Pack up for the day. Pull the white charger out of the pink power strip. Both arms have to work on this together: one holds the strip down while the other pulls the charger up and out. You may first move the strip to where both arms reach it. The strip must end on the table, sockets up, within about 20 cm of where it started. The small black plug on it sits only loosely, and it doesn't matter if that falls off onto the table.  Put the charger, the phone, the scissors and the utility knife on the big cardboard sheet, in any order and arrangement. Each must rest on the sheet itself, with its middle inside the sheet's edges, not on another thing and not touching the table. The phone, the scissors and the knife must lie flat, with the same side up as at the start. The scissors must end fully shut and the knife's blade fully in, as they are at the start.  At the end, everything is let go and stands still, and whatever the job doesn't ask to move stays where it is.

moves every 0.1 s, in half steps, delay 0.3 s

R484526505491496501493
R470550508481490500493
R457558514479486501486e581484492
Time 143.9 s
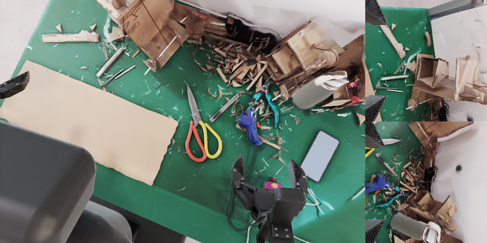C581 R547675262509556582600498490108e492636140 L397680321552557563578497437108e356642199

R457556514481486500488e587486498
R456564508478486499484
R457564509479488501489
R457560514479488501486
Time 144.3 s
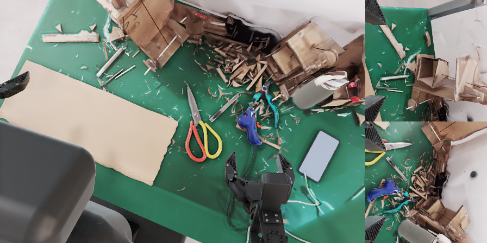C581 R541686263504567574600497497096e503636140 L397680321552557563578497437108e356642199

R460558514479486501490
R459556517481486500486
R461556516481488500489
R457556518479488501485e563542567
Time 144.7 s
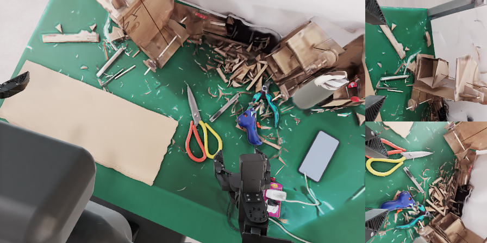C581 R533700264499578562600497506080e517640146 L397680321552557563578497437108e356642199

R460556519479486501489e558542575
R466556518481486500485
R464556517481488500489
R475532513488492500493
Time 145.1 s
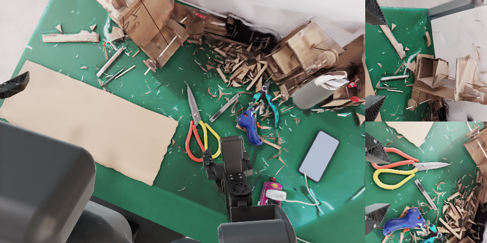C581 R525712266494587549599498515064e528648158 L397680321552557563578497437108e356642199

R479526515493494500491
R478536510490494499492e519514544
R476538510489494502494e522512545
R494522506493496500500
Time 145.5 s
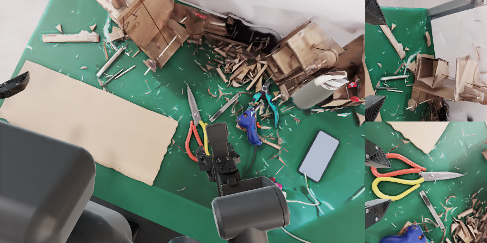C581 R520720268492591540598499520054e532655169 L397680321552557563578497437108e356642199

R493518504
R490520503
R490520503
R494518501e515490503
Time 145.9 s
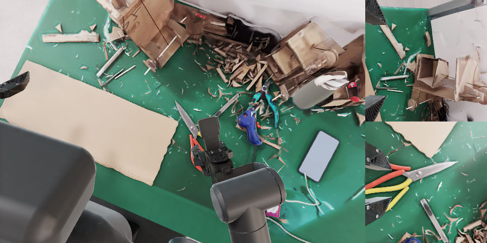C581 R516727269491594534597501523047e535657175 L397680321552557563578497437108e356642199

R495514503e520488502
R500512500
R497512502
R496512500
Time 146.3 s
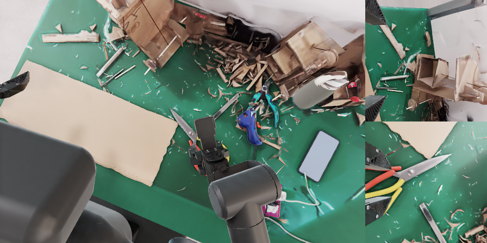C581 R515730269491594534597501523047e536657176 L397680321552557563578497437108e356642199

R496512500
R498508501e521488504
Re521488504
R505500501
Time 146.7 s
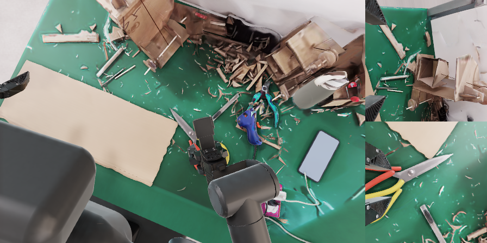C581 R514732269491594534597501523047e537656176 L397680321552557563578497437108e356642199

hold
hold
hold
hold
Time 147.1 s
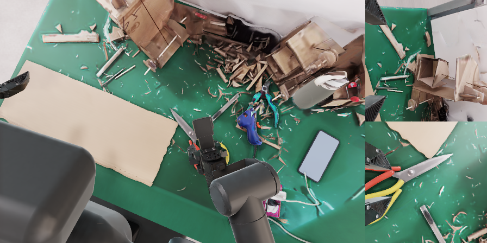C581 R514732270491594534597501523047e541653177 L397680321552557563578497437108e356642199

R506502490500488500500
R511502480500474500500
R521500473501470497500
R518500471499470498500
R514502473499472498500
R513502478499476498500
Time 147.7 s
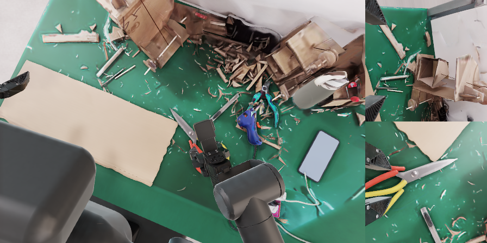C581 R516732267486593534593501537047e548646177 L397680321552557563578497437108e356642199

R509502481499482498500
R506502487500490500500
R506502490500492500500
R507502489499490498500
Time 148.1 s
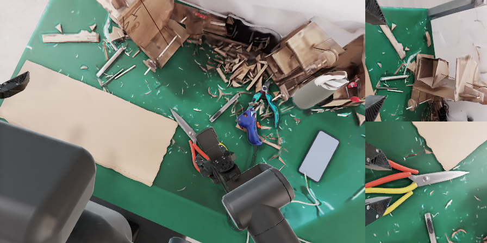C581 R518732263481593531585500552047e557634177 L397680321552557563578497437108e356642199

R506502487497488499500
R507502489498488501500
R509500492500488500500
R506500494502494499500
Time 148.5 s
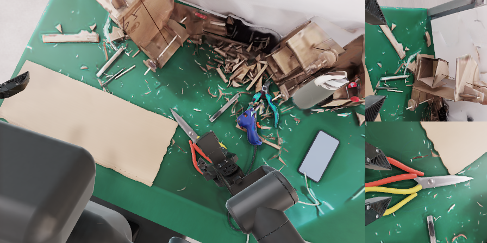C581 R519733261479594528581501558047e560630178 L397680321552557563578497437108e356642199

R501502495
R500502496
hold
hold
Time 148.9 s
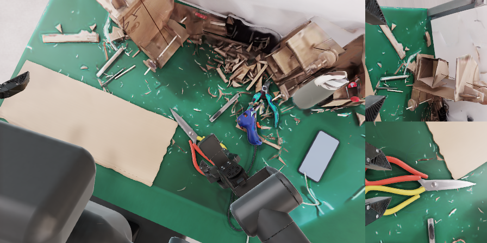C581 R520733260477593528579500562047e562626178 L397680321552557563578497437108e356642199

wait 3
R501504502
R501508502
R500512500
R498508501
R498508501
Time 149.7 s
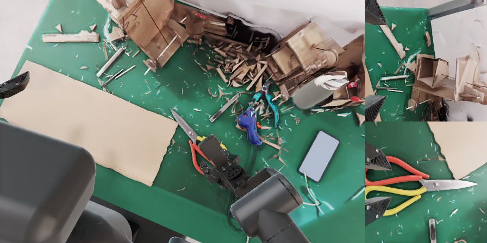C581 R520733260478593528579500562047e562627178 L397680321552557563578497437108e356642199

R498510501
R497512499
R497512499
R498512501
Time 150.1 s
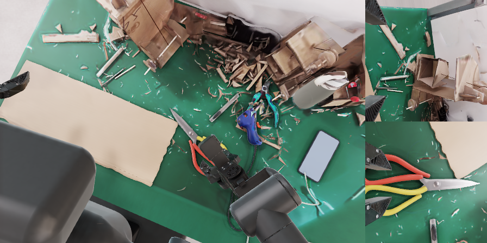C581 R521735260478593528579500562047e561628178 L397680321552557563578497437108e356642199

R497512499
R497512499
R497512499
R498512501
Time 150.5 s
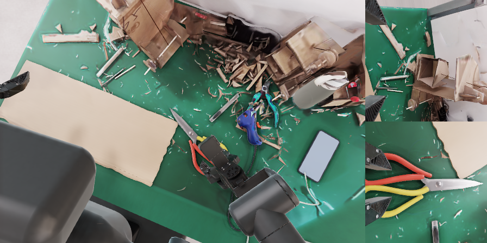C581 R521738260478593528579500562047e560630178 L397680321552557563578497437108e356642199

R497512502
R499514498
R500500500
R500500500500500500500
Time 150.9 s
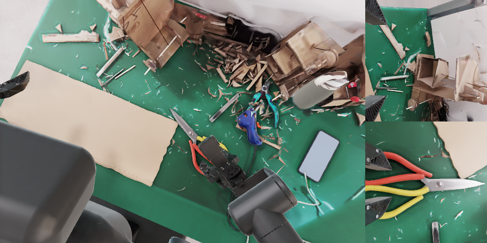C581 R520739261477593529579500562047e560631178 L397680321552557563578497437108e356642199

R501504495
hold
R499498498
R499494498
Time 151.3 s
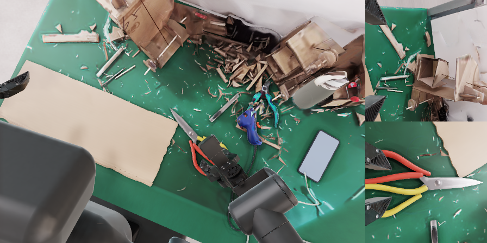C581 R521739261477593529578499562047e560631178 L397680321552557563578497437108e356642199

R499494498500500500460
R498496501500500500460
R497500499500500500464
R500500500500500500476
R498498501500500500475
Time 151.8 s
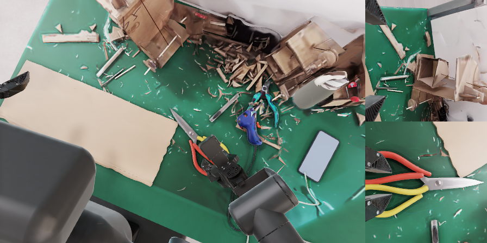C581 R521738261477593529579500562026e560630178 L397680321552557563578497437108e356642199

R498498501500500500475
hold
hold
hold
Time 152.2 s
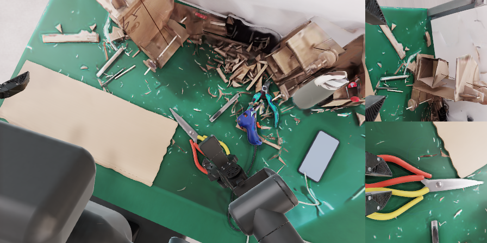C581 R521738261478593529579500562026e560629178 L397680321552557563578497437108e356642199

hold
R498470501
R498442501
R484438509502496499490
R465450511501494497490
R440470517500492500490
R431486525503492501490
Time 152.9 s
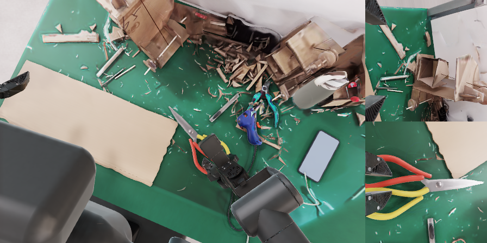C581 R520730261478593528578500562026e561628179 L397680321552557563578497437108e356642199

R424494524504492502490
R424496524502490503490
R425496523501490502490
R425496523501492502490
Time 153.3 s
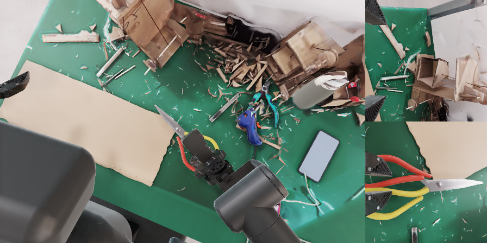C581 R509727263477594527576500565026e559635181 L397680321552557563578497437108e356642199

R423496522501492502490
R424496521503490501490
R425496523503490501490
R426496520501492502490
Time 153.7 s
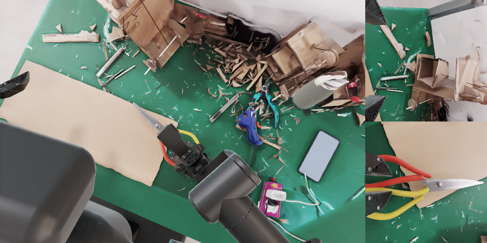C581 R493727267475594525571500570026e551649190 L397680321552557563578497437108e356642199

R427498522500492500490
R428498519500492500490
R429498521500490500490
R437498528502492499490
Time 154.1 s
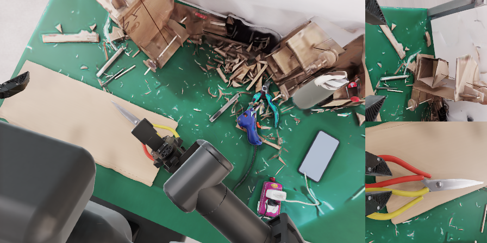C581 R478726271473593524567500574026e544658201 L397680321552557563578497437108e356642199

R437500528502492499490
R432500522500492500490
R432500522500492500490
R431500520500492500490
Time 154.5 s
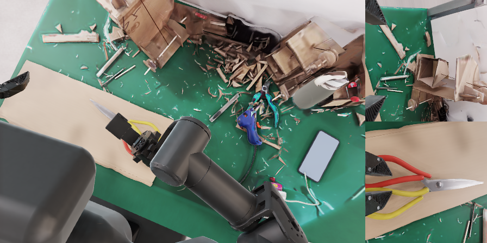C581 R464726274472593522563500578026e538662216 L397680321552557563578497437108e356642199

R431500517500492500490
R431500517500490500490e454500560
R431502517500490500490e453498558
R431500520500492500490
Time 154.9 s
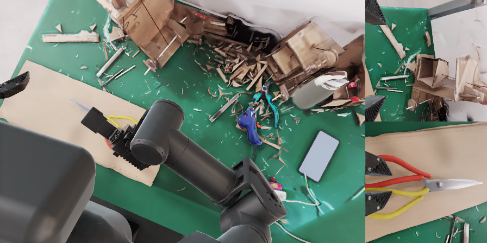C581 R449726278470593521558500581026e529664228 L397680321552557563578497437108e356642199

R430500518499492498490
R429500517499492498490e450486557
R458500511e483480545
R472512512502496499490
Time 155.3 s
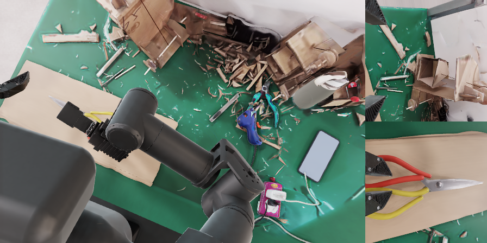C581 R435726282469593519553500585026e520663238 L397680321552557563578497437108e356642199

R468520512502496499490
R462518506500494500490
R480510505e497476534
R494516506e509474532
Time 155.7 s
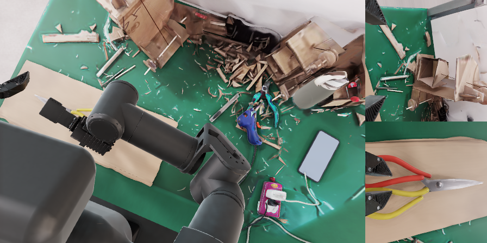C581 R428727284469593518551500586026e515661246 L397680321552557563578497437108e356642199

R502524508
R504526502
R500520500
R498516501e504484519
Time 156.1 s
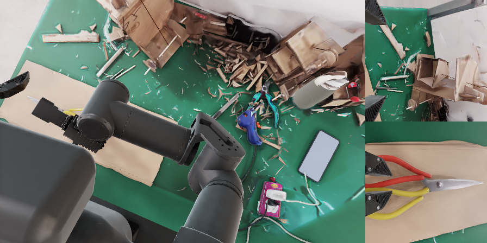C581 R423730285468593517549501587026e513658251 L397680321552557563578497437108e356642199

R498514501e505482520
R503512505
R502512503
R498512501
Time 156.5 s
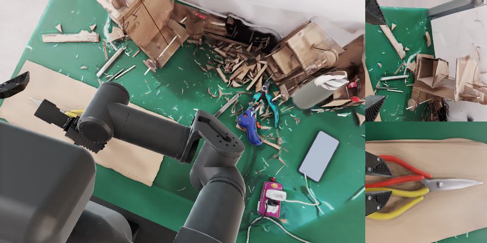C581 R422734284468593517549501587026e514656252 L397680321552557563578497437108e356642199

R498510501
R498504501
hold
hold
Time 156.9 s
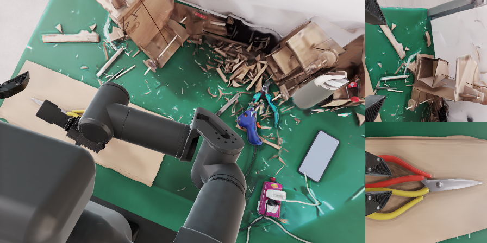C581 R422736285468593517549501587026e514656253 L397680321552557563578497437108e356642199

hold
R501502502500500500518
R500502500500500500518
R501500502500500500515
R502502499499500498506
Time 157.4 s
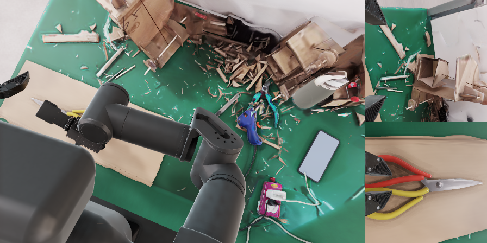C581 R422736285468593517549501587027e514656253 L397680321552557563578497437108e356642199

hold
hold
hold
hold
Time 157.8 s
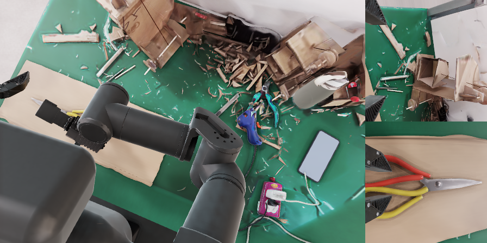C581 R422736285469593517549501587042e513655254 L397680321552557563578497437108e356642199

R503472501
R503442501
R514442508501510502500
R532456511501520502500
R552478506497530502500e546498484
R561490508497534502500e555494479
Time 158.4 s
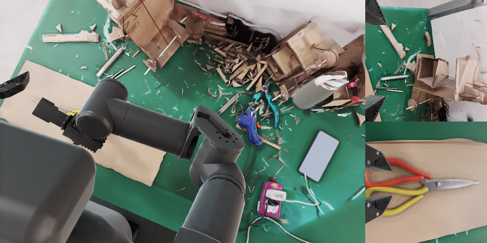C581 R424727285470594518551500586042e515655253 L397680321552557563578497437108e356642199

R575498514498534497500
R570498508496536500500
R565496508496536500500
R568496509496536500500
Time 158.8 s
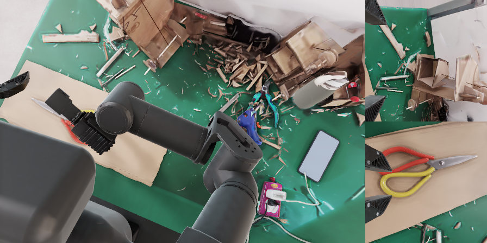C581 R436724287475594522570502572042e523656248 L397680321552557563578497437108e356642199

R566496510496536500500
R570498508496536500500
R567496507496536500495
R570496508497536499495
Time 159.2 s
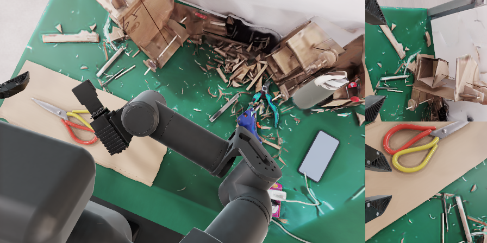C581 R449724289480595525584503554042e531657241 L397680321552557563578497437108e356642199

R568496509497536499495
R569498506496536500500
R568496509497536502500
R570496508496536500500
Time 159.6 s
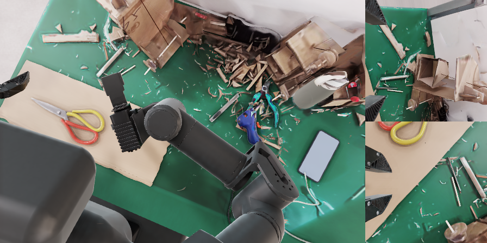C581 R465723291488596527596504527038e538657232 L397680321552557563578497437108e356642199

R570496508497536499500
R568496509497536499500
R569496506496536500500e529480483
R568496509496536500500e531476486
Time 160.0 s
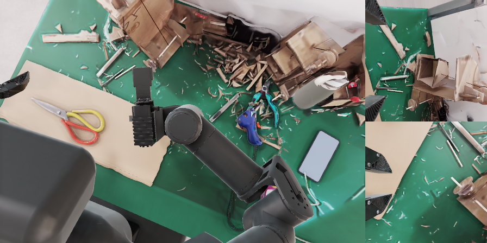C581 R479722293495596527600505501037e544655226 L397680321552557563578497437108e356642199

R572496511496534498500
R571496509497534499500
R571496509497536499495
R571498507496536498495
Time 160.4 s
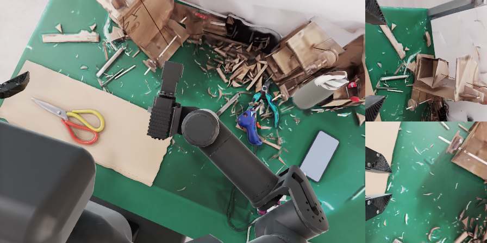C581 R493722295502597524597504475037e548652221 L397680321552557563578497437108e356642199

R570498508496536500495e519480493
R572498508496536500500e521476497
R574496512496536498500
R568498509496536498500
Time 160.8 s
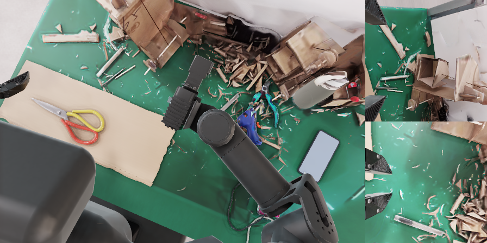C581 R506721297507598520587504451032e551650218 L397680321552557563578497437108e356642199

R541498506499522498500
R534504503497514499500
R537508504498514501500e517478506
R541506506500514500500e520472507
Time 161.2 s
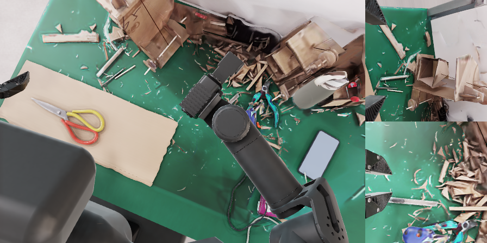C581 R519720299513598516574501433031e554647218 L397680321552557563578497437108e356642199

R535506505499506498500
R524512502
R522512501
R516510500
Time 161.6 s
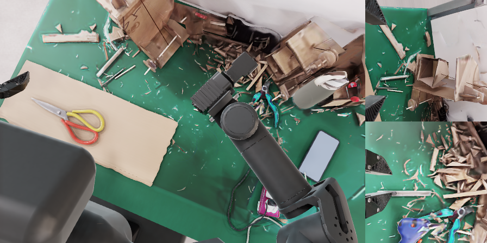C581 R526722300513598514568501427031e556644218 L397680321552557563578497437108e356642199

R513508502e510484508
R510508501e511482510
R514504501
R512506500
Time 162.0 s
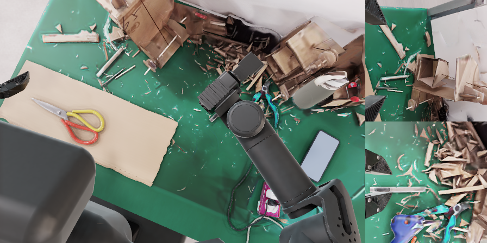C581 R528724300512598514568501427031e557643218 L397680321552557563578497437108e356642199

R512506500
R507504500
hold
hold
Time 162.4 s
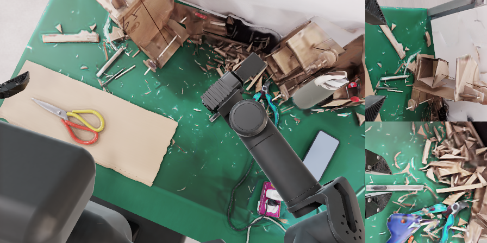C581 R531725300513598514568501427031e559641219 L397680321552557563578497437108e356642199

hold
R504520500
R509540499
R505548497
R500550496
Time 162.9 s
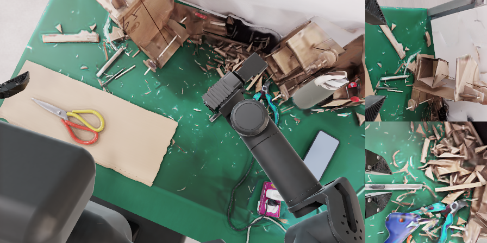C581 R532726301513598514568501427031e558641219 L397680321552557563578497437108e356642199

R498540497
R500532496
R499522498
R498514497
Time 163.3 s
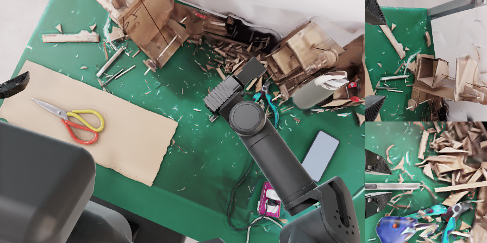C581 R533735301513598514568501427031e557643220 L397680321552557563578497437108e356642199

R498506497499498498470
R499504498499498498470
R497502499500500500479
R499502498500500500490
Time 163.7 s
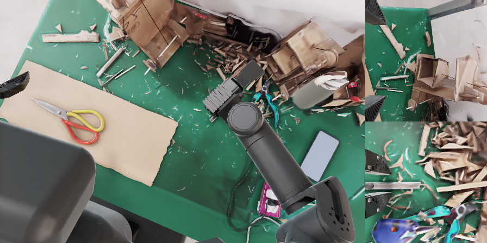C581 R533738300514598514568501427022e556644220 L397680321552557563578497437108e356642199

R499502498500500500490
R499502498500500500490
R495474499
R490444499
R478438506503494501490
R471444510503490501490
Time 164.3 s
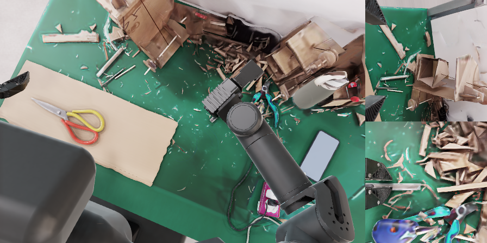C581 R532738300514598513569500427012e556644220 L397680321552557563578497437108e356642199

R459464506500476500490
R454478509502466499490
R447490505503462501490
R442496504501462502490
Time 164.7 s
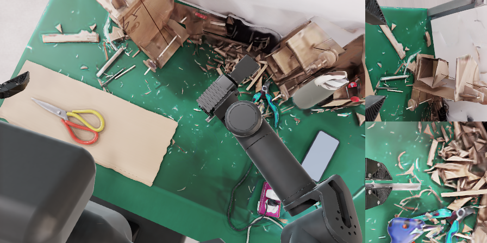C581 R526727300512598514575500434012e557642220 L397680321552557563578497437108e356642199

R444496503500462500490
R443496506502462499490e494492534
R444496507502462499490
R443494506500462500490
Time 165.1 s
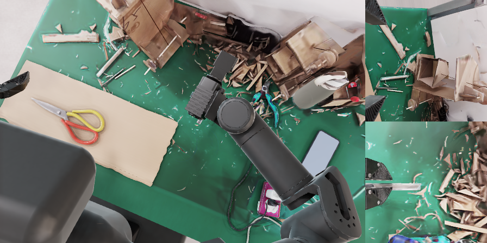C581 R515727300508598517590500457012e557641224 L397680321552557563578497437108e356642199

R443496506500462500490
R446498506502462499490
R445496505502462499490
R445496505500464500490
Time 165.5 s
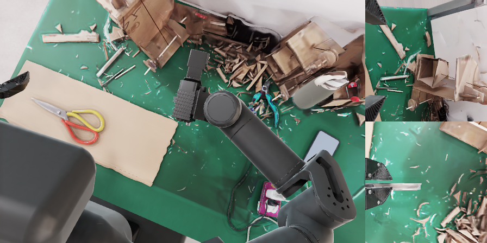C581 R503726300502598518599501484012e554641231 L397680321552557563578497437108e356642199

R445496505500464500490
R446496506502462499490
R445496505502462499490
R445496505500462500490
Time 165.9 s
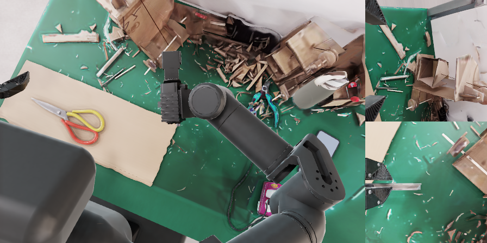C581 R491726300497598518599501511012e551641239 L397680321552557563578497437108e356642199

R443498506500462500490
R445496509502464499490e464506537
R445496505502462499490e462506534
R442496504501464502490
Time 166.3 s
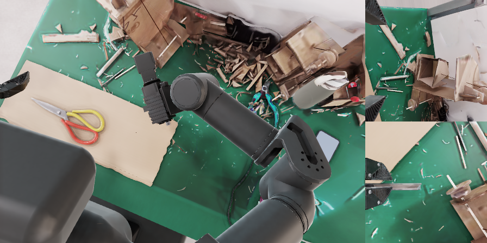C581 R479726300492598517592501538012e545641247 L397680321552557563578497437108e356642199

R443496506501464502490
R443496506502462499490
R443496506502462499490
R443496506502462499490
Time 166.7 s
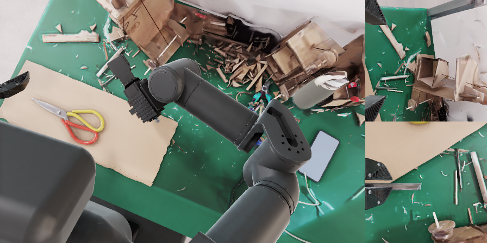C581 R468726300487598514579502562012e537640254 L397680321552557563578497437108e356642199

R449498504502462499490
R449500504502462499490e463460547
R455510503502470499490e466462541
R467516508502478496490
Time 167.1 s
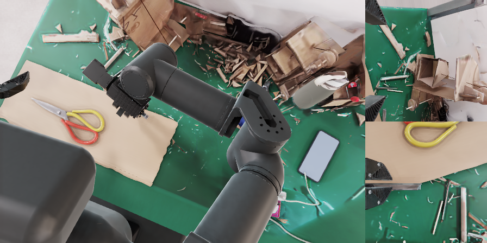C581 R456726300484598510559501581012e529637262 L397680321552557563578497437108e356642199

R483516503501488497490
R489518504
R496522505
R496520500
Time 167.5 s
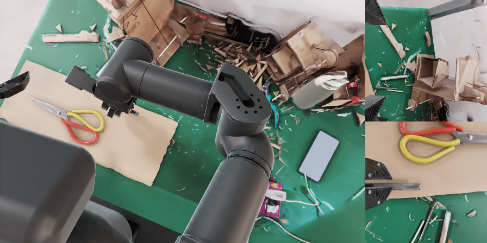C581 R448729300483598508544501590012e523633268 L397680321552557563578497437108e356642199

R496516498
R496514500
R496512500
R496510500
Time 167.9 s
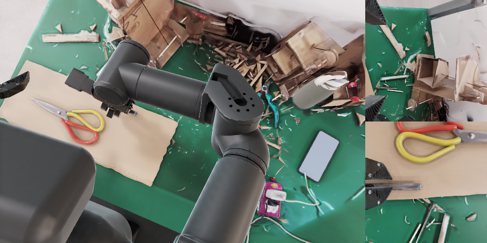C581 R448733301483598508544500590012e521634268 L397680321552557563578497437108e356642199

R497510499
R498512501
R498508501
hold
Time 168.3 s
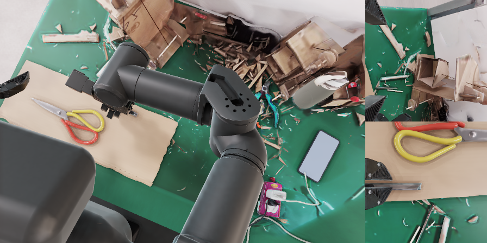C581 R447735301483598508544500590012e520635268 L397680321552557563578497437108e356642199

hold
hold
hold
hold
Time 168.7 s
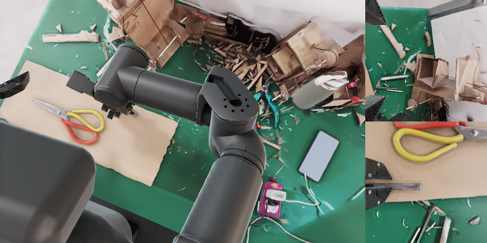C581 R447736301483598508544500590012e520635268 L397680321552557563578497437108e356642199

hold
R500500500500500500514
R500500500500500500514
R500500500500500500512
R500500500500500500505
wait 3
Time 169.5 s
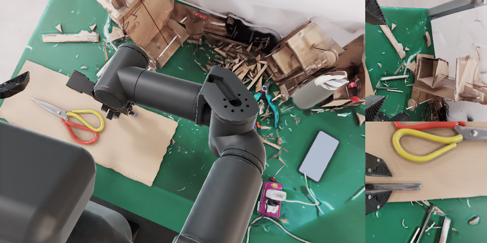C581 R447736301483598508544500590025e520635268 L397680321552557563578497437108e356642199

hold
R500470500
R502442499
R522438501503508501500
R545452497503516501500
R562476487501522502507
R566488482501524502507
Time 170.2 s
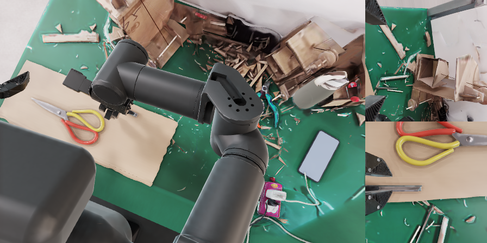C581 R448728300483598509546500589025e524634267 L397680321552557563578497437108e356642199

R569494480501524502508
R566494482501524502505
R566494482501524502506
R568494481501524502505
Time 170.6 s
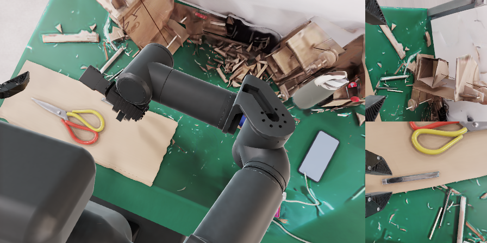C581 R462725297485598513560499580031e535635260 L397680321552557563578497437108e356642199

R568494481503524501506
R568494481503526501505
R567494479501524502506
R569494480501524502505
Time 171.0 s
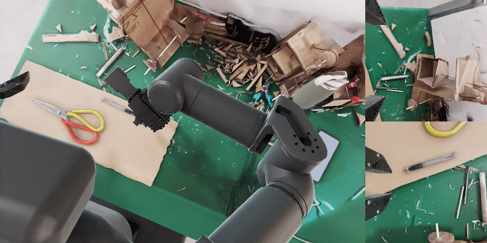C581 R476724294487598517573498568038e547635249 L397680321552557563578497437108e356642199

R569492483501524502506
R568492481501524502500
R569492483503526501506
R569494480502526499505
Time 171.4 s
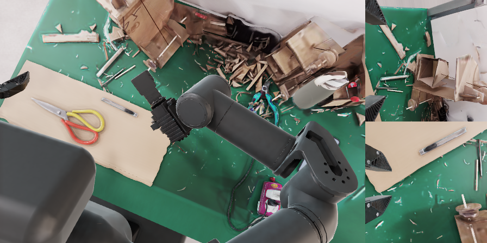C581 R490723290489597520584498554044e556633237 L397680321552557563578497437108e356642199

R568494478502524499506
R568494481503524501505e523488433
R568494481501524502506e520488432
R568496481501526502505
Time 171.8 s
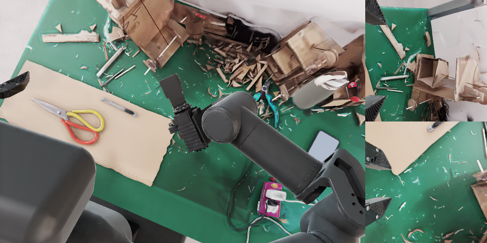C581 R504722287493597523592497538050e563630225 L397680321552557563578497437108e356642199

R568496481503526501506
R568496478503524501500
R569496480501522502507
R570496482500522500505
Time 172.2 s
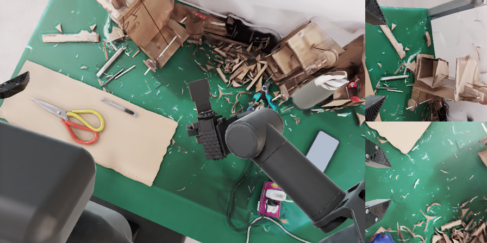C581 R518721284497597526598498520056e567626213 L397680321552557563578497437108e356642199

R571498483502522499508
R570500482502522499506
R574500480502522499508
R572498481502522499505
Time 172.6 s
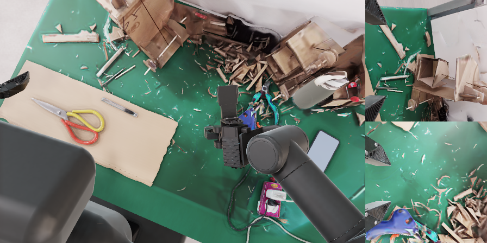C581 R531720280500596527600499505063e569620203 L397680321552557563578497437108e356642199

R574500480502522499507
R570502482501522502506
R574502480500522500508
R572500481502522499506
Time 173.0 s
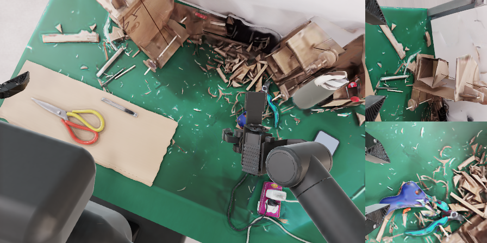C581 R545720277504596528599499489071e570614196 L397680321552557563578497437108e356642199

R572500481502522499508
R571502479500520500506
R571502479500520500508
R572502481500522500506
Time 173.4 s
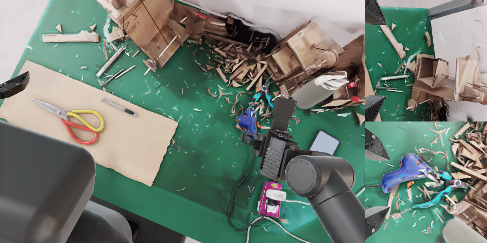C581 R560721273509596528597499474079e570610191 L397680321552557563578497437108e356642199

R571504479503522501508
R569504480503522501506
R569510475500524500508
R569514480500524500506
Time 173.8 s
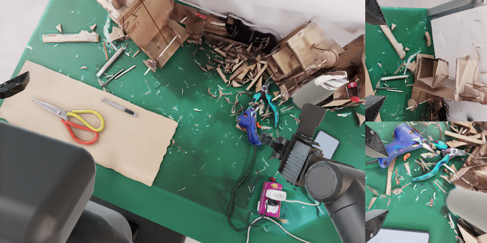C581 R574721270512595528592500460088e570607188 L397680321552557563578497437108e356642199

R567522479500514500500
R563526481
R554530482
R545530485
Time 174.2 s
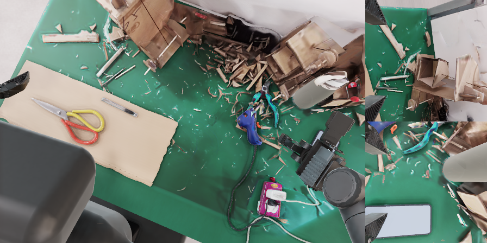C581 R588724266516595527585501447095e570607188 L397680321552557563578497437108e356642199

R534526487
R518514492
R514512492
R513514495
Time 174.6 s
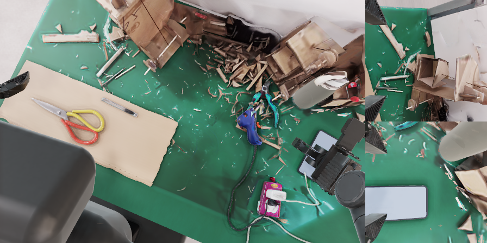C581 R598729264516595527585501447096e570609189 L397680321552557563578497437108e356642199

R517514493
R513512495e497516499
R510510494e496516498
R506510494
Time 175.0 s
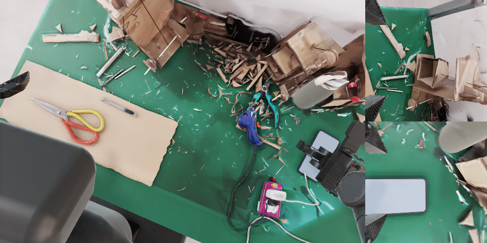C581 R601732263516595527585501447096e570611190 L397680321552557563578497437108e356642199

R506510494
R508506498
R508506498
R505504497
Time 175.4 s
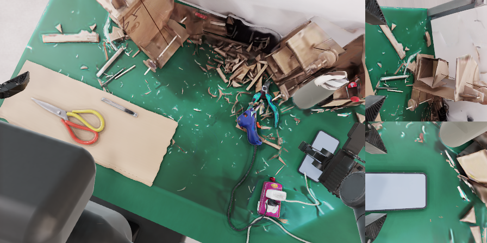C581 R603734262516595527585501447096e569613190 L397680321552557563578497437108e356642199

hold
hold
hold
hold
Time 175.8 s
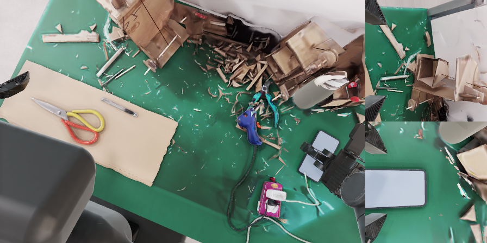C581 R604734262516595527585501447096e569614191 L397680321552557563578497437108e356642199

R504514500
R511528498
R505528497
R501522497
R500514500
R498508501
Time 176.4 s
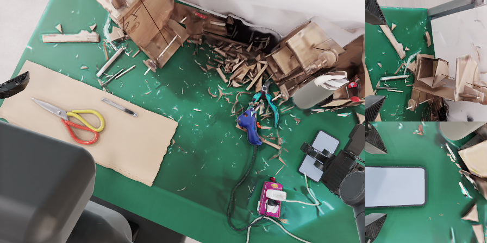C581 R605738261516595527585501447096e569616192 L397680321552557563578497437108e356642199

R500502500500498500460
R500502500500498500460
R500500500500500500460
R500498500500500500460
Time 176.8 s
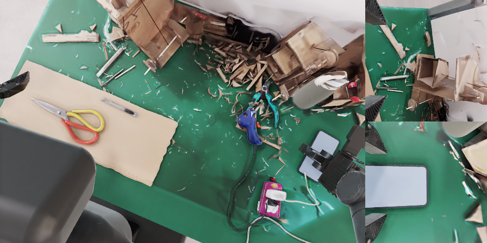C581 R605740262516595527585501448090e569617192 L397680321552557563578497437108e356642199

R501496502500500500460
R501496502500500500460
R506494515
R515492526
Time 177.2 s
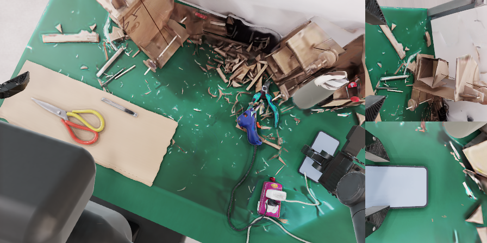C581 R605740261515595526585501448074e569617193 L397680321552557563578497437108e356642199

R509472523
R501450513
R493434504
R487428501
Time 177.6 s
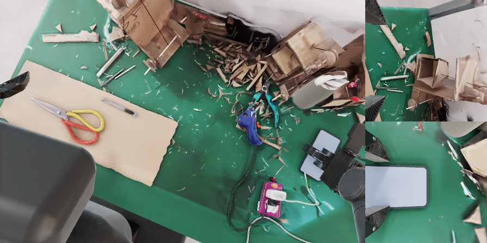C581 R606739263515595526585501448074e569616193 L397680321552557563578497437108e356642199

R470436501
R459444501
R443464506502496499490
R437482507502494499490
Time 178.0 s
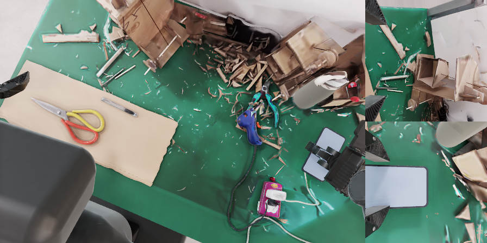C581 R603726262516595526585500447074e570609189 L397680321552557563578497437108e356642199

R427494506501494502490
R428498503500494500490
R429500505500494500490
R427500506501494502490
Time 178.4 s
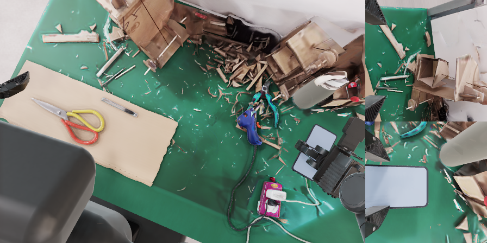C581 R592722263516595527586500449074e569604186 L397680321552557563578497437108e356642199

R427500506501494502490
R426498504
R426500504501496502490
R425500507501494502490
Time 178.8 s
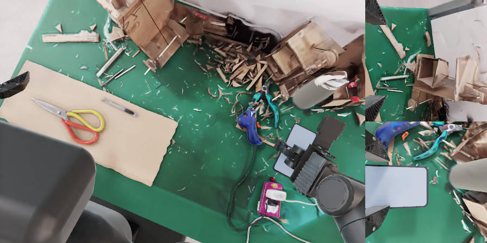C581 R576722264515595528589500453074e569604185 L397680321552557563578497437108e356642199

R425500507498494501490
R423500508501494502490
R423500508501494502490
R426500504500494500490
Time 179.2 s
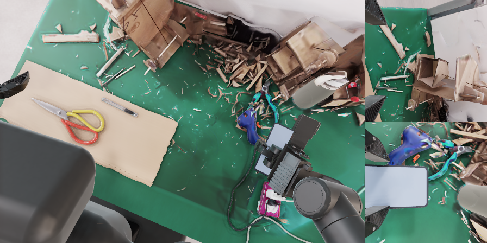C581 R563722265514595527590499456074e569606185 L397680321552557563578497437108e356642199

R423500508501494502490
R422500506501494502490
R425500507501494502490
R422500506501494502490
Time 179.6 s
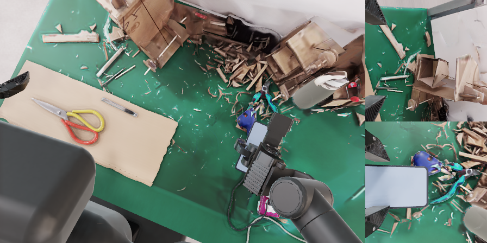C581 R548722266513595528591499460074e569610187 L397680321552557563578497437108e356642199

R425500507501494502490e488554503
R422500506499494503490e485558502
R423502504499496503490
R422500506502494503490
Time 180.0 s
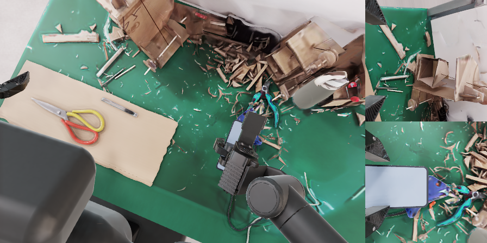C581 R534722268512595529593499464074e568618190 L397680321552557563578497437108e356642199

R422502506502494503490
R424504505501494502490
R422504506
R422504506499494503490
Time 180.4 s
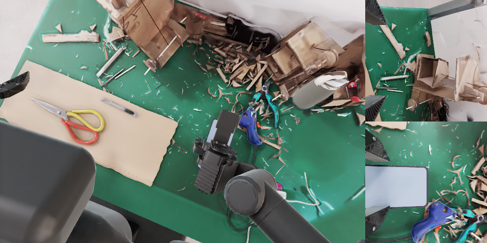C581 R520723268511595529594500467074e564630192 L397680321552557563578497437108e356642199

R422504506499494503490
R426504509501494502490e460562514
R428506508e455560515
R427510506501496502490
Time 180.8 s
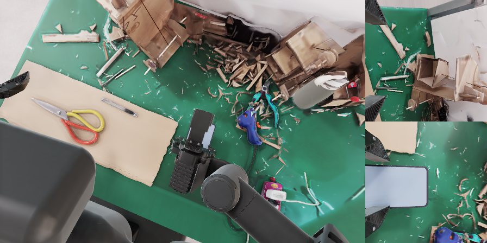C581 R505724269509595529595500470074e558641196 L397680321552557563578497437108e356642199

R427510506501494502490
R425510503499494503490
R428510503498494501490
R429510505
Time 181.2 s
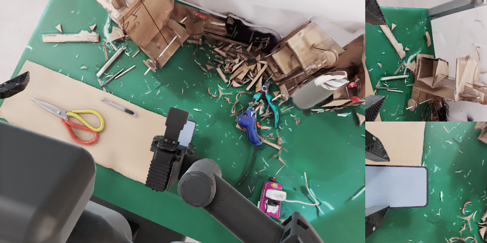C581 R493725271509595530596500473074e551651199 L397680321552557563578497437108e356642199

R456506505
R465512504501496502490
R465520504
R459520501
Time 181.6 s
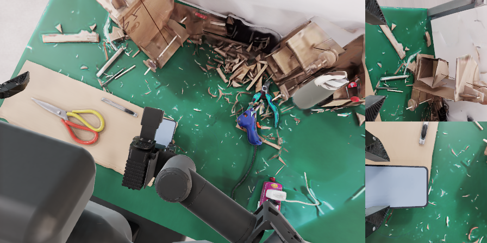C581 R478727271507595530597501476074e541660204 L397680321552557563578497437108e356642199

R477510500
R488514500
R494518501
R493520500
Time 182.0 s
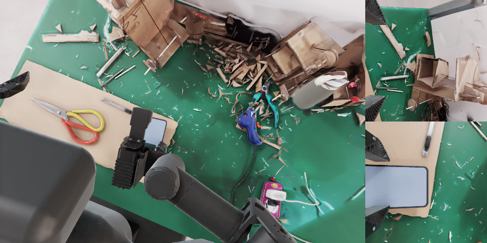C581 R472731272506595530597501478074e537663206 L397680321552557563578497437108e356642199

R494516501
R496512500
R496510500
R496510500
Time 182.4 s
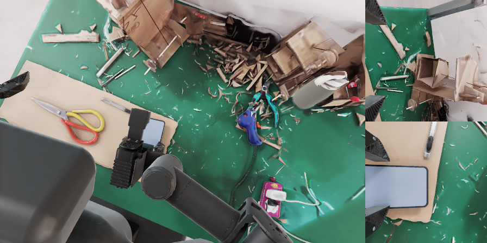C581 R471735272506595530597501477074e535664206 L397680321552557563578497437108e356642199

R496510500
R496510500
R496504500
hold
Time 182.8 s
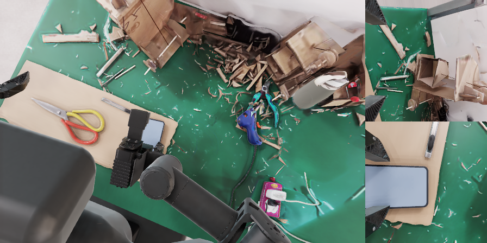C581 R471737272506595530597501477074e535665206 L397680321552557563578497437108e356642199

hold
hold
hold
R498498501500498500517
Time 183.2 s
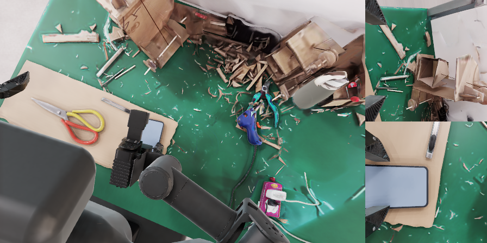C581 R470738272506595530597501477074e534665206 L397680321552557563578497437108e356642199

R498500501500498500517
R501500502500500500515
R500500500500500500508
hold
hold
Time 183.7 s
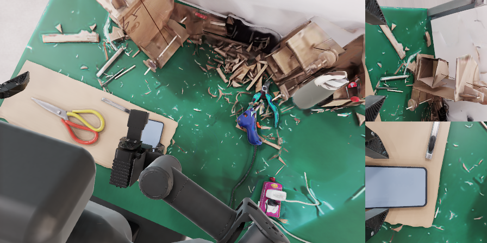C581 R470738272506595530597501478089e534665206 L397680321552557563578497437108e356642199

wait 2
R502472499
R502444499
R520438498500500500500 L527508491500510500500e460470507
R539448491498500501500 L553518480501520502500e440458517
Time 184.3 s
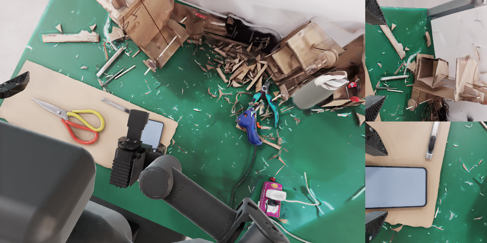C581 R470737272506595530597500478091e535665206 L397680321552557563578497437108e356642199

R557464483496500500500 L563528470497526502500
R565474480496498500500 L563528470497526502500
R567478479496498500495 L565524473498526501500e452484540
R567478479495500499495 L567524472498526501500e450486546
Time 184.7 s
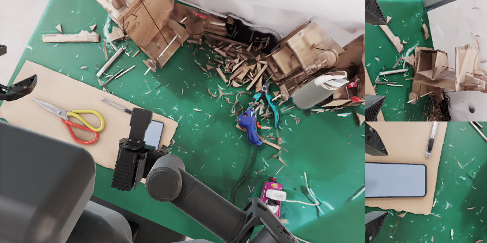C581 R476726269505596527598501478091e541660204 L406682318559558557571498429108e348637202

R567478479495500499494 L564526471498526501500
R567480479496500500500 L565524473500526500500
R568480478496500500500 L566522477500526500500
R569478475495500499500 L566520477500524500500
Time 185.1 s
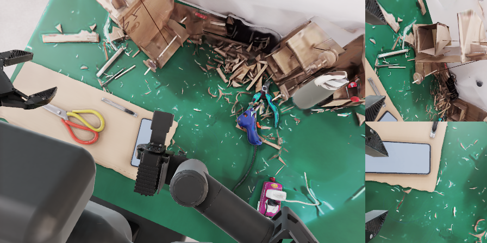C581 R488722263504597523598501479086e552650200 L419687313567559545556499417108e339636211

R568478478495500499500 L566520477501524502500
R568478478495500499500 L566522475499526503500
R568478478495498499495 L566520475501526502500
R568478478495498499495 L565518476501526502500
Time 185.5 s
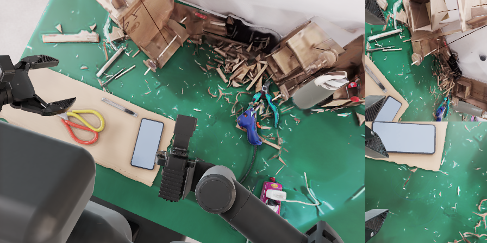C581 R501718258502598518598501479084e561637195 L432691308574559532541499409108e335639222

R570480477495500499494 L564520474500526500500
R570480477495500499500 L564518474500528500500
R569480475495500499500 L564518471501528502500e508524584
R570482477495500499500 L563518472501528502500
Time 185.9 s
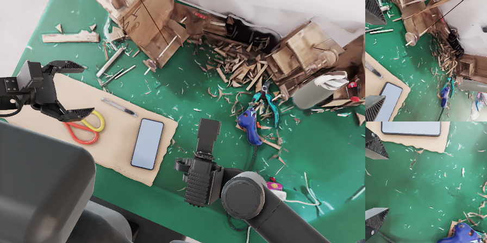C581 R513714253501599513598502480080e567621190 L445696303578560518523500403108e333643237

R574484475494500497495 L562518471501520502500
R575486477492500498495 L562518471500510500500
R572486476495500499500 L566514466499506498495
R573488478496500498500 L564516467500506500495
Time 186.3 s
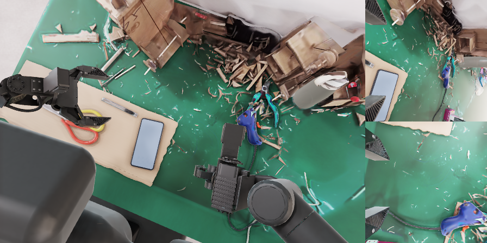C581 R526710247500600509598501481077e569606186 L457700297579562505505500400108e336649251

R574492472 L563514465502506499493
R574494475496500498500 L562514463499506498495
R573496471 L561514457499508498495
R573498473e490450499 L560514460500508500500
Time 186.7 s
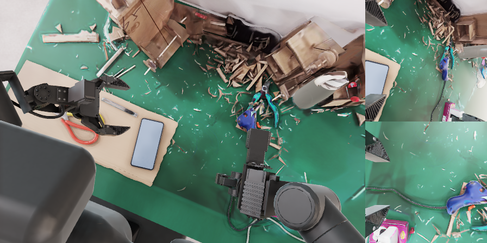C581 R539708242499600506598502482074e568593183 L469703291579561502502501400103e344657255

R571500470495502499500e492454502 L559514458500506500495
R572504469495500499500 L558512461500506500500
R565504473495500499500 L554512461500506500495
R555502475 L545510471500504500500
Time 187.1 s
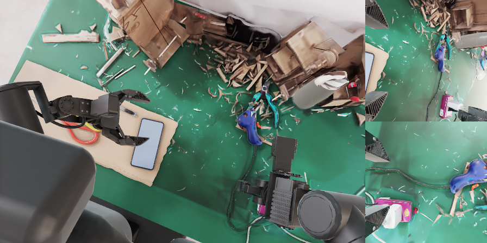C581 R552708236499600503598502482074e567584181 L481706283579561498497501400098e353664257

R544502481 L536510474499504498500
R529500485 L521506488
R512500493 L517504490
L519504489501502502500
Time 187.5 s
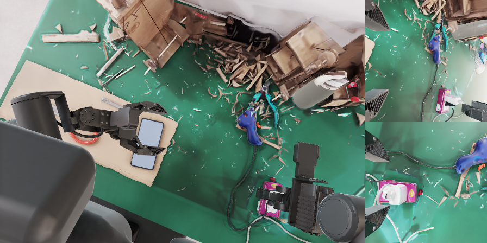C581 R563709232499600501598501482074e566580181 L490709276579561495494500400094e361668258

L520504486
L516502491
L512504493500502500500
L510504494
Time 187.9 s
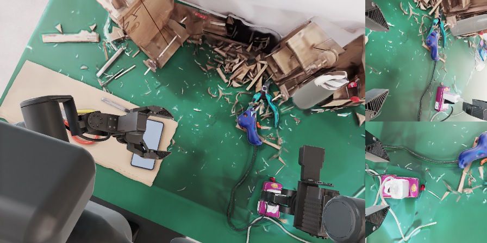C581 R564709231499600500598501482074e565580181 L494710274579561494493500400094e365669258

L509502495
L509502492
L509502495
L507502496
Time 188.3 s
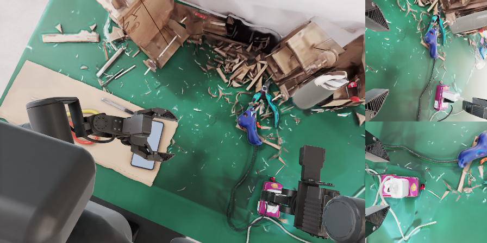C581 R564709231500600501598501482074e565580181 L496710273579561494492500400094e367670258

L504502500
hold
hold
hold
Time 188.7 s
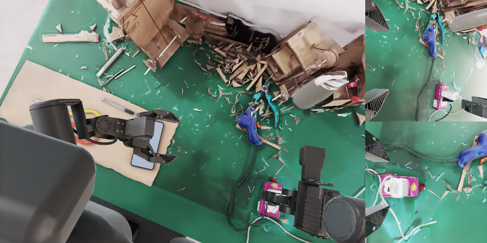C581 R564709231500600501598501482074e565580181 L497711272579561494492500400094e368671258

R503524505500508500500
R509548511498518501500
R499558505499512503500
R497554502
R495546499
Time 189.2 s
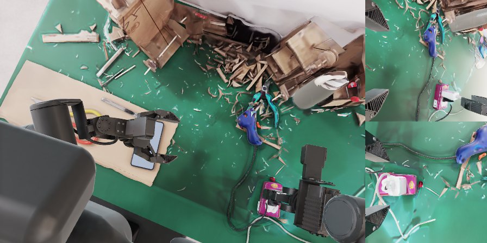C581 R566713232500600500597500475074e566584182 L497711272579561494492500400094e368671258

R496538498
R497526499
R496516498
R497508499500500500460
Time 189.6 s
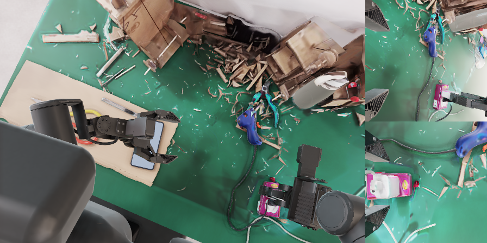C581 R566722233500600501597501475074e568592183 L497711272579561494492500400094e368671258

R497504499498500501460
R497502499498500501460
R498500501500500500460
R499500503500500500460
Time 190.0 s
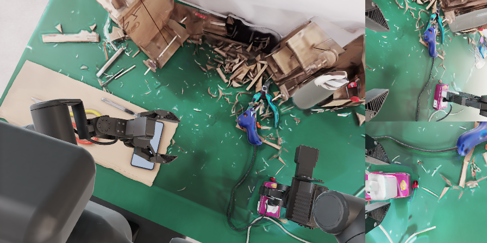C581 R566724232499600500597501474047e569594183 L497711272579561494492500400094e368671258

R499500503500500500460
R498498501500500500460
R502480520500504500490 L509504495
R508462537500508500490 L517510490
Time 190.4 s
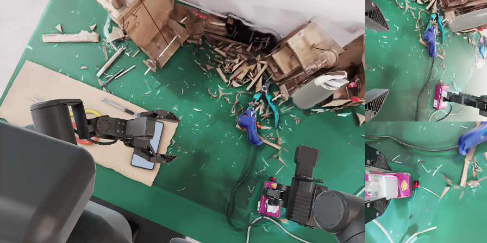C581 R566724232499600500597501474042e569595183 L497711272579561494492500400094e369671258

R508466560503514498490 L520512486
R499478566503522498490 L520512486
R485490549503528501490 L521512488
R483496531501534502490 L521512488
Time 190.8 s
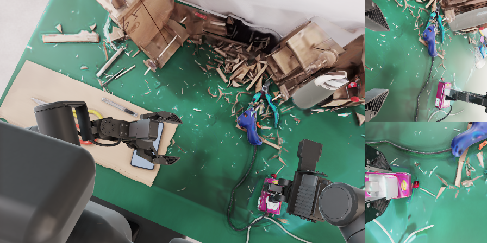C581 R566719238500600499595500468042e569596184 L500712270579561494492500400094e371672257

R480498517500536500490 L521512488
R475500513500536500490 L520512486
R464502510498536501490 L520512486
R464502510498536501490 L521512488
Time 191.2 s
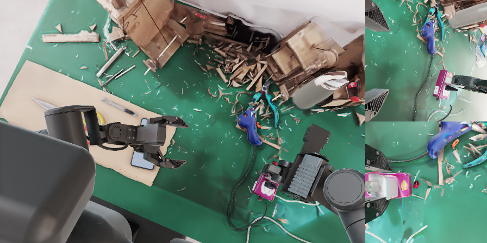C581 R563718246500600501584501446042e569600185 L504715268579561494492500400094e374673256

R459502510501536502490 L521512488
R461502509501536502490 L521512488
R460502507498534501490 L521512488500502500500
R461502509498534501490 L521512488
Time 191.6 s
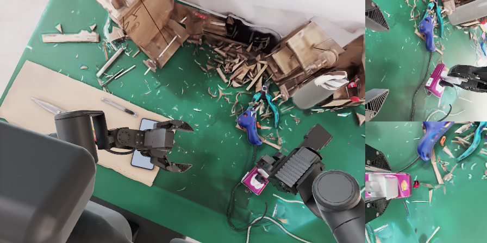C581 R557718250500600501566501425042e569602185 L508717266579561494492500400094e378674255

R458502511499534503490 L521512488
R459502510499536503490 L521512488
R458502511501536502490 L521512488
R458500511501536502490 L521512488e515502510
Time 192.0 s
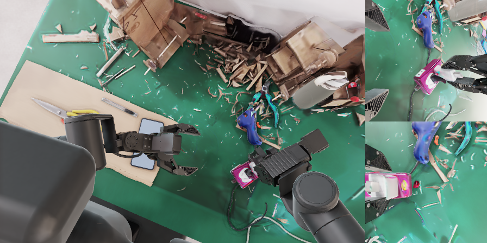C581 R550718252500600501543500410042e569605185 L512720263579562493492500400094e382675255

R455500510499534503490 L520512486e514500512
R458502511499534503490 L519510489
R459504510499536503490 L521512488
R465506507499536503490e481566500 L521512488
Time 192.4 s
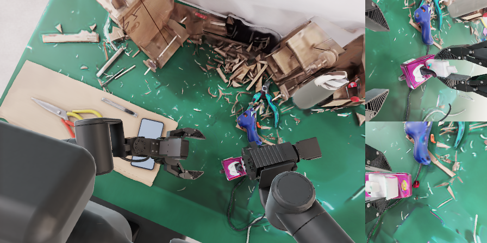C581 R544718254501600501517501401042e568612186 L517722261579562494492500400094e386675255

R474514506501520502490e484554496 L516510491
R480520502501508502490 L510506494
R493516500 L507504496e502498515
R496514500 L505502497e501498518
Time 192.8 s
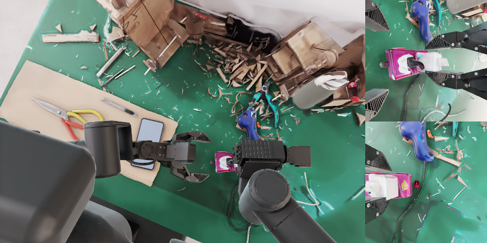C581 R537719256500600501494501400042e567621187 L520725259579561493491500400094e389675255

R497512499 L502502499
R496512500 L502502496
R496510500500502500490 L502504496
R496510500 L503502498
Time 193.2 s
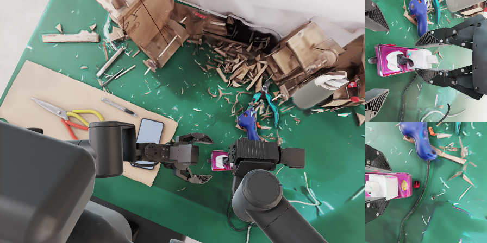C581 R536722257500600501493501400042e565626187 L522725258579561494492500400094e390675257

R498508501 L503502498e500498516
R499506498 Le499498514
hold
hold
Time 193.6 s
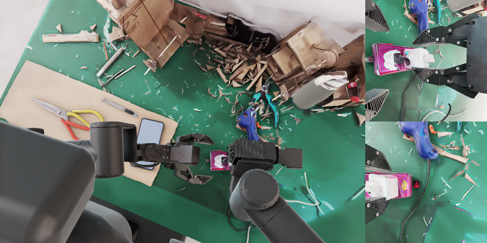C581 R536724257500600501492501400042e564627187 L522725257579561493492500400094e391675257

hold
L517516497
L535530496
L544534495
L543536498
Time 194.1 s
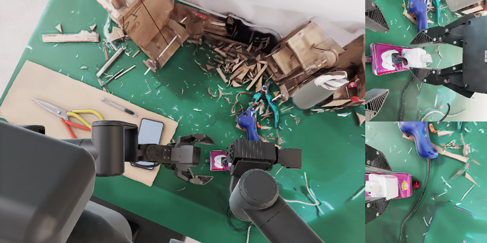C581 R536724257500600501492501400042e564628187 L523726258579561493492500400094e392675258

L531528498
L521518499e521496520
L514512501e516496523
L515510503
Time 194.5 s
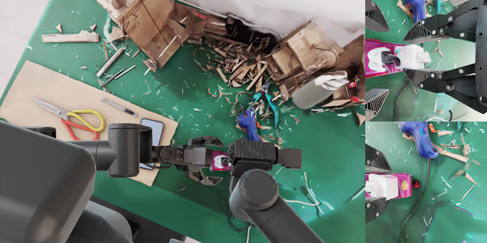C581 R536724257500600501492501400042e564628187 L532733257579561493491500400094e400675258

L508506498500500500460
L503500498500500500460
L502498499500500500460
L502498499500500500460
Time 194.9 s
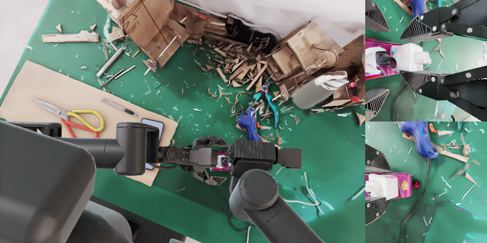C581 R536724257500600501492501400042e564628187 L534736257579562493491500400087e403674260

L501498497499500498460
L501498497499500498460
L501498497500500500460
R498498501 L499504498
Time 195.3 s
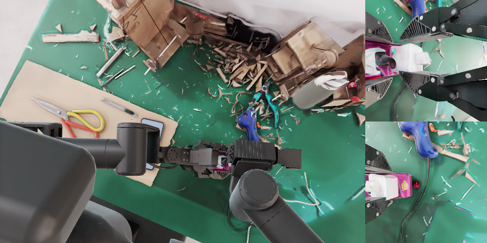C581 R536724256500600501492501400042e564628187 L534736257579562494492501400059e403674260

R498496501 L496508498
R498490501 L496506498
R498482501 L496506498e498498520
R498472504 L496506500e498496524
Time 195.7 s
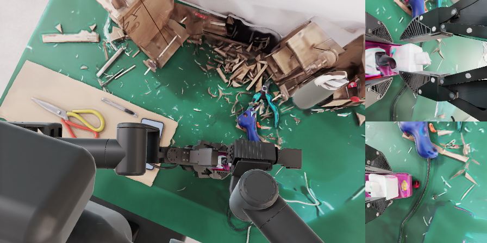C581 R536724256500600501492501400042e564627187 L534736257579561494492501400059e403674261

R497464506 L493510504
R496464505 L491512505
R499470505 L489514504
R503478501 L489514504
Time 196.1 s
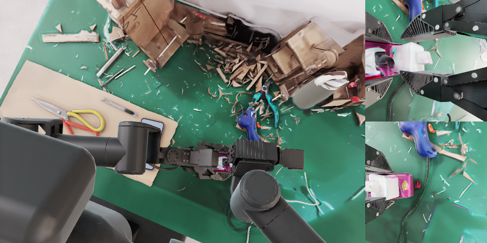C581 R536721256500600500491500400042e565626187 L535734256580560493491500400059e403674263

R501482502 L490514503e497496518
R501484502 L495508503e501496521
R501486502 L498504504
R503488501 L498504504
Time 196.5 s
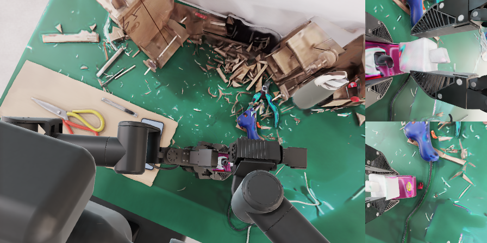C581 R536716256500600501492501400042e566622187 L534735256579561494492500400059e403674264

R502488499 L498504504
R503488501 L498504504
R501492502 L498504504
R501496502 L498504504e499496514
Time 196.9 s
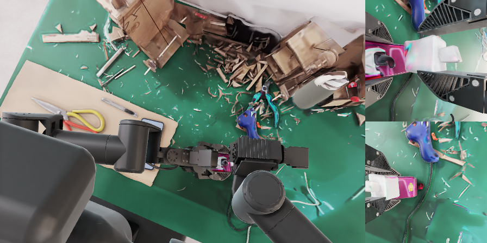C581 R536713256500600501492501400042e567621187 L534736256579561493491500400059e403673266

L498504504e499496514
L498504504
L498504504
L498504504
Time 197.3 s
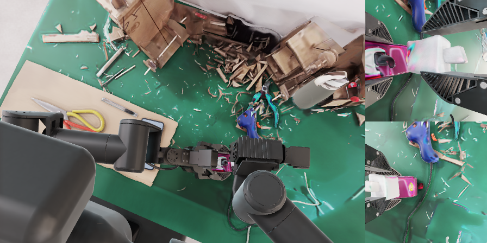C581 R536713257500600501492501400042e567620187 L534736256579561493491500400059e404673267

L498504504
L498504504
L498504504
L498500501500500500528
L498496501500500500528
L478478502500500500525
L463450501500500496511
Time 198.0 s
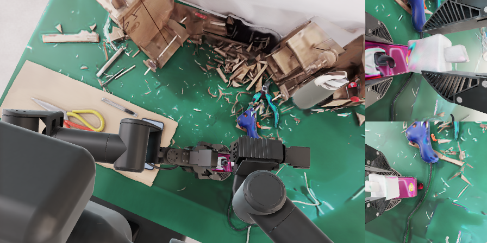C581 R536712257500600501492501400042e567620187 L534736256579561493491500400061e402673268

L454444504
L452444505
L451448511
L449452516
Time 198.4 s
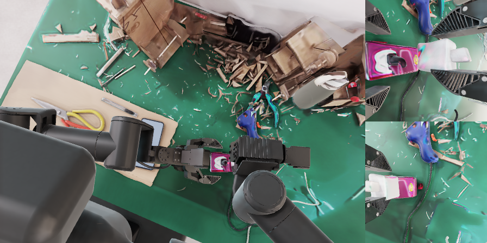C581 R536712257500600501492501400042e567620187 L525732257578562494491501400086e395673269

R481500504500494500490 L448458526501494497500
R463500508501486502490 L450462529501490497500
R448502507500482504490 L449466528498492497500
R451502508499482503490 L448470533498492497500
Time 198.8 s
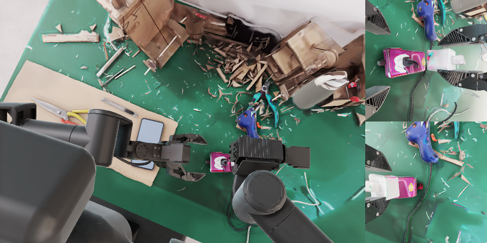C581 R535712257501600501493501400042e566622188 L513724261578562495493501400086e382671272

R452502510501482502490 L448472538500492496500
R451502511501482502490e494526525 L449470535500492496500
R451504508499482503490e495526526 L449472535501490497500
R452502510501482502490 L449470535501490497500
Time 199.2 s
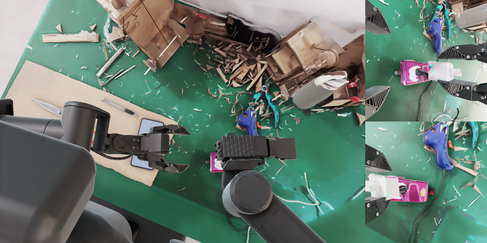C581 R526712259500600502506502400042e565628190 L501721267579562499498501400086e370668273

R446504511501476502490 L449470535498492497505
R439506511501468502490 L450472537500492496505
R436508514501464502490 L450472537501492497505
R434508514501464502490e490524546 L448474533501492497500e446466488
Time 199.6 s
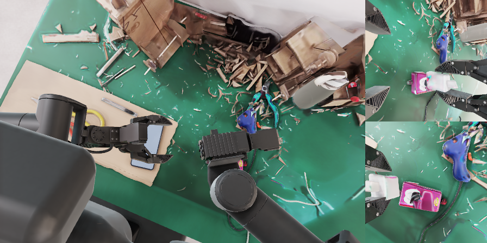C581 R516712262498600502520503402042e563634195 L489717274578562504505500400087e358662273

R434508514501464502490e491520552 L448472538501492497500e445462486
R437506516501462502490 L446474534498492497500
R436508517501464502490 L448472538500492496500
R436508517501464502490 L447474536501492497500
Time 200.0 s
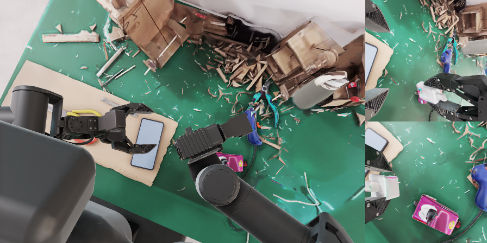C581 R503713264497600503545504411042e560641202 L477714282578562508510501401092e346654273

R434508514501464502490 L448474533501492497500
R435508515503464501490e483512566 L449474535501492497500
R434508514501464502490e482506571 L447476536502492499500
R437506516500464500490 L447474536502492499500
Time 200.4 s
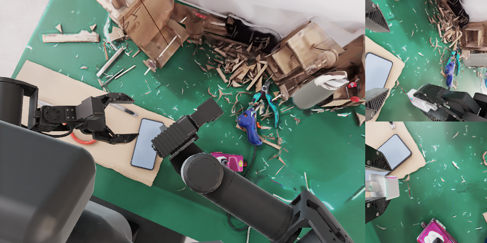C581 R489714268495600503566506426042e556645212 L465710289578562513516500401092e336643273

R436506517502464499490 L448474533501492497500
R435508515503464501490 L446476534501492497500e473422514
R435508513501464502490e473492576 L444480535499492498505e481418518
R436508514501464502490e472484582 L445480533499492498505
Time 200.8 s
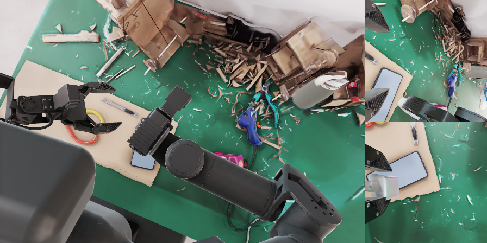C581 R477715271494600503581507442042e552647223 L454707296577562517521501402092e329630276

R439506519502462499490 L445480533502492499505
R437508516502464499490 L445480533500494500500
R439510515503464501490 L444482531500494500500
R444514512501462502490e462470573 L444484531500492500500
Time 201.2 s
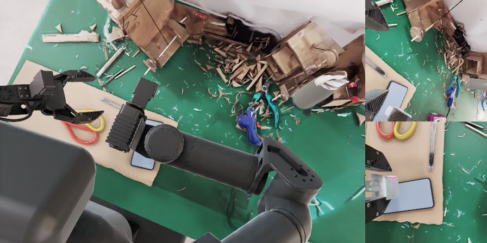C581 R462717274492600502595508469042e544647239 L441702304576561523528501404096e326610282

R458524511500474500490e469468565 L448486526499492498500
R478530513502486496490 L458486523
R483532503499492498490 L467488519500496500500
R487520498 L486490511
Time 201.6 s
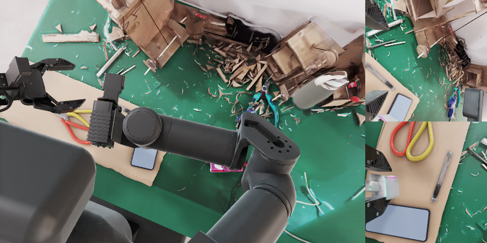C581 R450719277490599501599510492042e537645250 L429699311575561526533501406097e329595288

R495520499e492484518 L491490508499498498500
R498524497e495482519 L488488512498496497500
R504524500 L488490512
R502520499 L492490507
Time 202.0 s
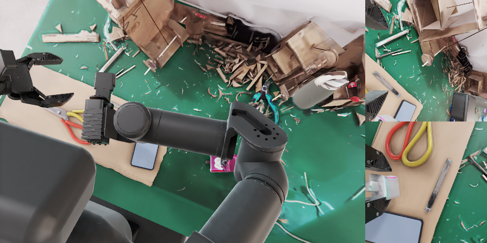C581 R447724277489599500599511495042e533644255 L423698314573562528535501406097e331589290

R499516498 L496490505
R500514496 L498492504501498497500
R500514496e496492509 L499492505
R500514496e495490512 L499492505
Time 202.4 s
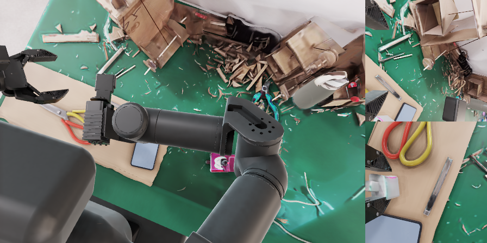C581 R447727278490600501599510495042e532642257 L420698316573562528536500407097e331586290

R503512501 L499490505
R502512499 L499492503
R501508497 L503494501
R501504497 L506494499
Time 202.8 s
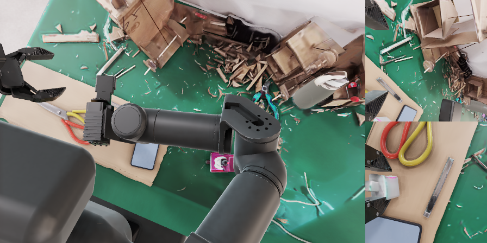C581 R447729278490600501599510495042e532641258 L418697317573562529537501407097e332585290

R501504497 L509492499
R501504497 L509492499
R500502496 L506494499
L504496500
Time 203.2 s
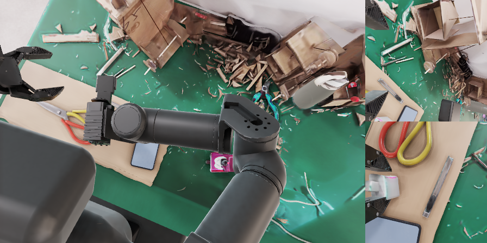C581 R447730278490600501599510495042e531641258 L417697318573562529537501407097e332585290

hold
R500500500500500500536
R500500500500500500536
R500500500500500500532
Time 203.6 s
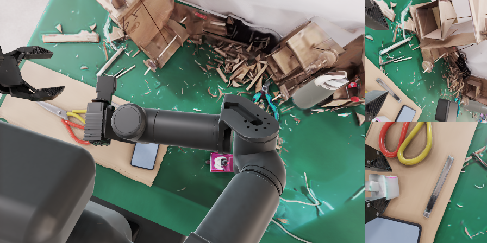C581 R447730278490600500599510495042e531641258 L418696318574561529537500407097e332584290

R500500500500500500516
R500500500500500500505
hold
hold
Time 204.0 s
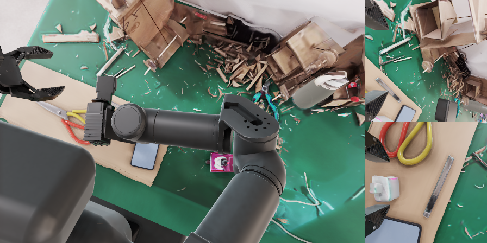C581 R447730278490600500599510495076e531641258 L418696318574561529537500407097e332584290

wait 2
R502474499
R504448500
R506434506
R509434507
R516436504503502501506
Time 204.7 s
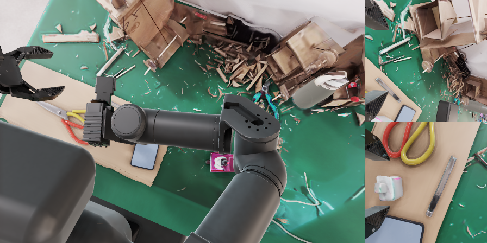C581 R447725276491600499599509496077e533640258 L418696318574561529537500407097e332584290

R521438504503502501506e528452512
R529442502502500499514e532442511
R539444503502498499511
R541446499502500499517
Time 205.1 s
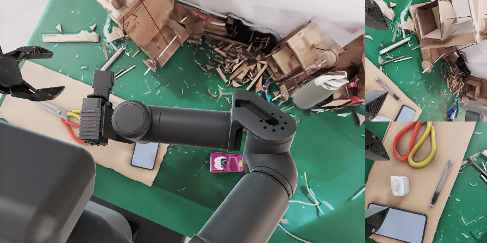C581 R449714276490600500599510495079e537635259 L418696318574561529537500407097e332584290

R539446500503502501512
R522466501503500501508e522454501
R508488505e506466510
R505498504
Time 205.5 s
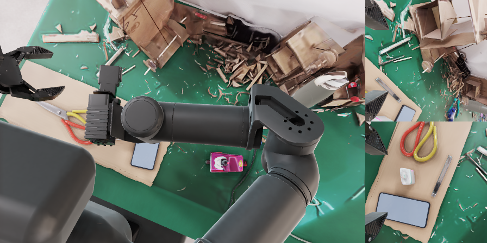C581 R457702275490600500599510495098e543626259 L418696318574561529537500407097e332584290

hold
hold
hold
hold
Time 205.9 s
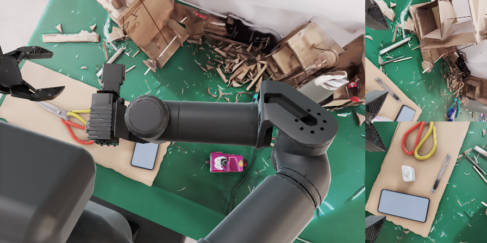C581 R458701275491600501599509496101e546622259 L418696318574561529537500407097e332584290

hold
hold
hold
hold
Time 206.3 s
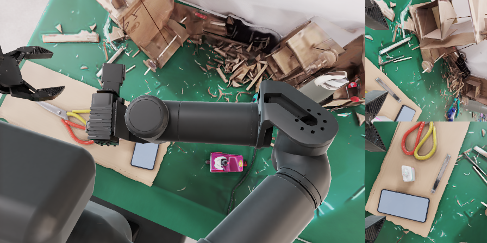C581 R458701275491600501599509496101e546622259 L418696318574561529537500407097e332584290

hold
hold
hold
hold
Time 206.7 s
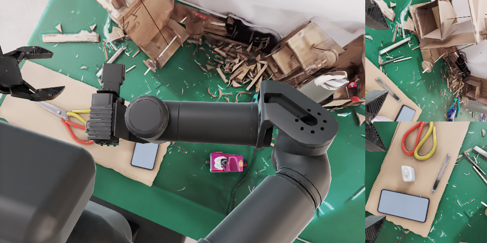C581 R458701275491600501599509496101e546622259 L418696318574561529537500407097e332584290

hold
hold
hold
hold
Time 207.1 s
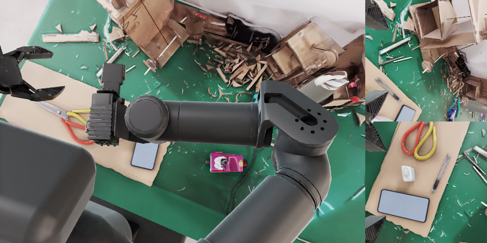C581 R458701275491600501599509496101e546622259 L418696318574561529537500407097e332584290

done
